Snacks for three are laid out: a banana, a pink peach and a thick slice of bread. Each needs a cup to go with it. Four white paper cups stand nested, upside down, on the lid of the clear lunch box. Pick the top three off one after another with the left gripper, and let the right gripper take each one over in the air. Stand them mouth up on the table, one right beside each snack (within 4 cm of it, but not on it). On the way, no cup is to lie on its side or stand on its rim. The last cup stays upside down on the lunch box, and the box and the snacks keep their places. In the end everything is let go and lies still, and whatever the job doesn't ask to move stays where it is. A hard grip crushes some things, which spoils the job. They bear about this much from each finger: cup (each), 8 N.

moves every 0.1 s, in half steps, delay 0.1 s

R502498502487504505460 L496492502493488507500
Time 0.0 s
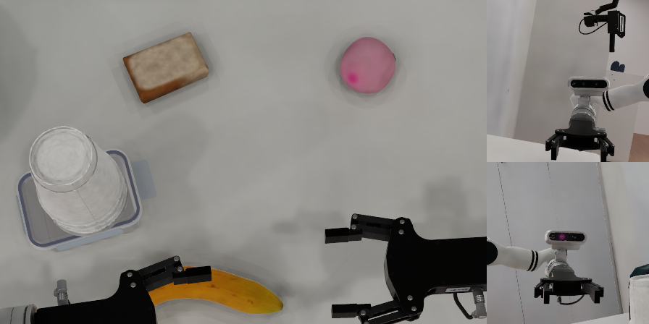C571 R523673286400505497498513599064e590644244 L497667276599505513514482403065e442645223

R502496504475506507460 L491482505484478516500
R504494504471508511470 L483478510482472518500
R505492507471508511489 L476476519482472518500e497506439
R505492509469508511500 L471480527484472518500e480498449
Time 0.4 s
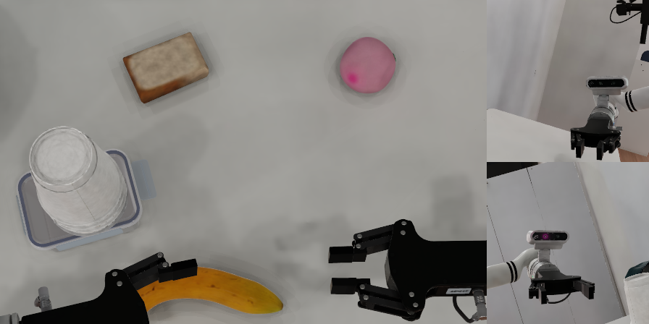C571 R523673286400499501501530595025e590644244 L495663278595517526530473408064e445648214

R505492509471508509500 L465484528484474520500
R505492507471508509500 L464490530482474520500
R503492506471510511500 L466492532483474522500
R503492506471510511500 L464494534483472522500e467488488
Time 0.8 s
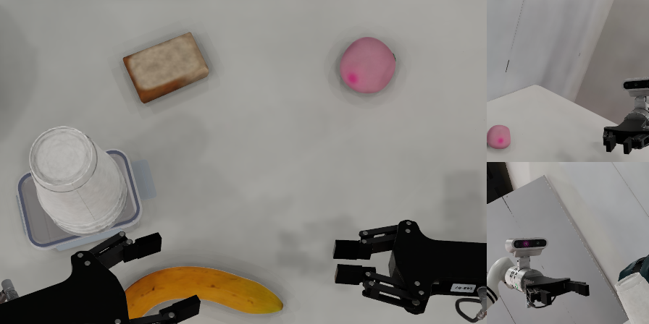C571 R524671288401494508504551586023e590645243 L489659284585534539550466420064e442647208

R501494506471508511500 L464494536484474520500e456484495
R501494508471508511500e503506476 L462500536483474522500
R501494508471510511500e501508470 L466498536483474522500
R505492511471510509500 L470498537483476522500
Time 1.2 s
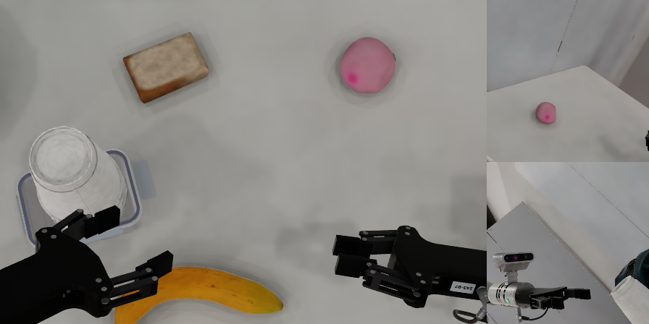C571 R524670289402489515504569572023e589646239 L482659292570551549570465437064e435645209

R501492508471508509500 L468500537483476522500
R499492506471508511500 L468500537483476522500
R499494508471510511500 L468502537483476522500
R499494508471510511500 L470502537483478522500
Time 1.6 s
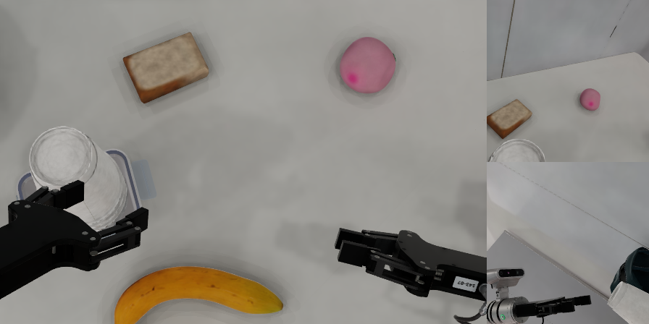C571 R525668291404487524502583555023e587648233 L475659299552567553585468457064e431641219

R499492508471510511500 L470504537483478522500
R497494508471510509500e495506455 L470506537483476522500
R497494508471510509500e499504454 L468508537483476522500
R501494506471510509500 L470510535483476522500
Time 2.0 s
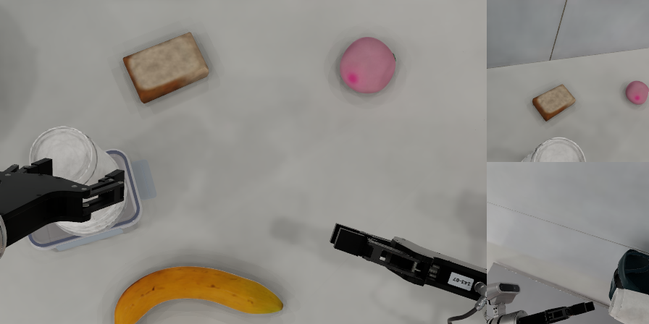C571 R524667293406486532499594535023e584650225 L469660306532580550595476478064e430635234

R501494506473510509500 L474512533484478520500
R498496504483506506500 L485508523489486513500
R496500504487504505500e511498477 L488508517491488509500e499474528
R496498504485504504500e517496476 L489514513491488511500e497476524
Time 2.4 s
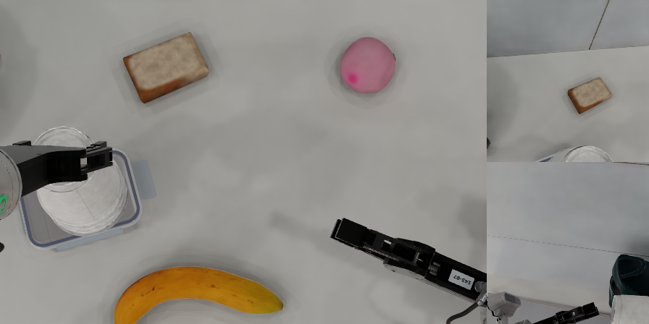C571 R523665294409487539495598520023e582650219 L465663311516588545599485493064e432629245

R506500505485506504500 L488510515493490511500
R506500503490504503500 L492508513495492508500
R500500500492502503500 L493508509495492506500
Re522496486 L496504504498496504500
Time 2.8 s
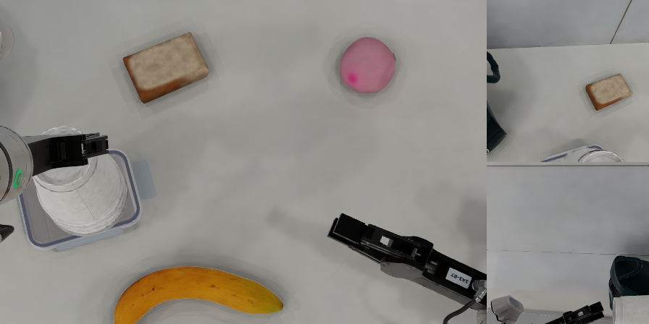C571 R524665294410488542492599511023e584649215 L462665314508591541600491501064e433625249

R498500502492504503500e526494481 L498506502493494505500
R508500505486506502500 L498510500491488509500e509478525
R506500503483506504500 L502510502491486511500e513474530
R502502500485504504500 L498506504491490511500
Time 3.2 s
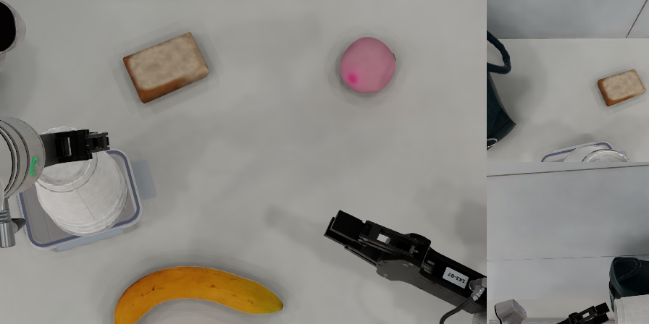C571 R523665295412489545490599504023e587649212 L462667314501593537600496509064e435623252

R500502500492502501500e513496489 L496502504495494506500
Re517496494
R504502500
hold
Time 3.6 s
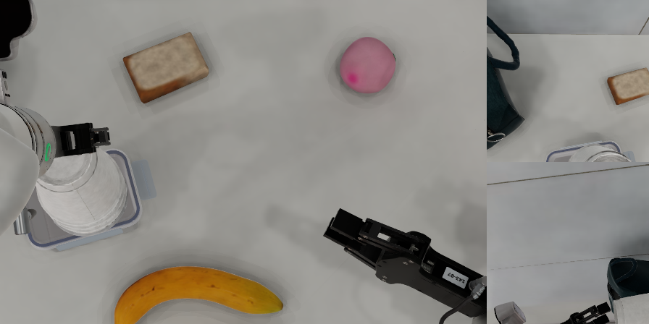C571 R523665295412491547489599499023e588648210 L462668315496594534599499512064e436620255

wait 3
L500506496
L501510494
L501520494
L502526498
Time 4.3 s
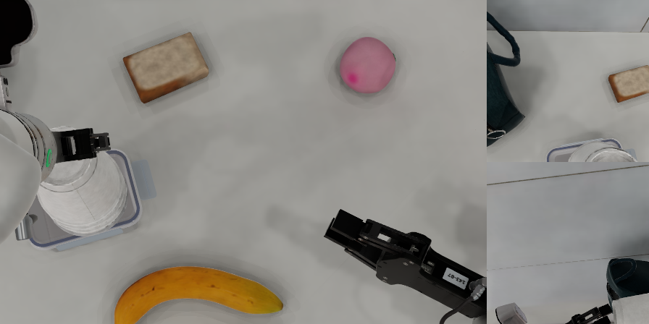C571 R523665295412491547489599499023e588648210 L461669314496594534599500513064e436621254

L502526500
L502522502e493502493
L500514502e490496497
L498506502
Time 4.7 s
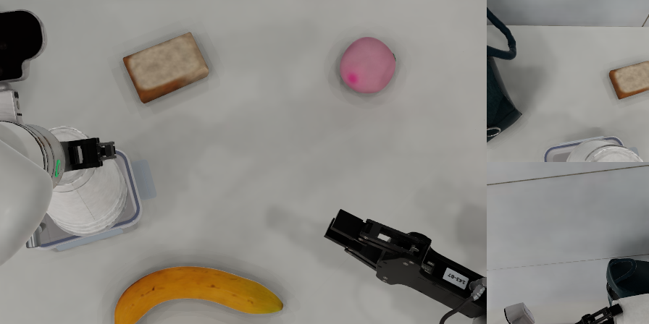C571 R523665295412491547489599499023e588648210 L462674314496594534599499512064e436623252

L498500502500500502495
L498500502500500500495
L498496502500500500495
L498496504
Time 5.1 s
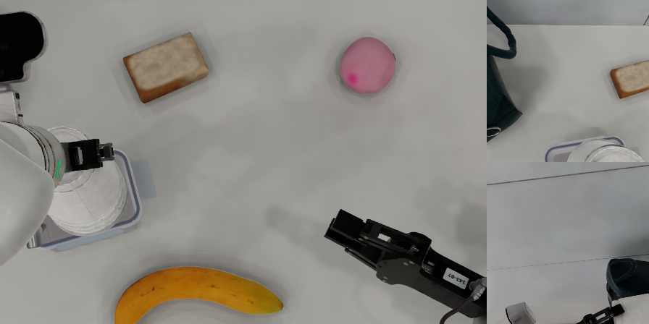C571 R523665295412491547489599499023e588648210 L462674314496594534599500513061e435623253

L497486506
L497474508
L497446508
L497426506
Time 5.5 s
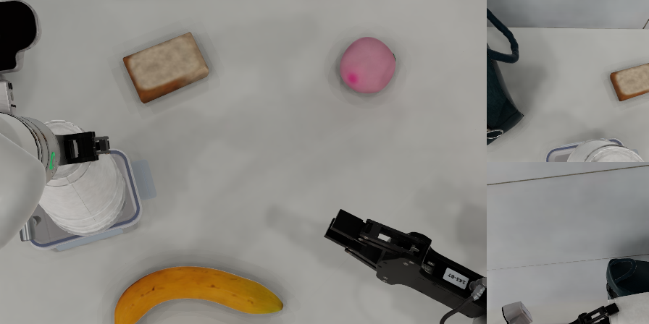C571 R523665295412491547489599499023e588648210 L461671314496594533599499513061e435620254

L499406506
L502396502e492422535
L508418497503502490500e476438515
L509442491506502483500
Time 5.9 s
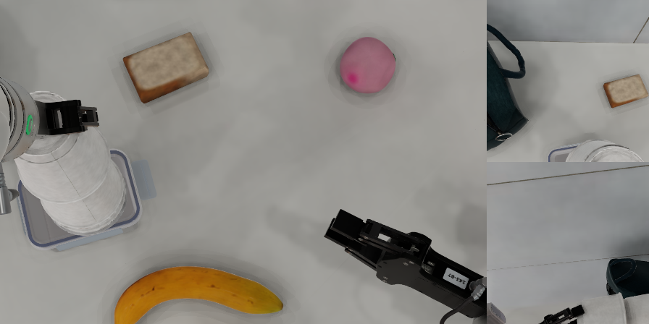C571 R523665295412491547489599499023e588648210 L462653314498594533599498513061e434610260

L516466484505500470500
L522474480504500462500
L527486479502500460500e449520456
L533492478504500460500e451526448
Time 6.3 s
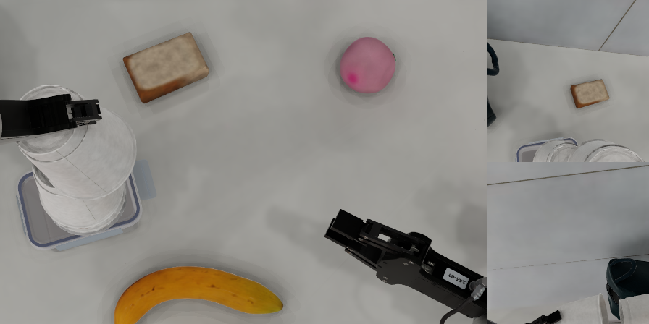C571 R523665295412491547489599499023e588648210 L466646311519591537596475512061e428611256

L531498477504498460500
L533504478505498458500
L537510476505500458500
L537510476505500458500
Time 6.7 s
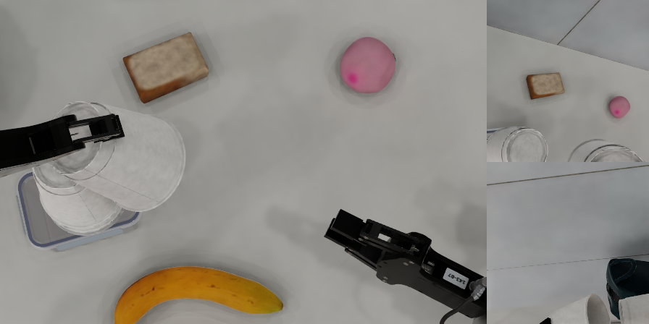C571 R523665295412491547489599499023e588648210 L473645307543581540585449510061e422619245

L537512478503500458500
L536512480503500458500
L536514480503498456500
L536514480503498456500
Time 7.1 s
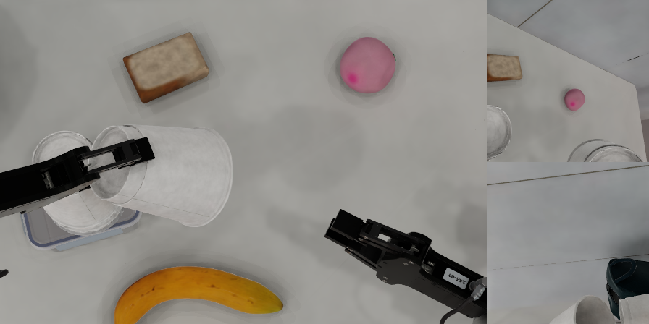C571 R523665295412491547489599499023e588648210 L480647303565563542567427507061e426633232

L536516480503498456500
L536514482503498456500
L536514484503498456500
L534512488502498460500
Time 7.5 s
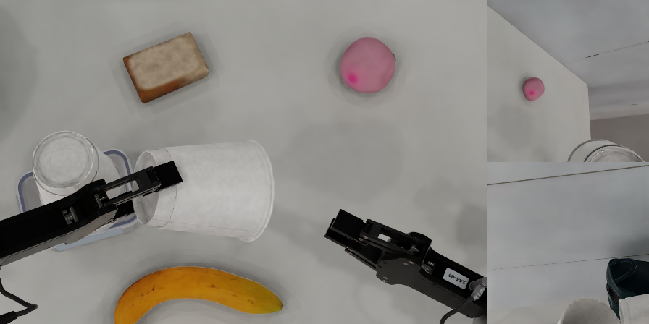C571 R523665295412491547489599499023e588648210 L487651299580541544543410504061e435643220

L521508492501498472500e520512468
L517506496502498478500e505506472
L512508497502500480500
L513508495500500482500
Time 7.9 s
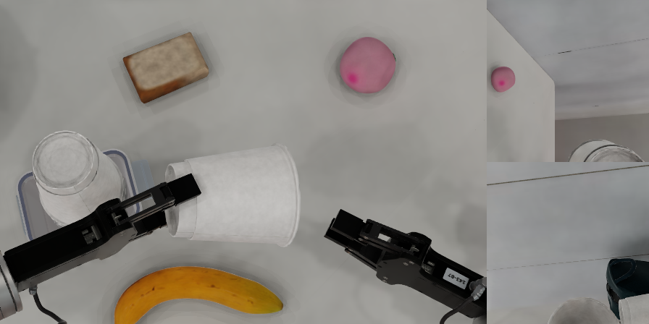C571 R523665295412491547489599499023e588648210 L492653297586523545525403502061e440646213

L515504496500500484500
L513504495502500486500
L508504497501500492500e486496484
L508502497500500486500e483496486
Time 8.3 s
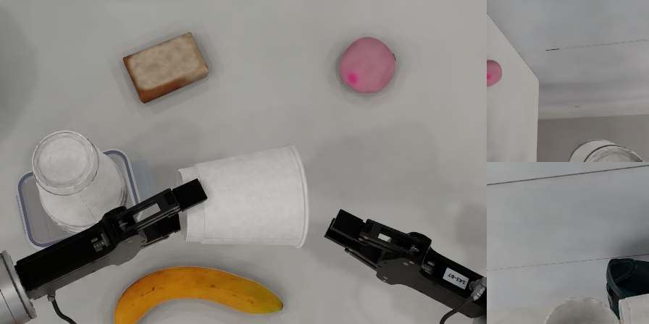C571 R523665295412491547489599499023e588648210 L494654296588514545515401501061e443647212

L502506500502498480500
L506506501503500474500
L510500499500500480500
L506496501499500492500e492498499
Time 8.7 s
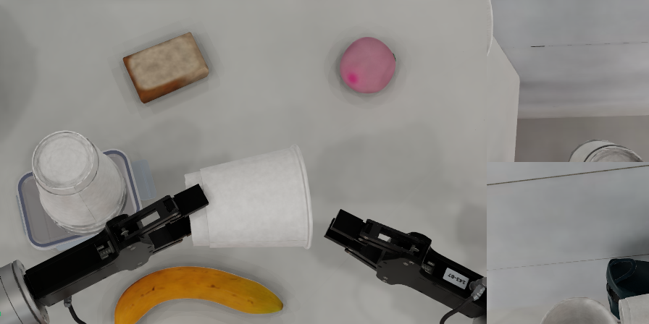C571 R523665295412491547489599499023e588648210 L495655296589502546502400500061e443647210

L502496500e486496496
L496502502
hold
hold
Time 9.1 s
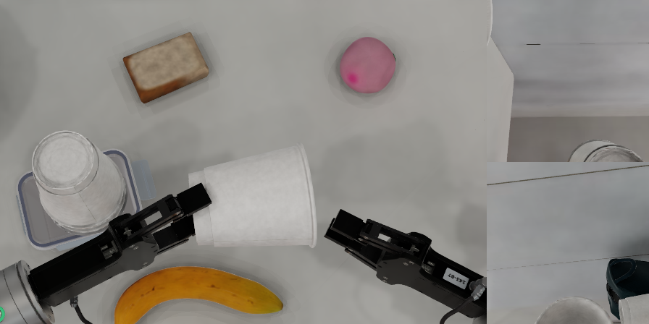C571 R523665295412491547489599499023e588648210 L496655296589500545500400500061e442647210

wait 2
R477500511
R451500523500500502500
R445494524
R455492521e506502521 Le482494496
R472494513e521498514 Le478492496
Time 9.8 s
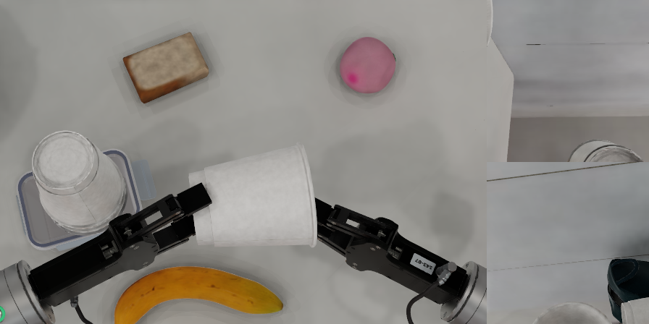C571 R515665298412490547488599499023e585649213 L496655296589500545500400500061e442647210

R489498507 L496500502
R497500506500500500483
R496498502500498502483
R498498500500500500490
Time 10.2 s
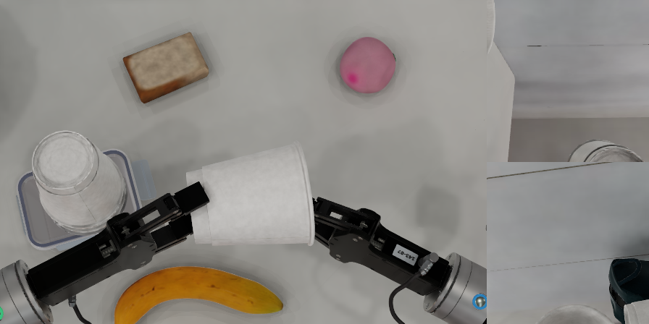C571 R513665300412490547488599498011e588649214 L496655296589500546500400500061e440646209

hold
hold
hold
L500500498500500500504
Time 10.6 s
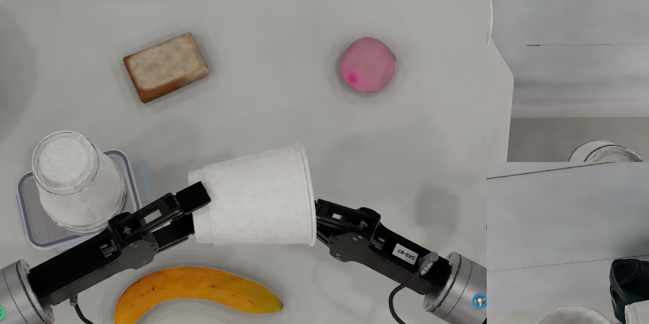C571 R513664300413490547488599499006e588649214 L496655296589500546500400500061e439646209

hold
hold
hold
hold
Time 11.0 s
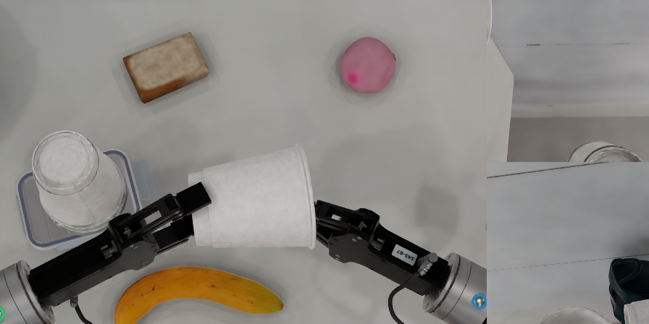C571 R513664300412490547488599499006e588649214 L496654296589500546500400500063e439646209

hold
R513502506503498492500 L490500499499500510500
R525502511506496483500 L480500500498500520500
R531508532509496471500e569482528 L465502504498500532500
R527514547510496465500e575478545 L457504505496500540500e434468497
R516516556510496461500 L453504511497500544500e429460506
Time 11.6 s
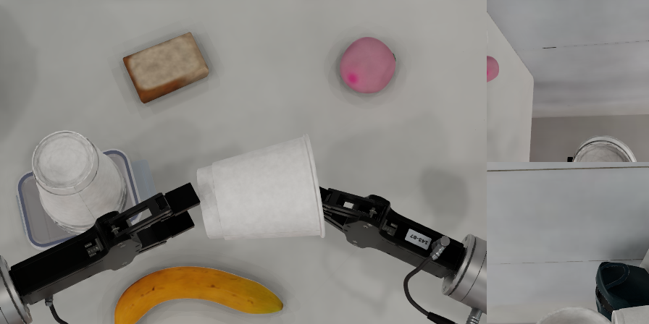C571 R516665304411500545501600502006e595647218 L492654296588515545515401503063e433643209

R501520559510496461500 L452506515497500544500
R488518555512494461500 L454508517497500544500
R486518557512494461500 L456508519497500544500
R482518556512494461500 L457510523497500544500
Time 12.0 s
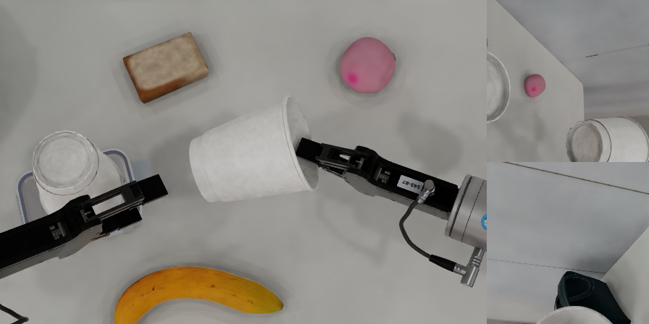C571 R516670315412522543527596508006e604642230 L483656298580542544543410507063e421635212

R482520556514494461500 L459510526499502544500
R480520554514492461500 L461510526499502542500
R480522556514494461500 L463512524497502542500
R480522556515494459500 L465514526495502544500
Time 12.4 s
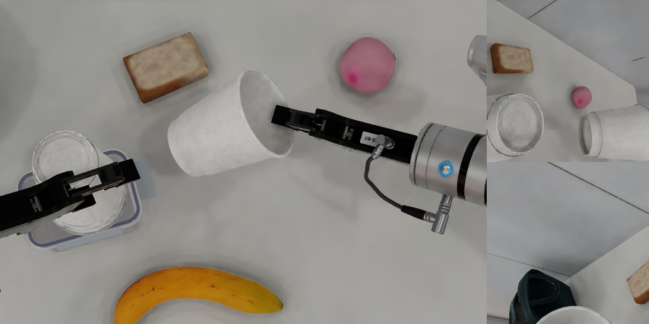C571 R512675325419541542551585515006e607636247 L475658303564564542568427509063e413626221

R478522554514492461500 L465514528497502544500
R478522554514492461500 L466514530499502542500
R476528550512494461500 L469518529497502542500
R473530545514492461500 L473520529497502542500
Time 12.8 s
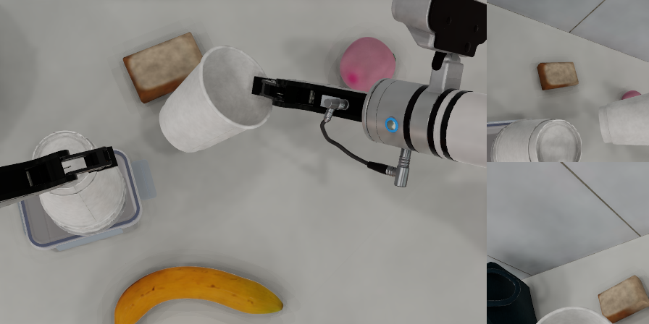C571 R508681335431559543571567523006e601628262 L468663307542582539586450511063e411617233

R471532541512492463500 L475522529497502542500
R474538535510494463500 L479528526497500542500
R474542533510494463500 L485530523497500542500
R477544522510492467500 L496524514496502538500
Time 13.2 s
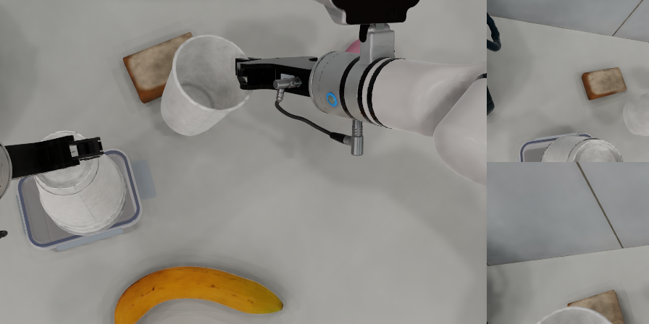C571 R504689344448572545585543530006e587623272 L462669312515592536597479513063e416610245

R480538514509494473500 L503512510497502530500e551496550
R487532509507496477500 L503508506497502524500e544500537
R489516505504496486500 L504506502498502514500
R494512503504496482500 L504500502
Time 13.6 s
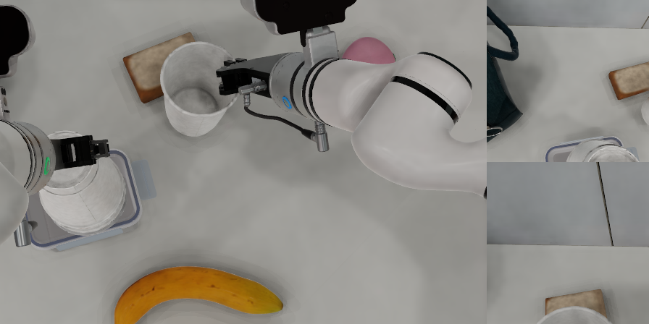C571 R501697347460578548590525535006e574621275 L461672313497594534599499512063e424609254

R500518504507496477500
R494514499506496479500
R494512497503498490500
R498510500
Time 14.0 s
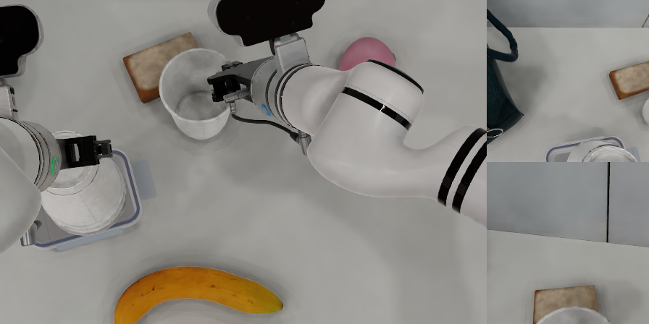C571 R501700347469581550592512537006e567620275 L461672314496594534599500512063e425609255

R500512502
R502512500
R500508498
R498506500
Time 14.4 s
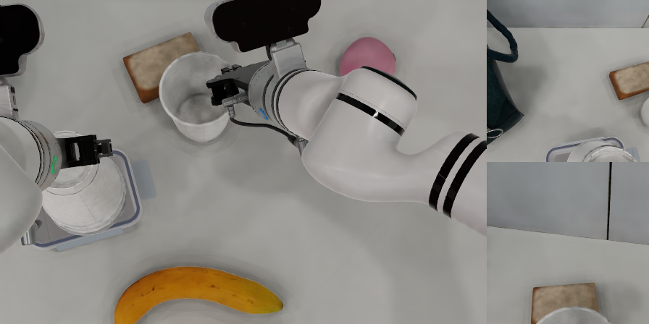C571 R501702347470581550592512537006e566620275 L462672314496594534599500512063e425609255

R502508502500500498507
R500506500
hold
hold
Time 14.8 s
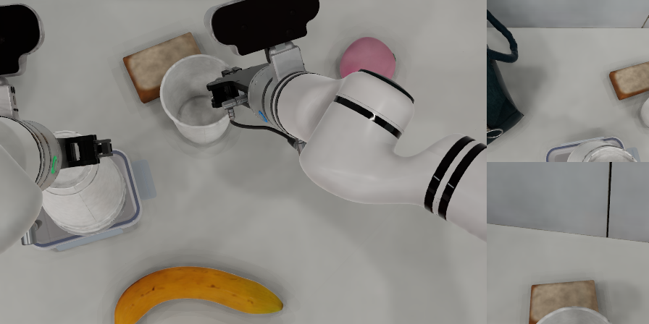C571 R501703347470582550592511537006e565620274 L462672314496594534599500512063e426609255

hold
hold
R500498502500500500516 L500514500
R500500502500500500516 L500526502
R500500500500500502512 L500530500
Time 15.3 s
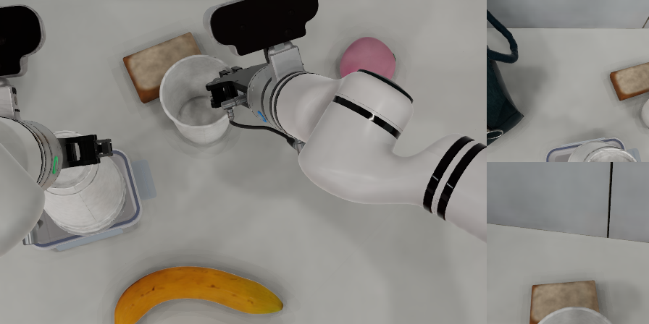C571 R501703347470581550592511537014e565620274 L461673314496594534599500512063e426610255

L500526500
R507480495 L500518498
R513458491 L500510498
R518454486494500503500 L500504500500500500495
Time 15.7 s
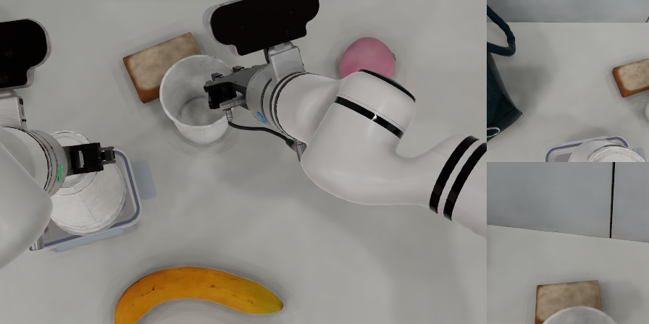C571 R500700346469581549592512537021e567620275 L461677314496594534599500512063e426612254

R522462482487502509500 L500502500500500500495
R525468477478504518500 L500500502500500498495
R523474470473504523500 L500498502
R527476471471506525500 L498486504
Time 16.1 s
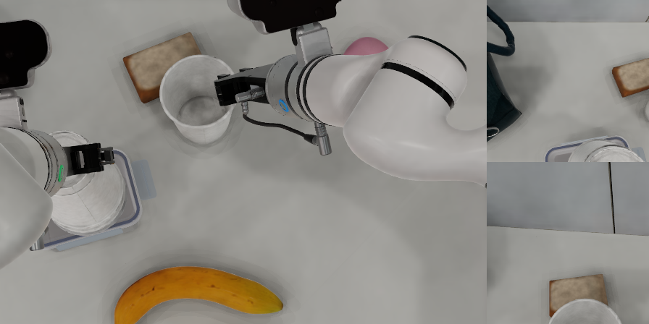C571 R503693341462583540590525535021e577618277 L461678314496594534599500512060e426612254

R526478467473506527500 L495474506
R526478469475508525500 L495450508502500502508
R528484467477510524500 L497432508
R516488480486506515500 L499448508
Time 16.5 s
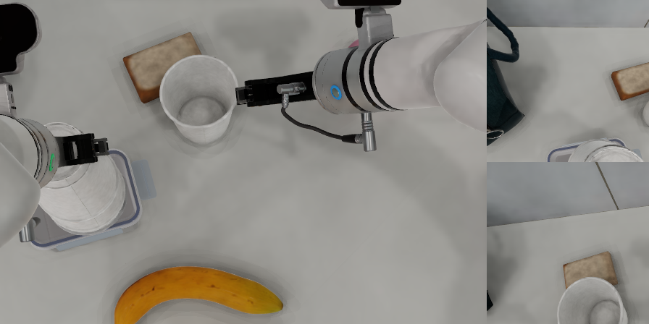C571 R507688334448581527585547525021e587619275 L461671315496594534599500512060e426609255

R516494482489506513500 L500448504
R513486477488506517500 L498436498
R519490476486506517500 L500426502
R521486472486508519500 L505442494501500490500e492484499
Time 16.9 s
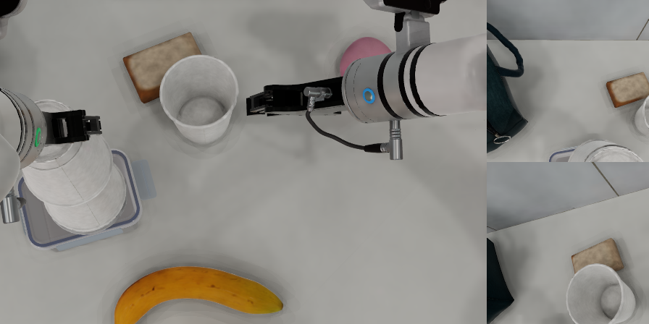C571 R509685330440577522580558517021e593621271 L461659315496594534599500512060e425602257

R522484464483512522500 L510454487502500478500e480500484
R526484463485514525500 L514466481504500468500
R526484463485514525500 L518472480504498462500
R524484462487514525500 L526482481504498460500
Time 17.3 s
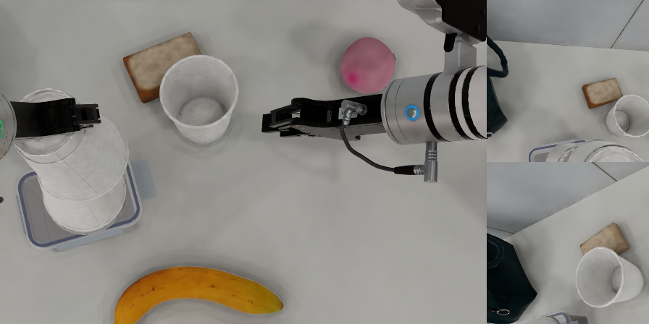C571 R513681323429568519570571504021e601626264 L465650313512592536598482512060e422602254

R524484462489514525500 L529490477504500460500
R524484462491514525500 L533496476504500460500
R522484462493514527500 L535500476503500458500
R521484460495514528500 L535504476503500458500
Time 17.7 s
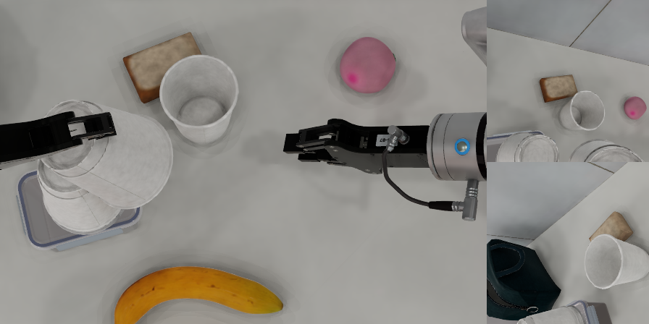C571 R517677316420556522556583494021e608632251 L471647309538584539589455510060e416611244

R521486460495516528500 L535506476505498458500
R518484462497516528500 L537506476505498458500
R519482460499514528500 L537508478503498456500
R518480462501514530500 L537508478503500456500
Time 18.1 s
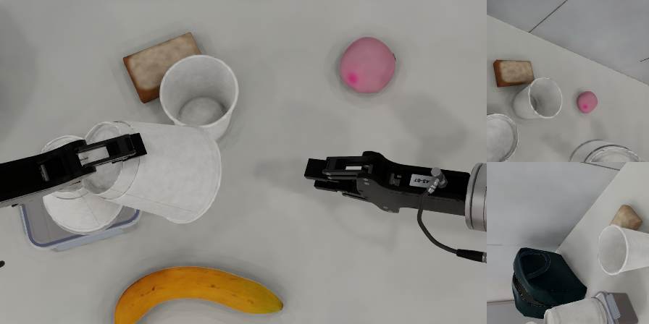C571 R521674308413540529538592488021e610638235 L478648304560568542573432508060e417625231

R519482460501514530500 L537510478503498456500
R515482459503514530500 L536510480503498456500e555566440
R515480459504514533500 L534512482503498456500
R508478463506514533500 L536512484503498458500
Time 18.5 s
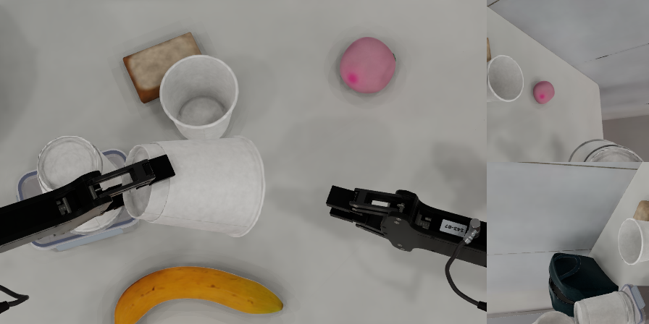C571 R524669300410521538518598490021e606642218 L486650300577547543550413505060e425637219

R504478468507512529500 L532510487502498462500
R500482478504508521500 L521506490501498472500
R497490492504506519500 L517506494501498476500
R494494499506506517500 L517506496502498478500
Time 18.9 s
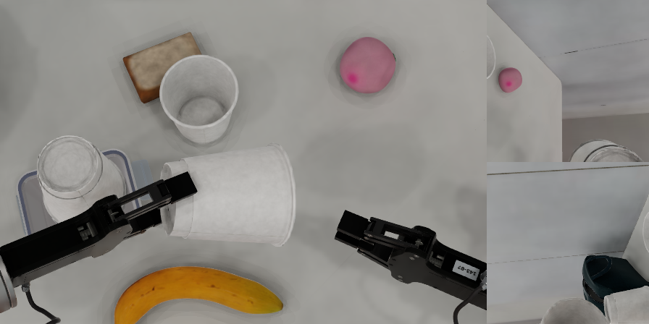C571 R525666295410503544500600494021e598645209 L491652297585527545529404503060e434644212

R490494501506504515500e491504505 L517506494502498480500
R492490503507504513500e501502508 L515504494502500484500e506502487
R496496502503504510500 L511504495500500486500e495498489
R498498502501502506500 L500502500499498494500
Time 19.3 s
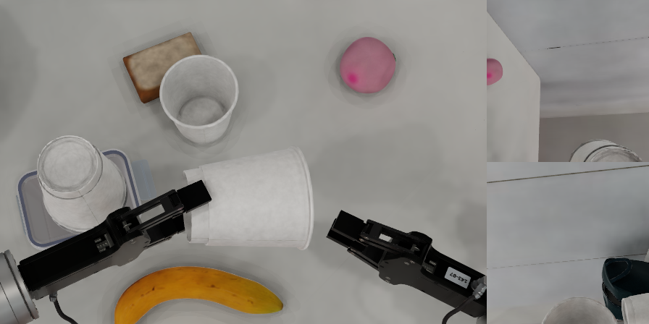C571 R524665295412493547491600498021e595646210 L495654296588515545516401501060e438646210

R496496500 L502502500501498488500
L506502501504500478500
Re520494504 L508506499501500474500
Re524492505 L506498499502500482500e498500504
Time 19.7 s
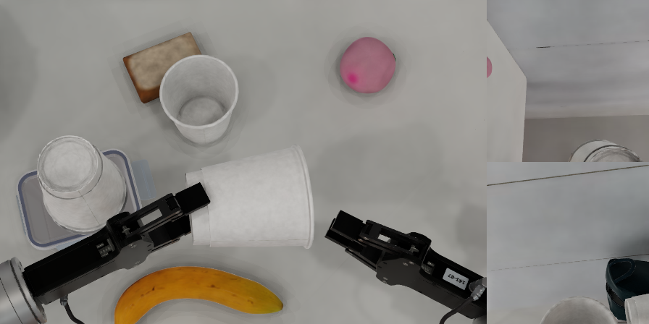C571 R523665295412491547489599498021e595646210 L495655296589505546506400501060e439646209

R504502500 L504496498501500492500e490496499
L496500502
L496502504
hold
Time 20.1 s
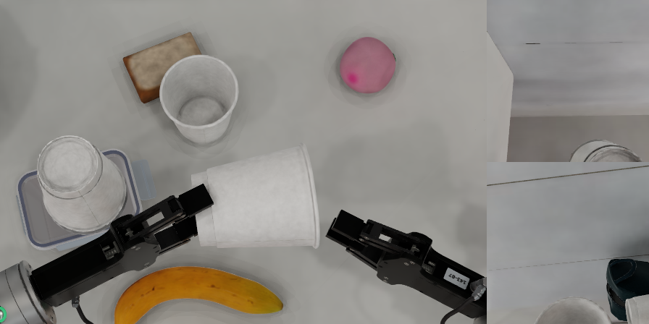C571 R523665295412491547489599499021e597646210 L496655296589500545500400500060e439646209

hold
hold
hold
hold
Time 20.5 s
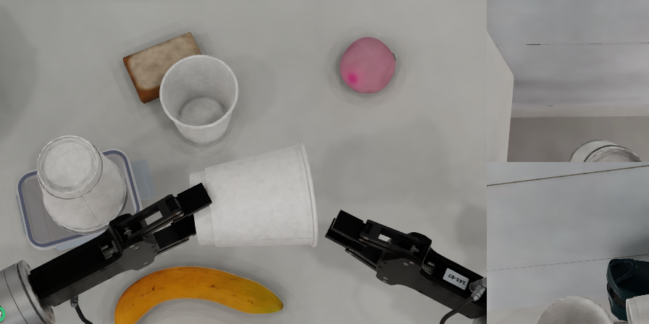C571 R523665295412491547489599499021e597646211 L496655296589500546500400500060e439646209

hold
R476500513
R455498525
R449494522
R458492519e497504524
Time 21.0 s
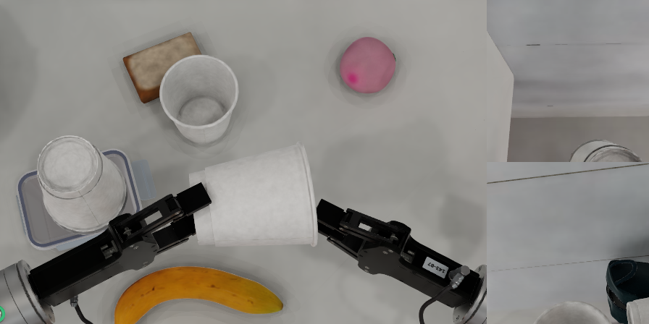C571 R518665298412491547489599499021e596646213 L496655296589500546500400500060e439646209

R472496513e508500519 Le482494496
R487498509 Le480492496
R498502504500500498485 L496502500
R500500500500498500485
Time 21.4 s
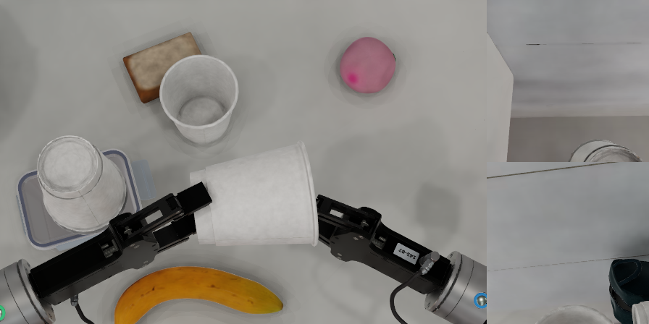C571 R513664300412491547489599499018e596647216 L496655296589500546500400500060e437646209

R500500500500498500491
hold
hold
hold
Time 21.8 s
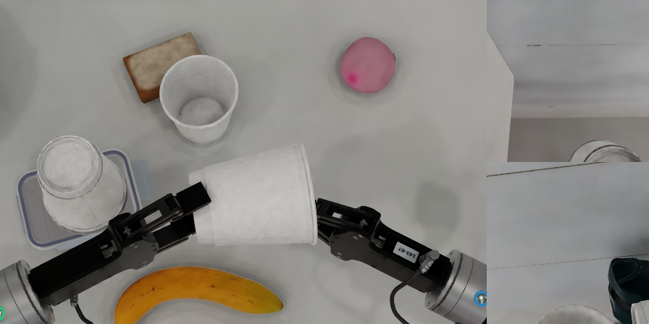C571 R513664300412491547489599499006e596647216 L496655296589500546500400500060e437646209

L500500498500500500514
hold
hold
hold
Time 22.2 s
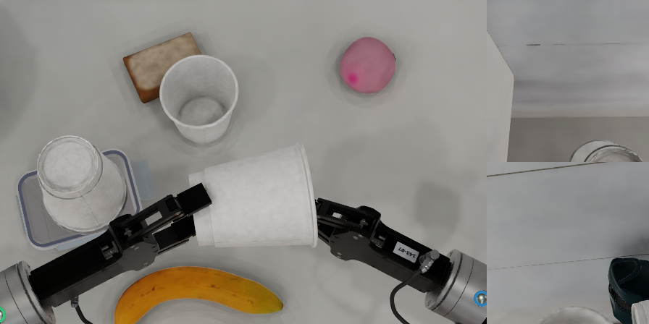C571 R513664300412491547489599499006e597647216 L496655296589500546500400500063e437645209

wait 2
R514502504501500490500 L490498501499500510500
R527502507502500480500 L480498500498500520500
R546510519504502466500 L463502504496500532500
R555518528505502458500 L455506505496500540500
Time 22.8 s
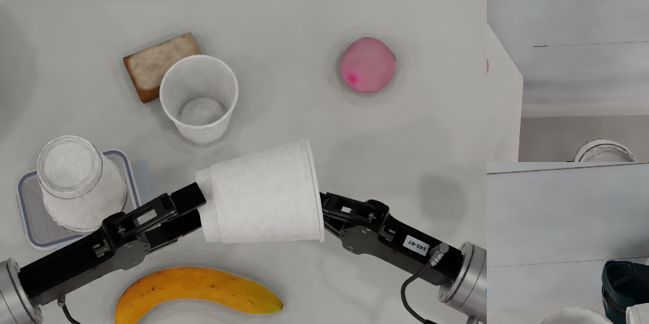C571 R516664301411498546498600500006e602644217 L494654296589509545509400502063e433643208

R556518538507500456500 L451508511497500544500
R550520542507498456500 L452508515497500544500
R543522545507500456500 L453510521497500544500
R541522549509500457500 L455512521499500544500
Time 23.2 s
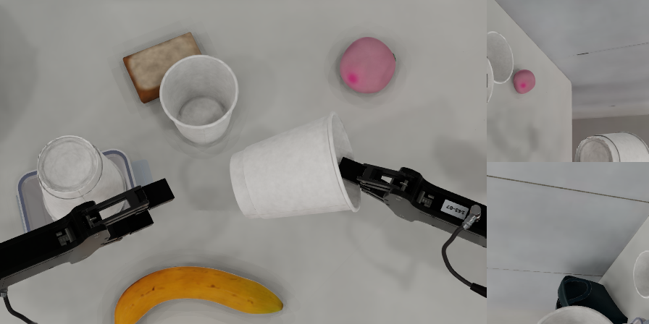C571 R526668309415523547526596502006e615636223 L485656298582536544537407506063e422636210

R539524551509498457500 L457514523497500544500
R536524554509498457500 L459514526497500542500
R532526554509498457500 L461514528499502542500
R530526556511498457500 L463516526497502542500
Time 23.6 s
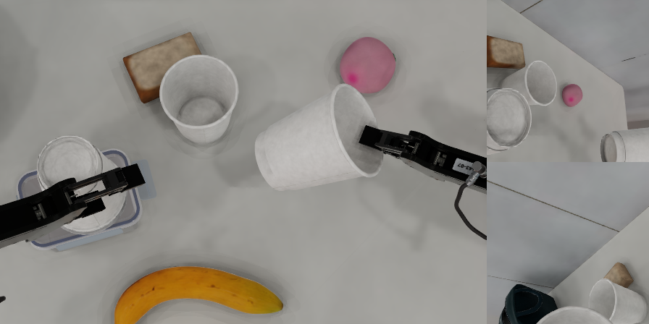C571 R533674319424545548553585504006e625623238 L476659302568559543562422509063e413627217

R528528557511498455500 L465518526497502544500
R526526559513496455500 L467518528497502544500
R524528559515494453500e469498547 L469520529497502542500
R520540551511496455500 L471522529497502542500
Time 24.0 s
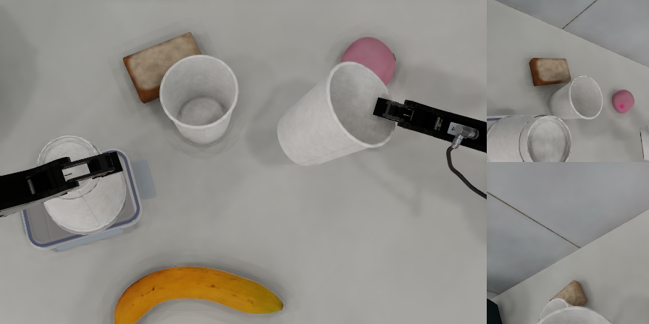C571 R539680329440563550575566507006e624609255 L469664307548578540582444511063e410618229

R512552536507498458500 L473526527495502542500
R506552533506498460500 L477526528497502542500
R498532516503498476500 L488514519499502524500
R495530508502498480500 L496514514500502520500
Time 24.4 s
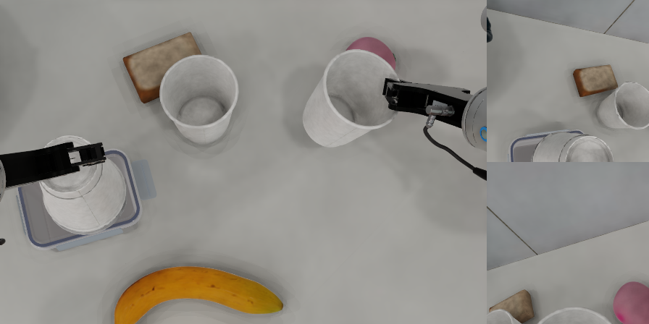C571 R542690337460575553590541510006e616614262 L464669311525590537594469512063e414612241

R501538510503498476500 L491524511497500524500
R497540506503498476500 L497520512497502524500
R494520503502500486500e471522505 L499510510498500514500
R496518500502498480500e465524508 L501510506498500520500
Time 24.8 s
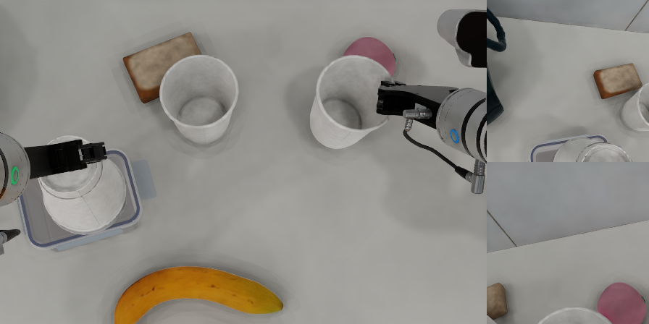C571 R543696339471579555596527511006e609618266 L462673313511593535598484512063e418610248

R500522500503500474500 L500514504497500528500
R494520497503500476500 L507508507499502524500
R492514497501498488500 L505502507501502512500
R494514497
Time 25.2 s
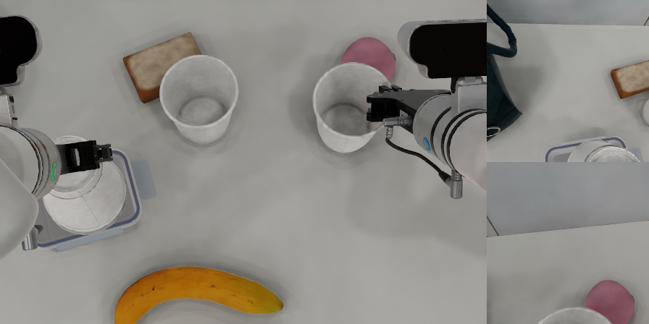C571 R543700339484581556599512511006e602621268 L461675314497594534599499513063e424609254

R500514498
R498514498
R500514498
R498512496
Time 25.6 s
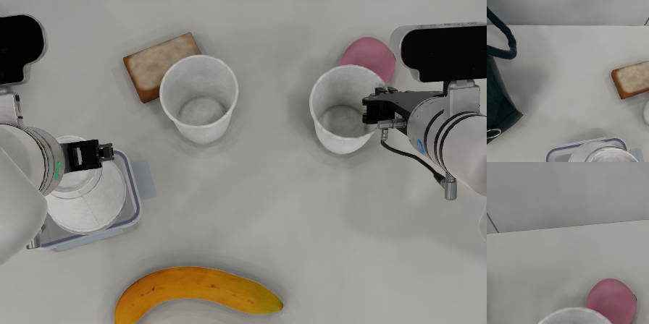C571 R543702340484581556599511512006e601622268 L461675314496594534599500512063e425609254

R498510496
R498508496
R500506496
R500504496
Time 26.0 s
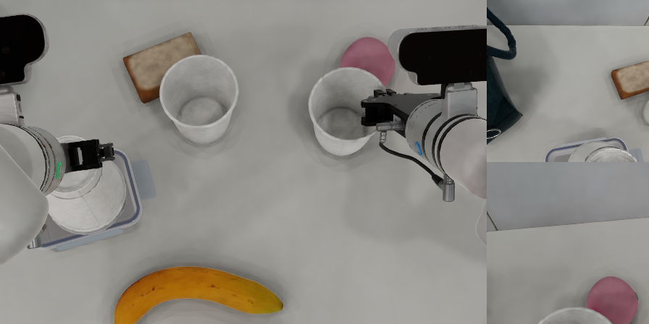C571 R543703340484581556599511512006e600623268 L461675314496594534599500512063e425609254

R500504496
R500504498
hold
hold
hold
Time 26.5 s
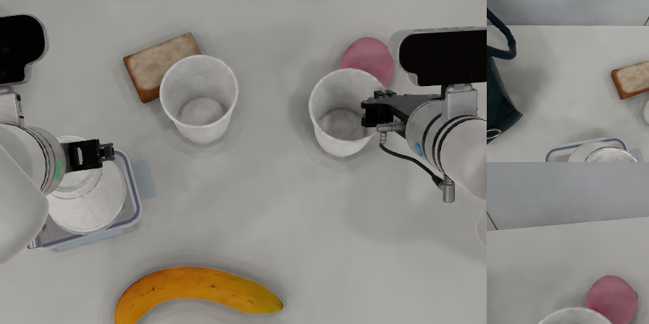C571 R543703340484581556599511512006e600623267 L461675314496594534599500512063e425609254

hold
R500500498500500500516 L502514500
R500500498500500500516 L502528500
R500500500500500500512 L504530498
L502526498
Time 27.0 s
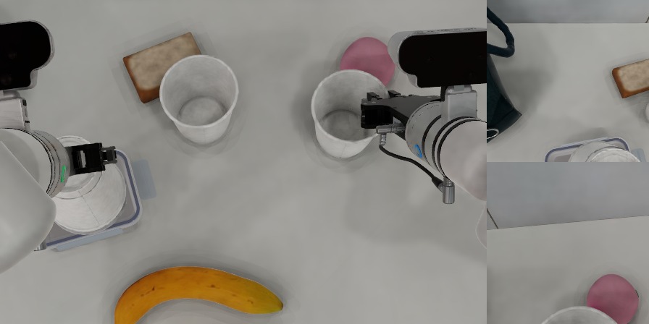C571 R543703339484581556599511512020e600623267 L462679314495594534599501512063e425611254

R503480494 L502516500
R504458486 L500510500
R506452485493500507500 L500502502500500498495
R508460481487500513500 L500500500500500498495
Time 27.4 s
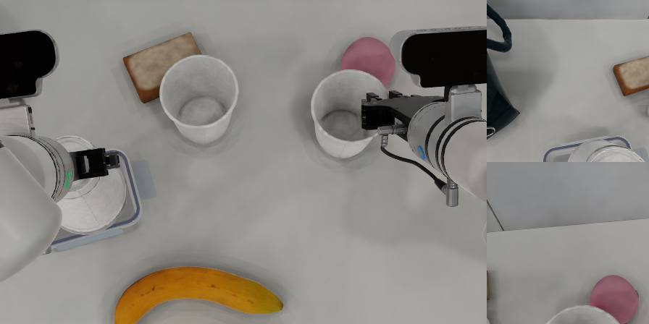C571 R542698337482582555598513513021e603621268 L462681314495594534599500512062e426612253

R506464479480500520500 L500498500500498498495
R501466472475500527500 L498498502
R503468472475504529500e540478482 L496486504
R503472470477506528500e537490478 L495474508
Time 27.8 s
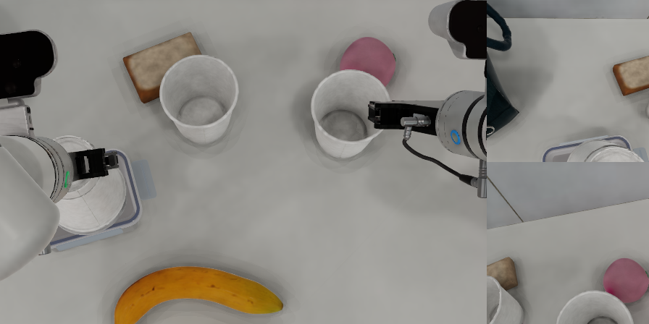C571 R541691331468585542595530511021e610614267 L462681314496594534599500512060e425612253

R500476466479506528500 L495448508500500500508
R500476468481506528500 L497432508
R502486480488506517500 L499448508
R502490482490506515500 L502448502
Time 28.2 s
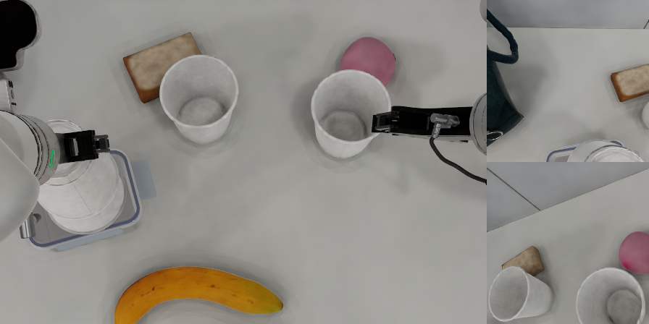C571 R541686325454583531588548503021e616613262 L461672315496594534599499513060e425607256

R496484479490504517500 L500436498
R498484478490506519500 L500426504
R497482473489508523500 L505442494503500490500
R494480465487508527500 L510452487504500480500
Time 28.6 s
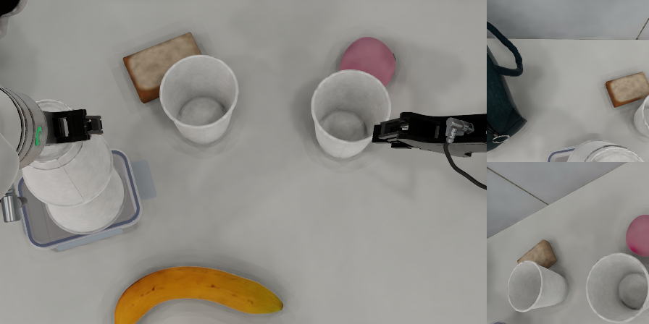C571 R539683320444578527581559496021e620614258 L462660315498594534599498512060e424601257

R492478463489510529500 L512464481503500470500
R492478463491512529500 L518470484504500462500e462530458
R490480463492512531500 L522478482505498458500e467544450
R488478462494510532500 L529486477503498458500
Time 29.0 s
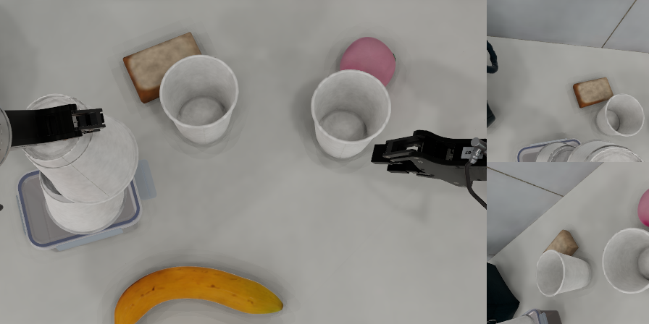C571 R538679313431567526567573487021e624618248 L466652312519591537596476511060e418604251

R486480462494512532500 L533492476503500458500
R486478462496512532500 L535494476505500458500
R486478462500512532500 L535498476505498458500
R484478464502512532500e474550413 L537500476503498458500
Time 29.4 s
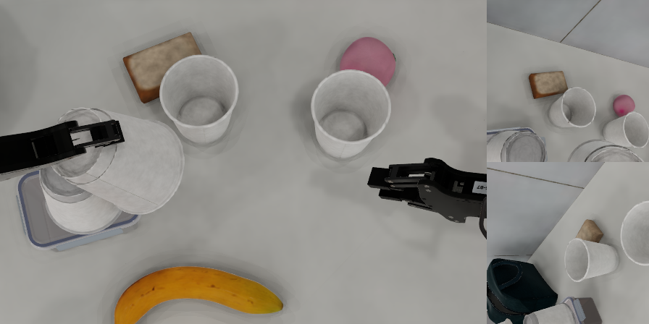C571 R535674306420551530548586482021e624626234 L473650308544580540585449510060e414614239

R482480466502512532500 L537502476503498458500
R480478466504512535500 L537502476505498458500
R478478467506512535500 L537504478505498456500
R475478469508512535500 L536504480503498456500
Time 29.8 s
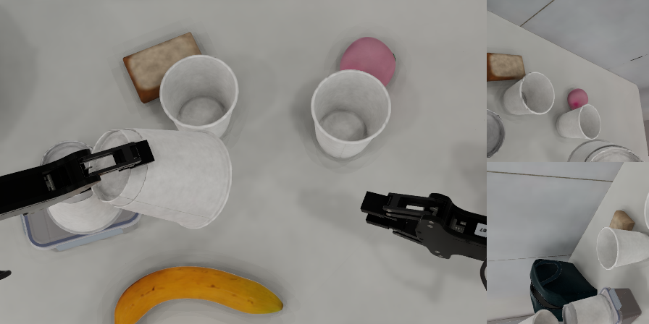C571 R531670299413531538527595484021e616635218 L480650303565563542567427507060e416627226

R468476476510510537500 L534506482503498456500
R466478484512510538500 L534506482503498456500
R470482495516508538500 L534508482503498456500
R478486502516506536500 L532508485502498460500
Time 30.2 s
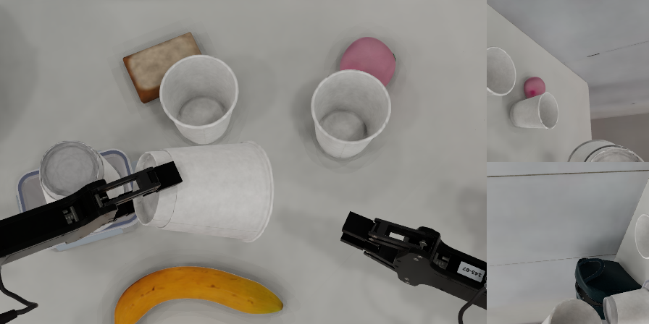C571 R526666294411506545502600493021e603642208 L487652299580541544543410504060e424638215

R485488506509504525500 L521504492501496472500
R490490503503500510500 L519504494500498478500
R498494504e515496508 L517504496502498480500
Re519494506 L517506494500500480500
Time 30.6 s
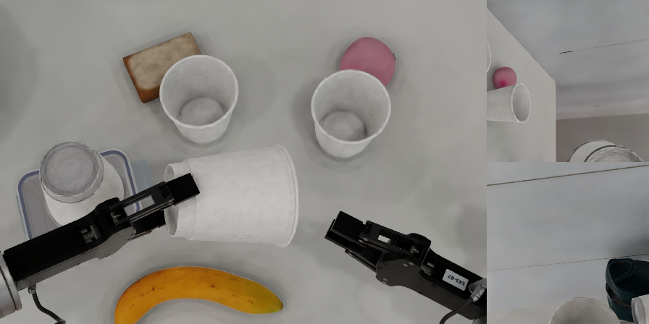C571 R523665294412491547489599498021e595646210 L492653297586524545525403502060e432643210

L513504495500500484500
L511504495502500486500
L506500497501500492500
L506502499500500486500
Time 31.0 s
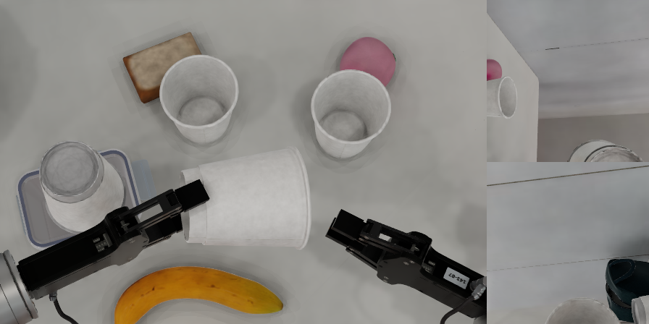C571 R523665295412491547489599498021e597645210 L494654296588515545516401501060e437645209

Re517494506 L508502499502500478500e506502499
Re519494506 L510502499503500472500e508502501
R504502500 L504500500500498482500
L502498500499498492500
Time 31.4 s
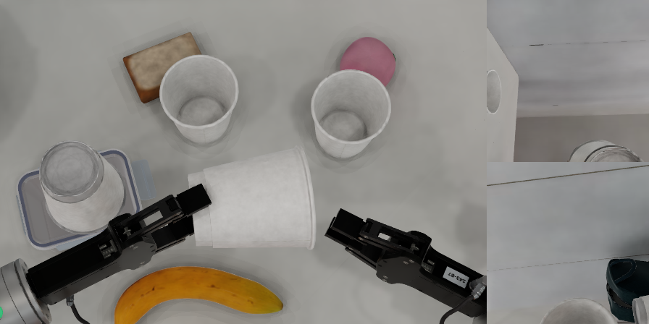C571 R523665295412491547489599498021e599645211 L496655296589502545502400500060e438646209

L500496500
hold
hold
hold
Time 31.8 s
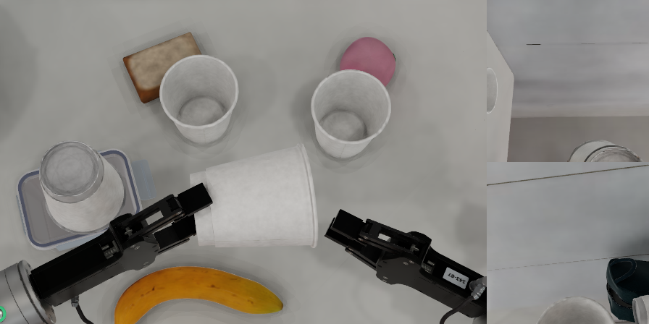C571 R523665295412491547489599498021e599645211 L496655296589500545500400500060e439646209

hold
hold
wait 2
R477500511
R453500523500500502500
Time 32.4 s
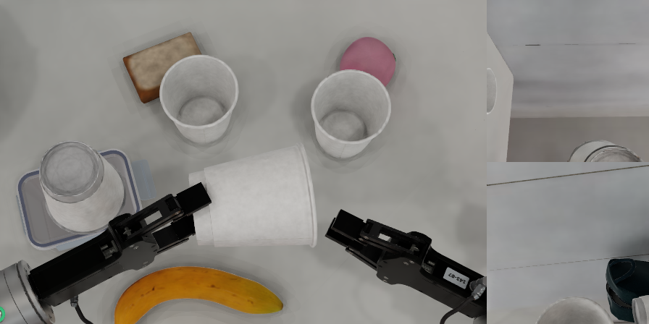C571 R523665295412491547489599498021e599645212 L496655296589500546500400500060e439646209

R447494522
R456492519
R472494513 Le482494498
R483496506e508498517 Le480492496
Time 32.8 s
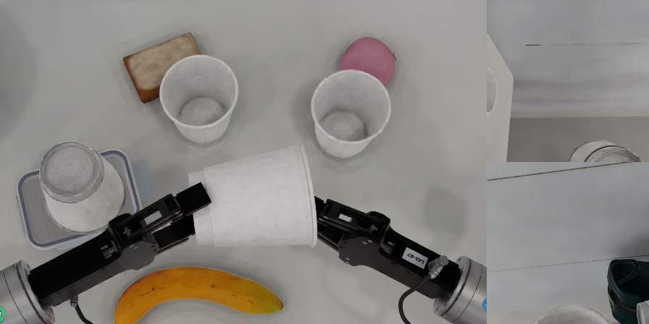C571 R514665299412491547489599498021e596647215 L496654296589499545499400500060e439646209

R494498503500500500485e513496511 L496502502
R502500502500500500485
R502498502500500500491
hold
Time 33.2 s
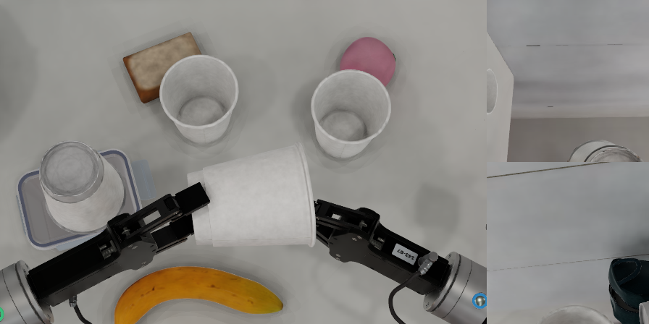C571 R513664300412491547488599498006e597646216 L496655296589500546500400500060e437645209

hold
hold
L502500498500502500514
hold
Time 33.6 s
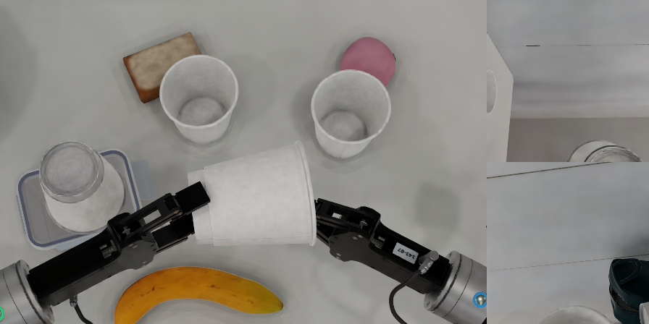C571 R513664300412491547488599498006e597646217 L496655296589500546500400500061e436645209

hold
hold
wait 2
R508502501505498492500 L492500499
R516502502508496485500 L484500498
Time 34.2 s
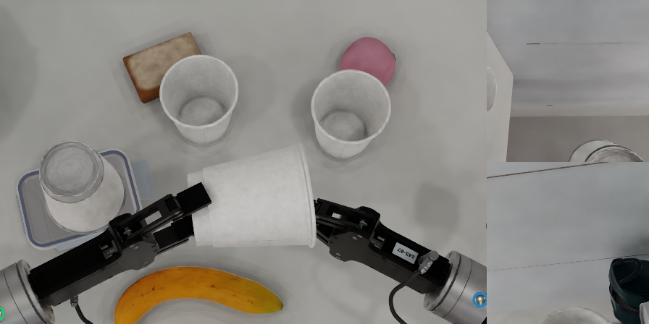C571 R513664300412491547489599499006e598646217 L496655296589500545500400500063e436645209

R529506507511492473500 L472500495
R535510510514490465500 L467498492
R530518517514490461500 L465498488
R522526523514490463500 L467498486
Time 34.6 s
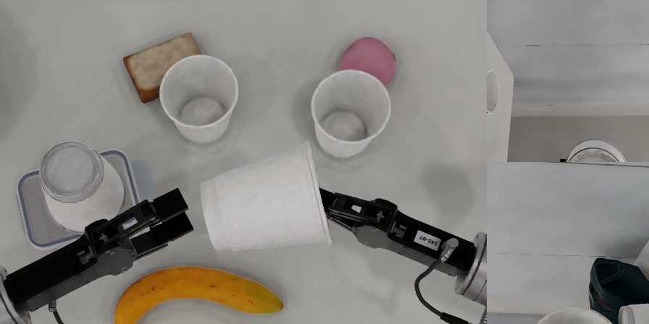C571 R518665302409504542508599506006e606642220 L491654295589500545500400500063e434644209

R506530523516490464500 L468500482
R496532522516490464500 L468498482
R488532519516488464500 L468498480
R488534519514490463500 L468498480
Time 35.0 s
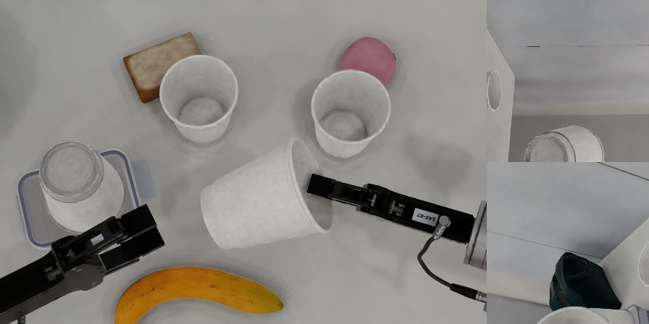C571 R519672306410524537532593518006e613637229 L485654291589500545500400500063e431643207

R486532517516490464500 L476498483
R486532517518490464500 L481498488
R488534517516490464500 L491500493
R488534515516488464500 L496500498
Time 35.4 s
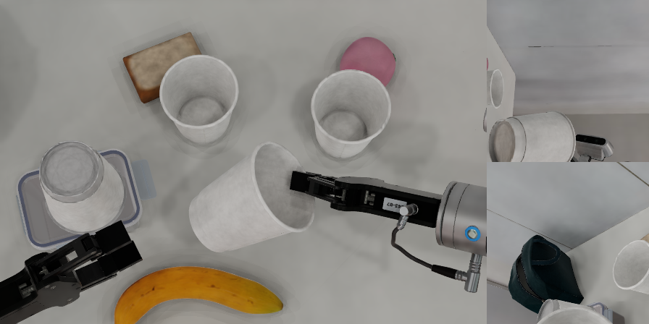C571 R515679309416542534552580528006e617630242 L481653288589500545500400500063e429642205

R490532515520488462500
R490530515520488462500
R490528517522484462500
R490532515522484462500
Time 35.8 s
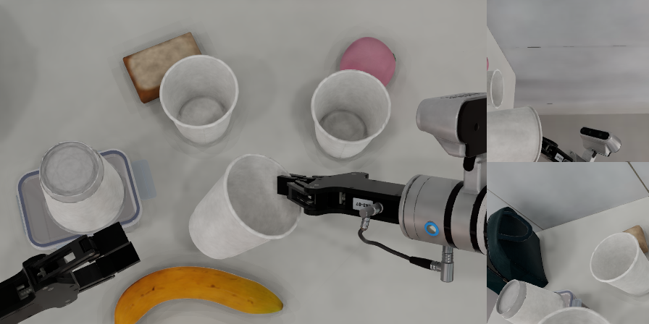C571 R513686311427560534568562539006e616620257 L481653288589500545500400500063e429641205

R490540503516488464500
R488538499516488466500
R490538499514488467500
R492534499512490469500
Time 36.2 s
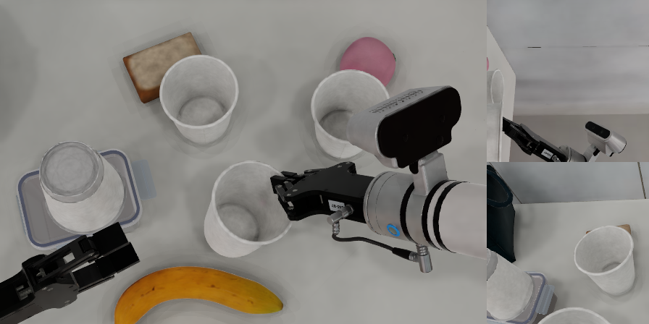C571 R513694313441573536577537552006e608625261 L480653288589500545500400500063e429641205

R494524499508494479500
R494518497511492477500
R500520498512492469500
R494510497508494479500
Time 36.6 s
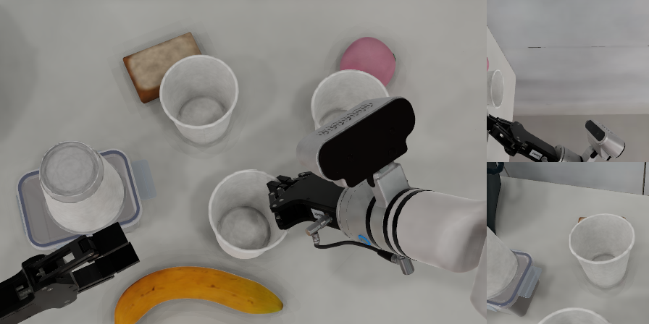C571 R513699313454580539580517558006e601627264 L480653288589500545500400500063e429641205

R492508497503496494500
R500512498
R502516498
R502516496
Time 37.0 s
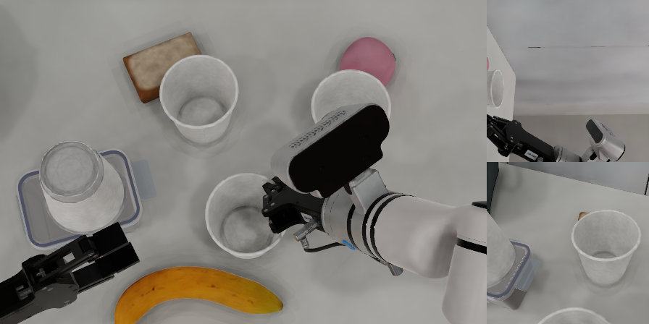C571 R512700314458581541579511560006e597627265 L480653288589500545500400500063e429641205

R502514496
R500512496
R500512496
R500508496
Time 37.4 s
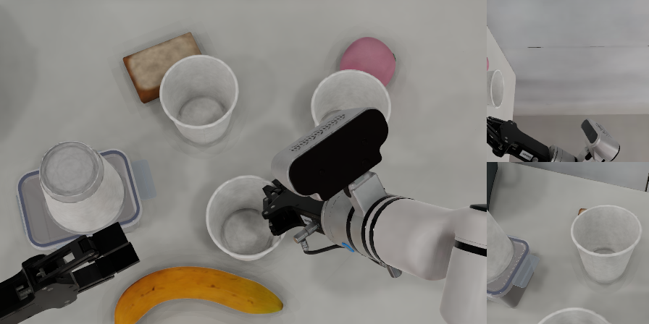C571 R512702313458581540579511560006e596628265 L480653288589500545500400500063e429641205

R500504498
R502504498
R502504498
R500504498
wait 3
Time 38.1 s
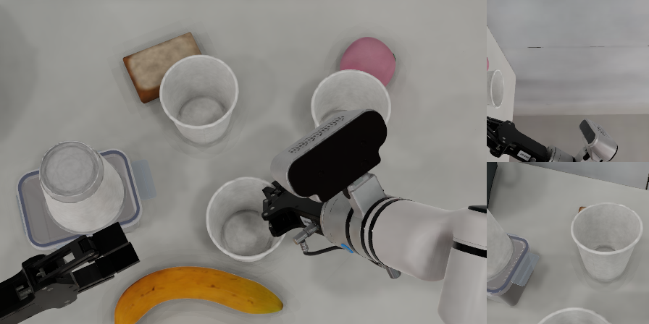C571 R512703313458581540579511560006e596629264 L480653288589500545500400500063e429641205

hold
R500500498500500500516
R500500498500500500516
R500500500500500500512
hold
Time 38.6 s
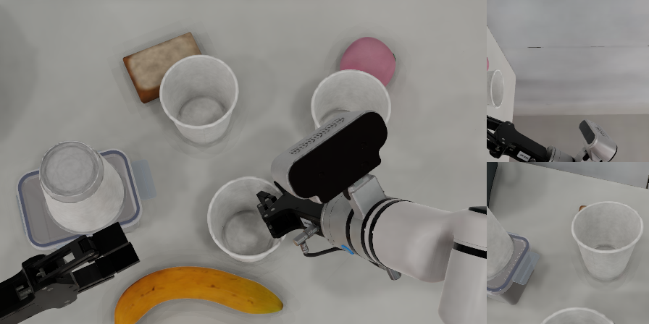C571 R512703313458581540579512560020e596629264 L480653288589500545500400500063e429641205

hold
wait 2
R505478494
R509458491
R515444492
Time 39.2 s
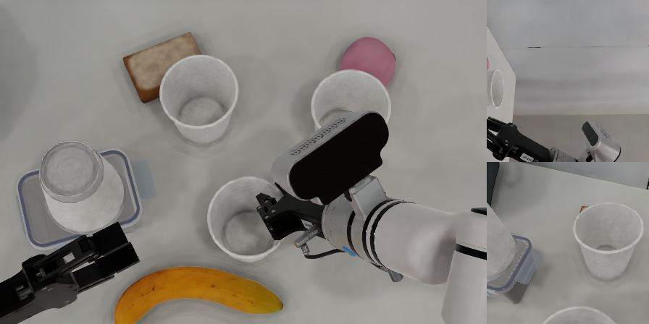C571 R512701312457581540579512560021e597628265 L480653288589500545500400500063e429641205

R521444490
R519442490
R519442490
R512466497
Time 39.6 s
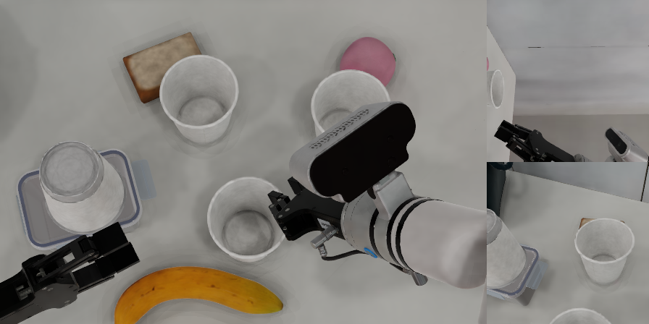C571 R515689309457581540579512560021e601624266 L480653288589500545500400500063e429641205

R506488503
R504500502
hold
hold
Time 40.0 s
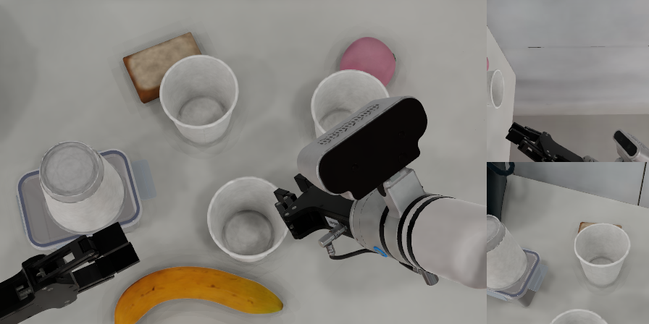C571 R516686309458581540579512560021e602623266 L480653288589500545500400500063e429641205

hold
hold
hold
hold
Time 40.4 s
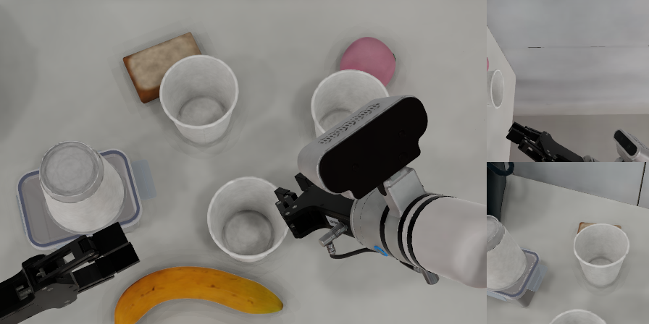C571 R516686309458581540579512560021e602623267 L480653288589500545500400500063e429641205

hold
hold
hold
hold
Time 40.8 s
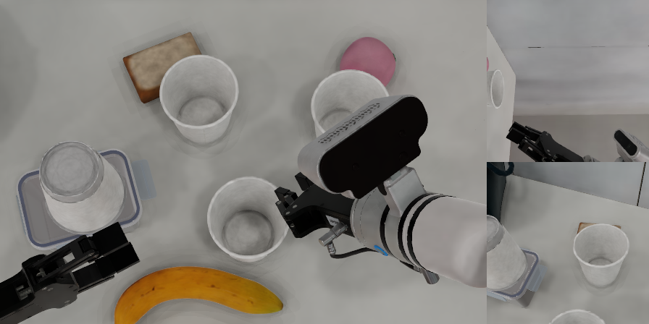C571 R516686309458581540579512560021e602623267 L480653288589500545500400500063e429641205

hold
hold
hold
hold
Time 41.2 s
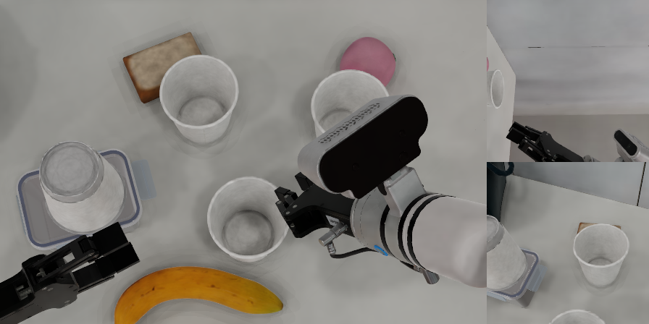C571 R516686309458581540579512560021e602623267 L480653288589500545500400500063e429641205

done
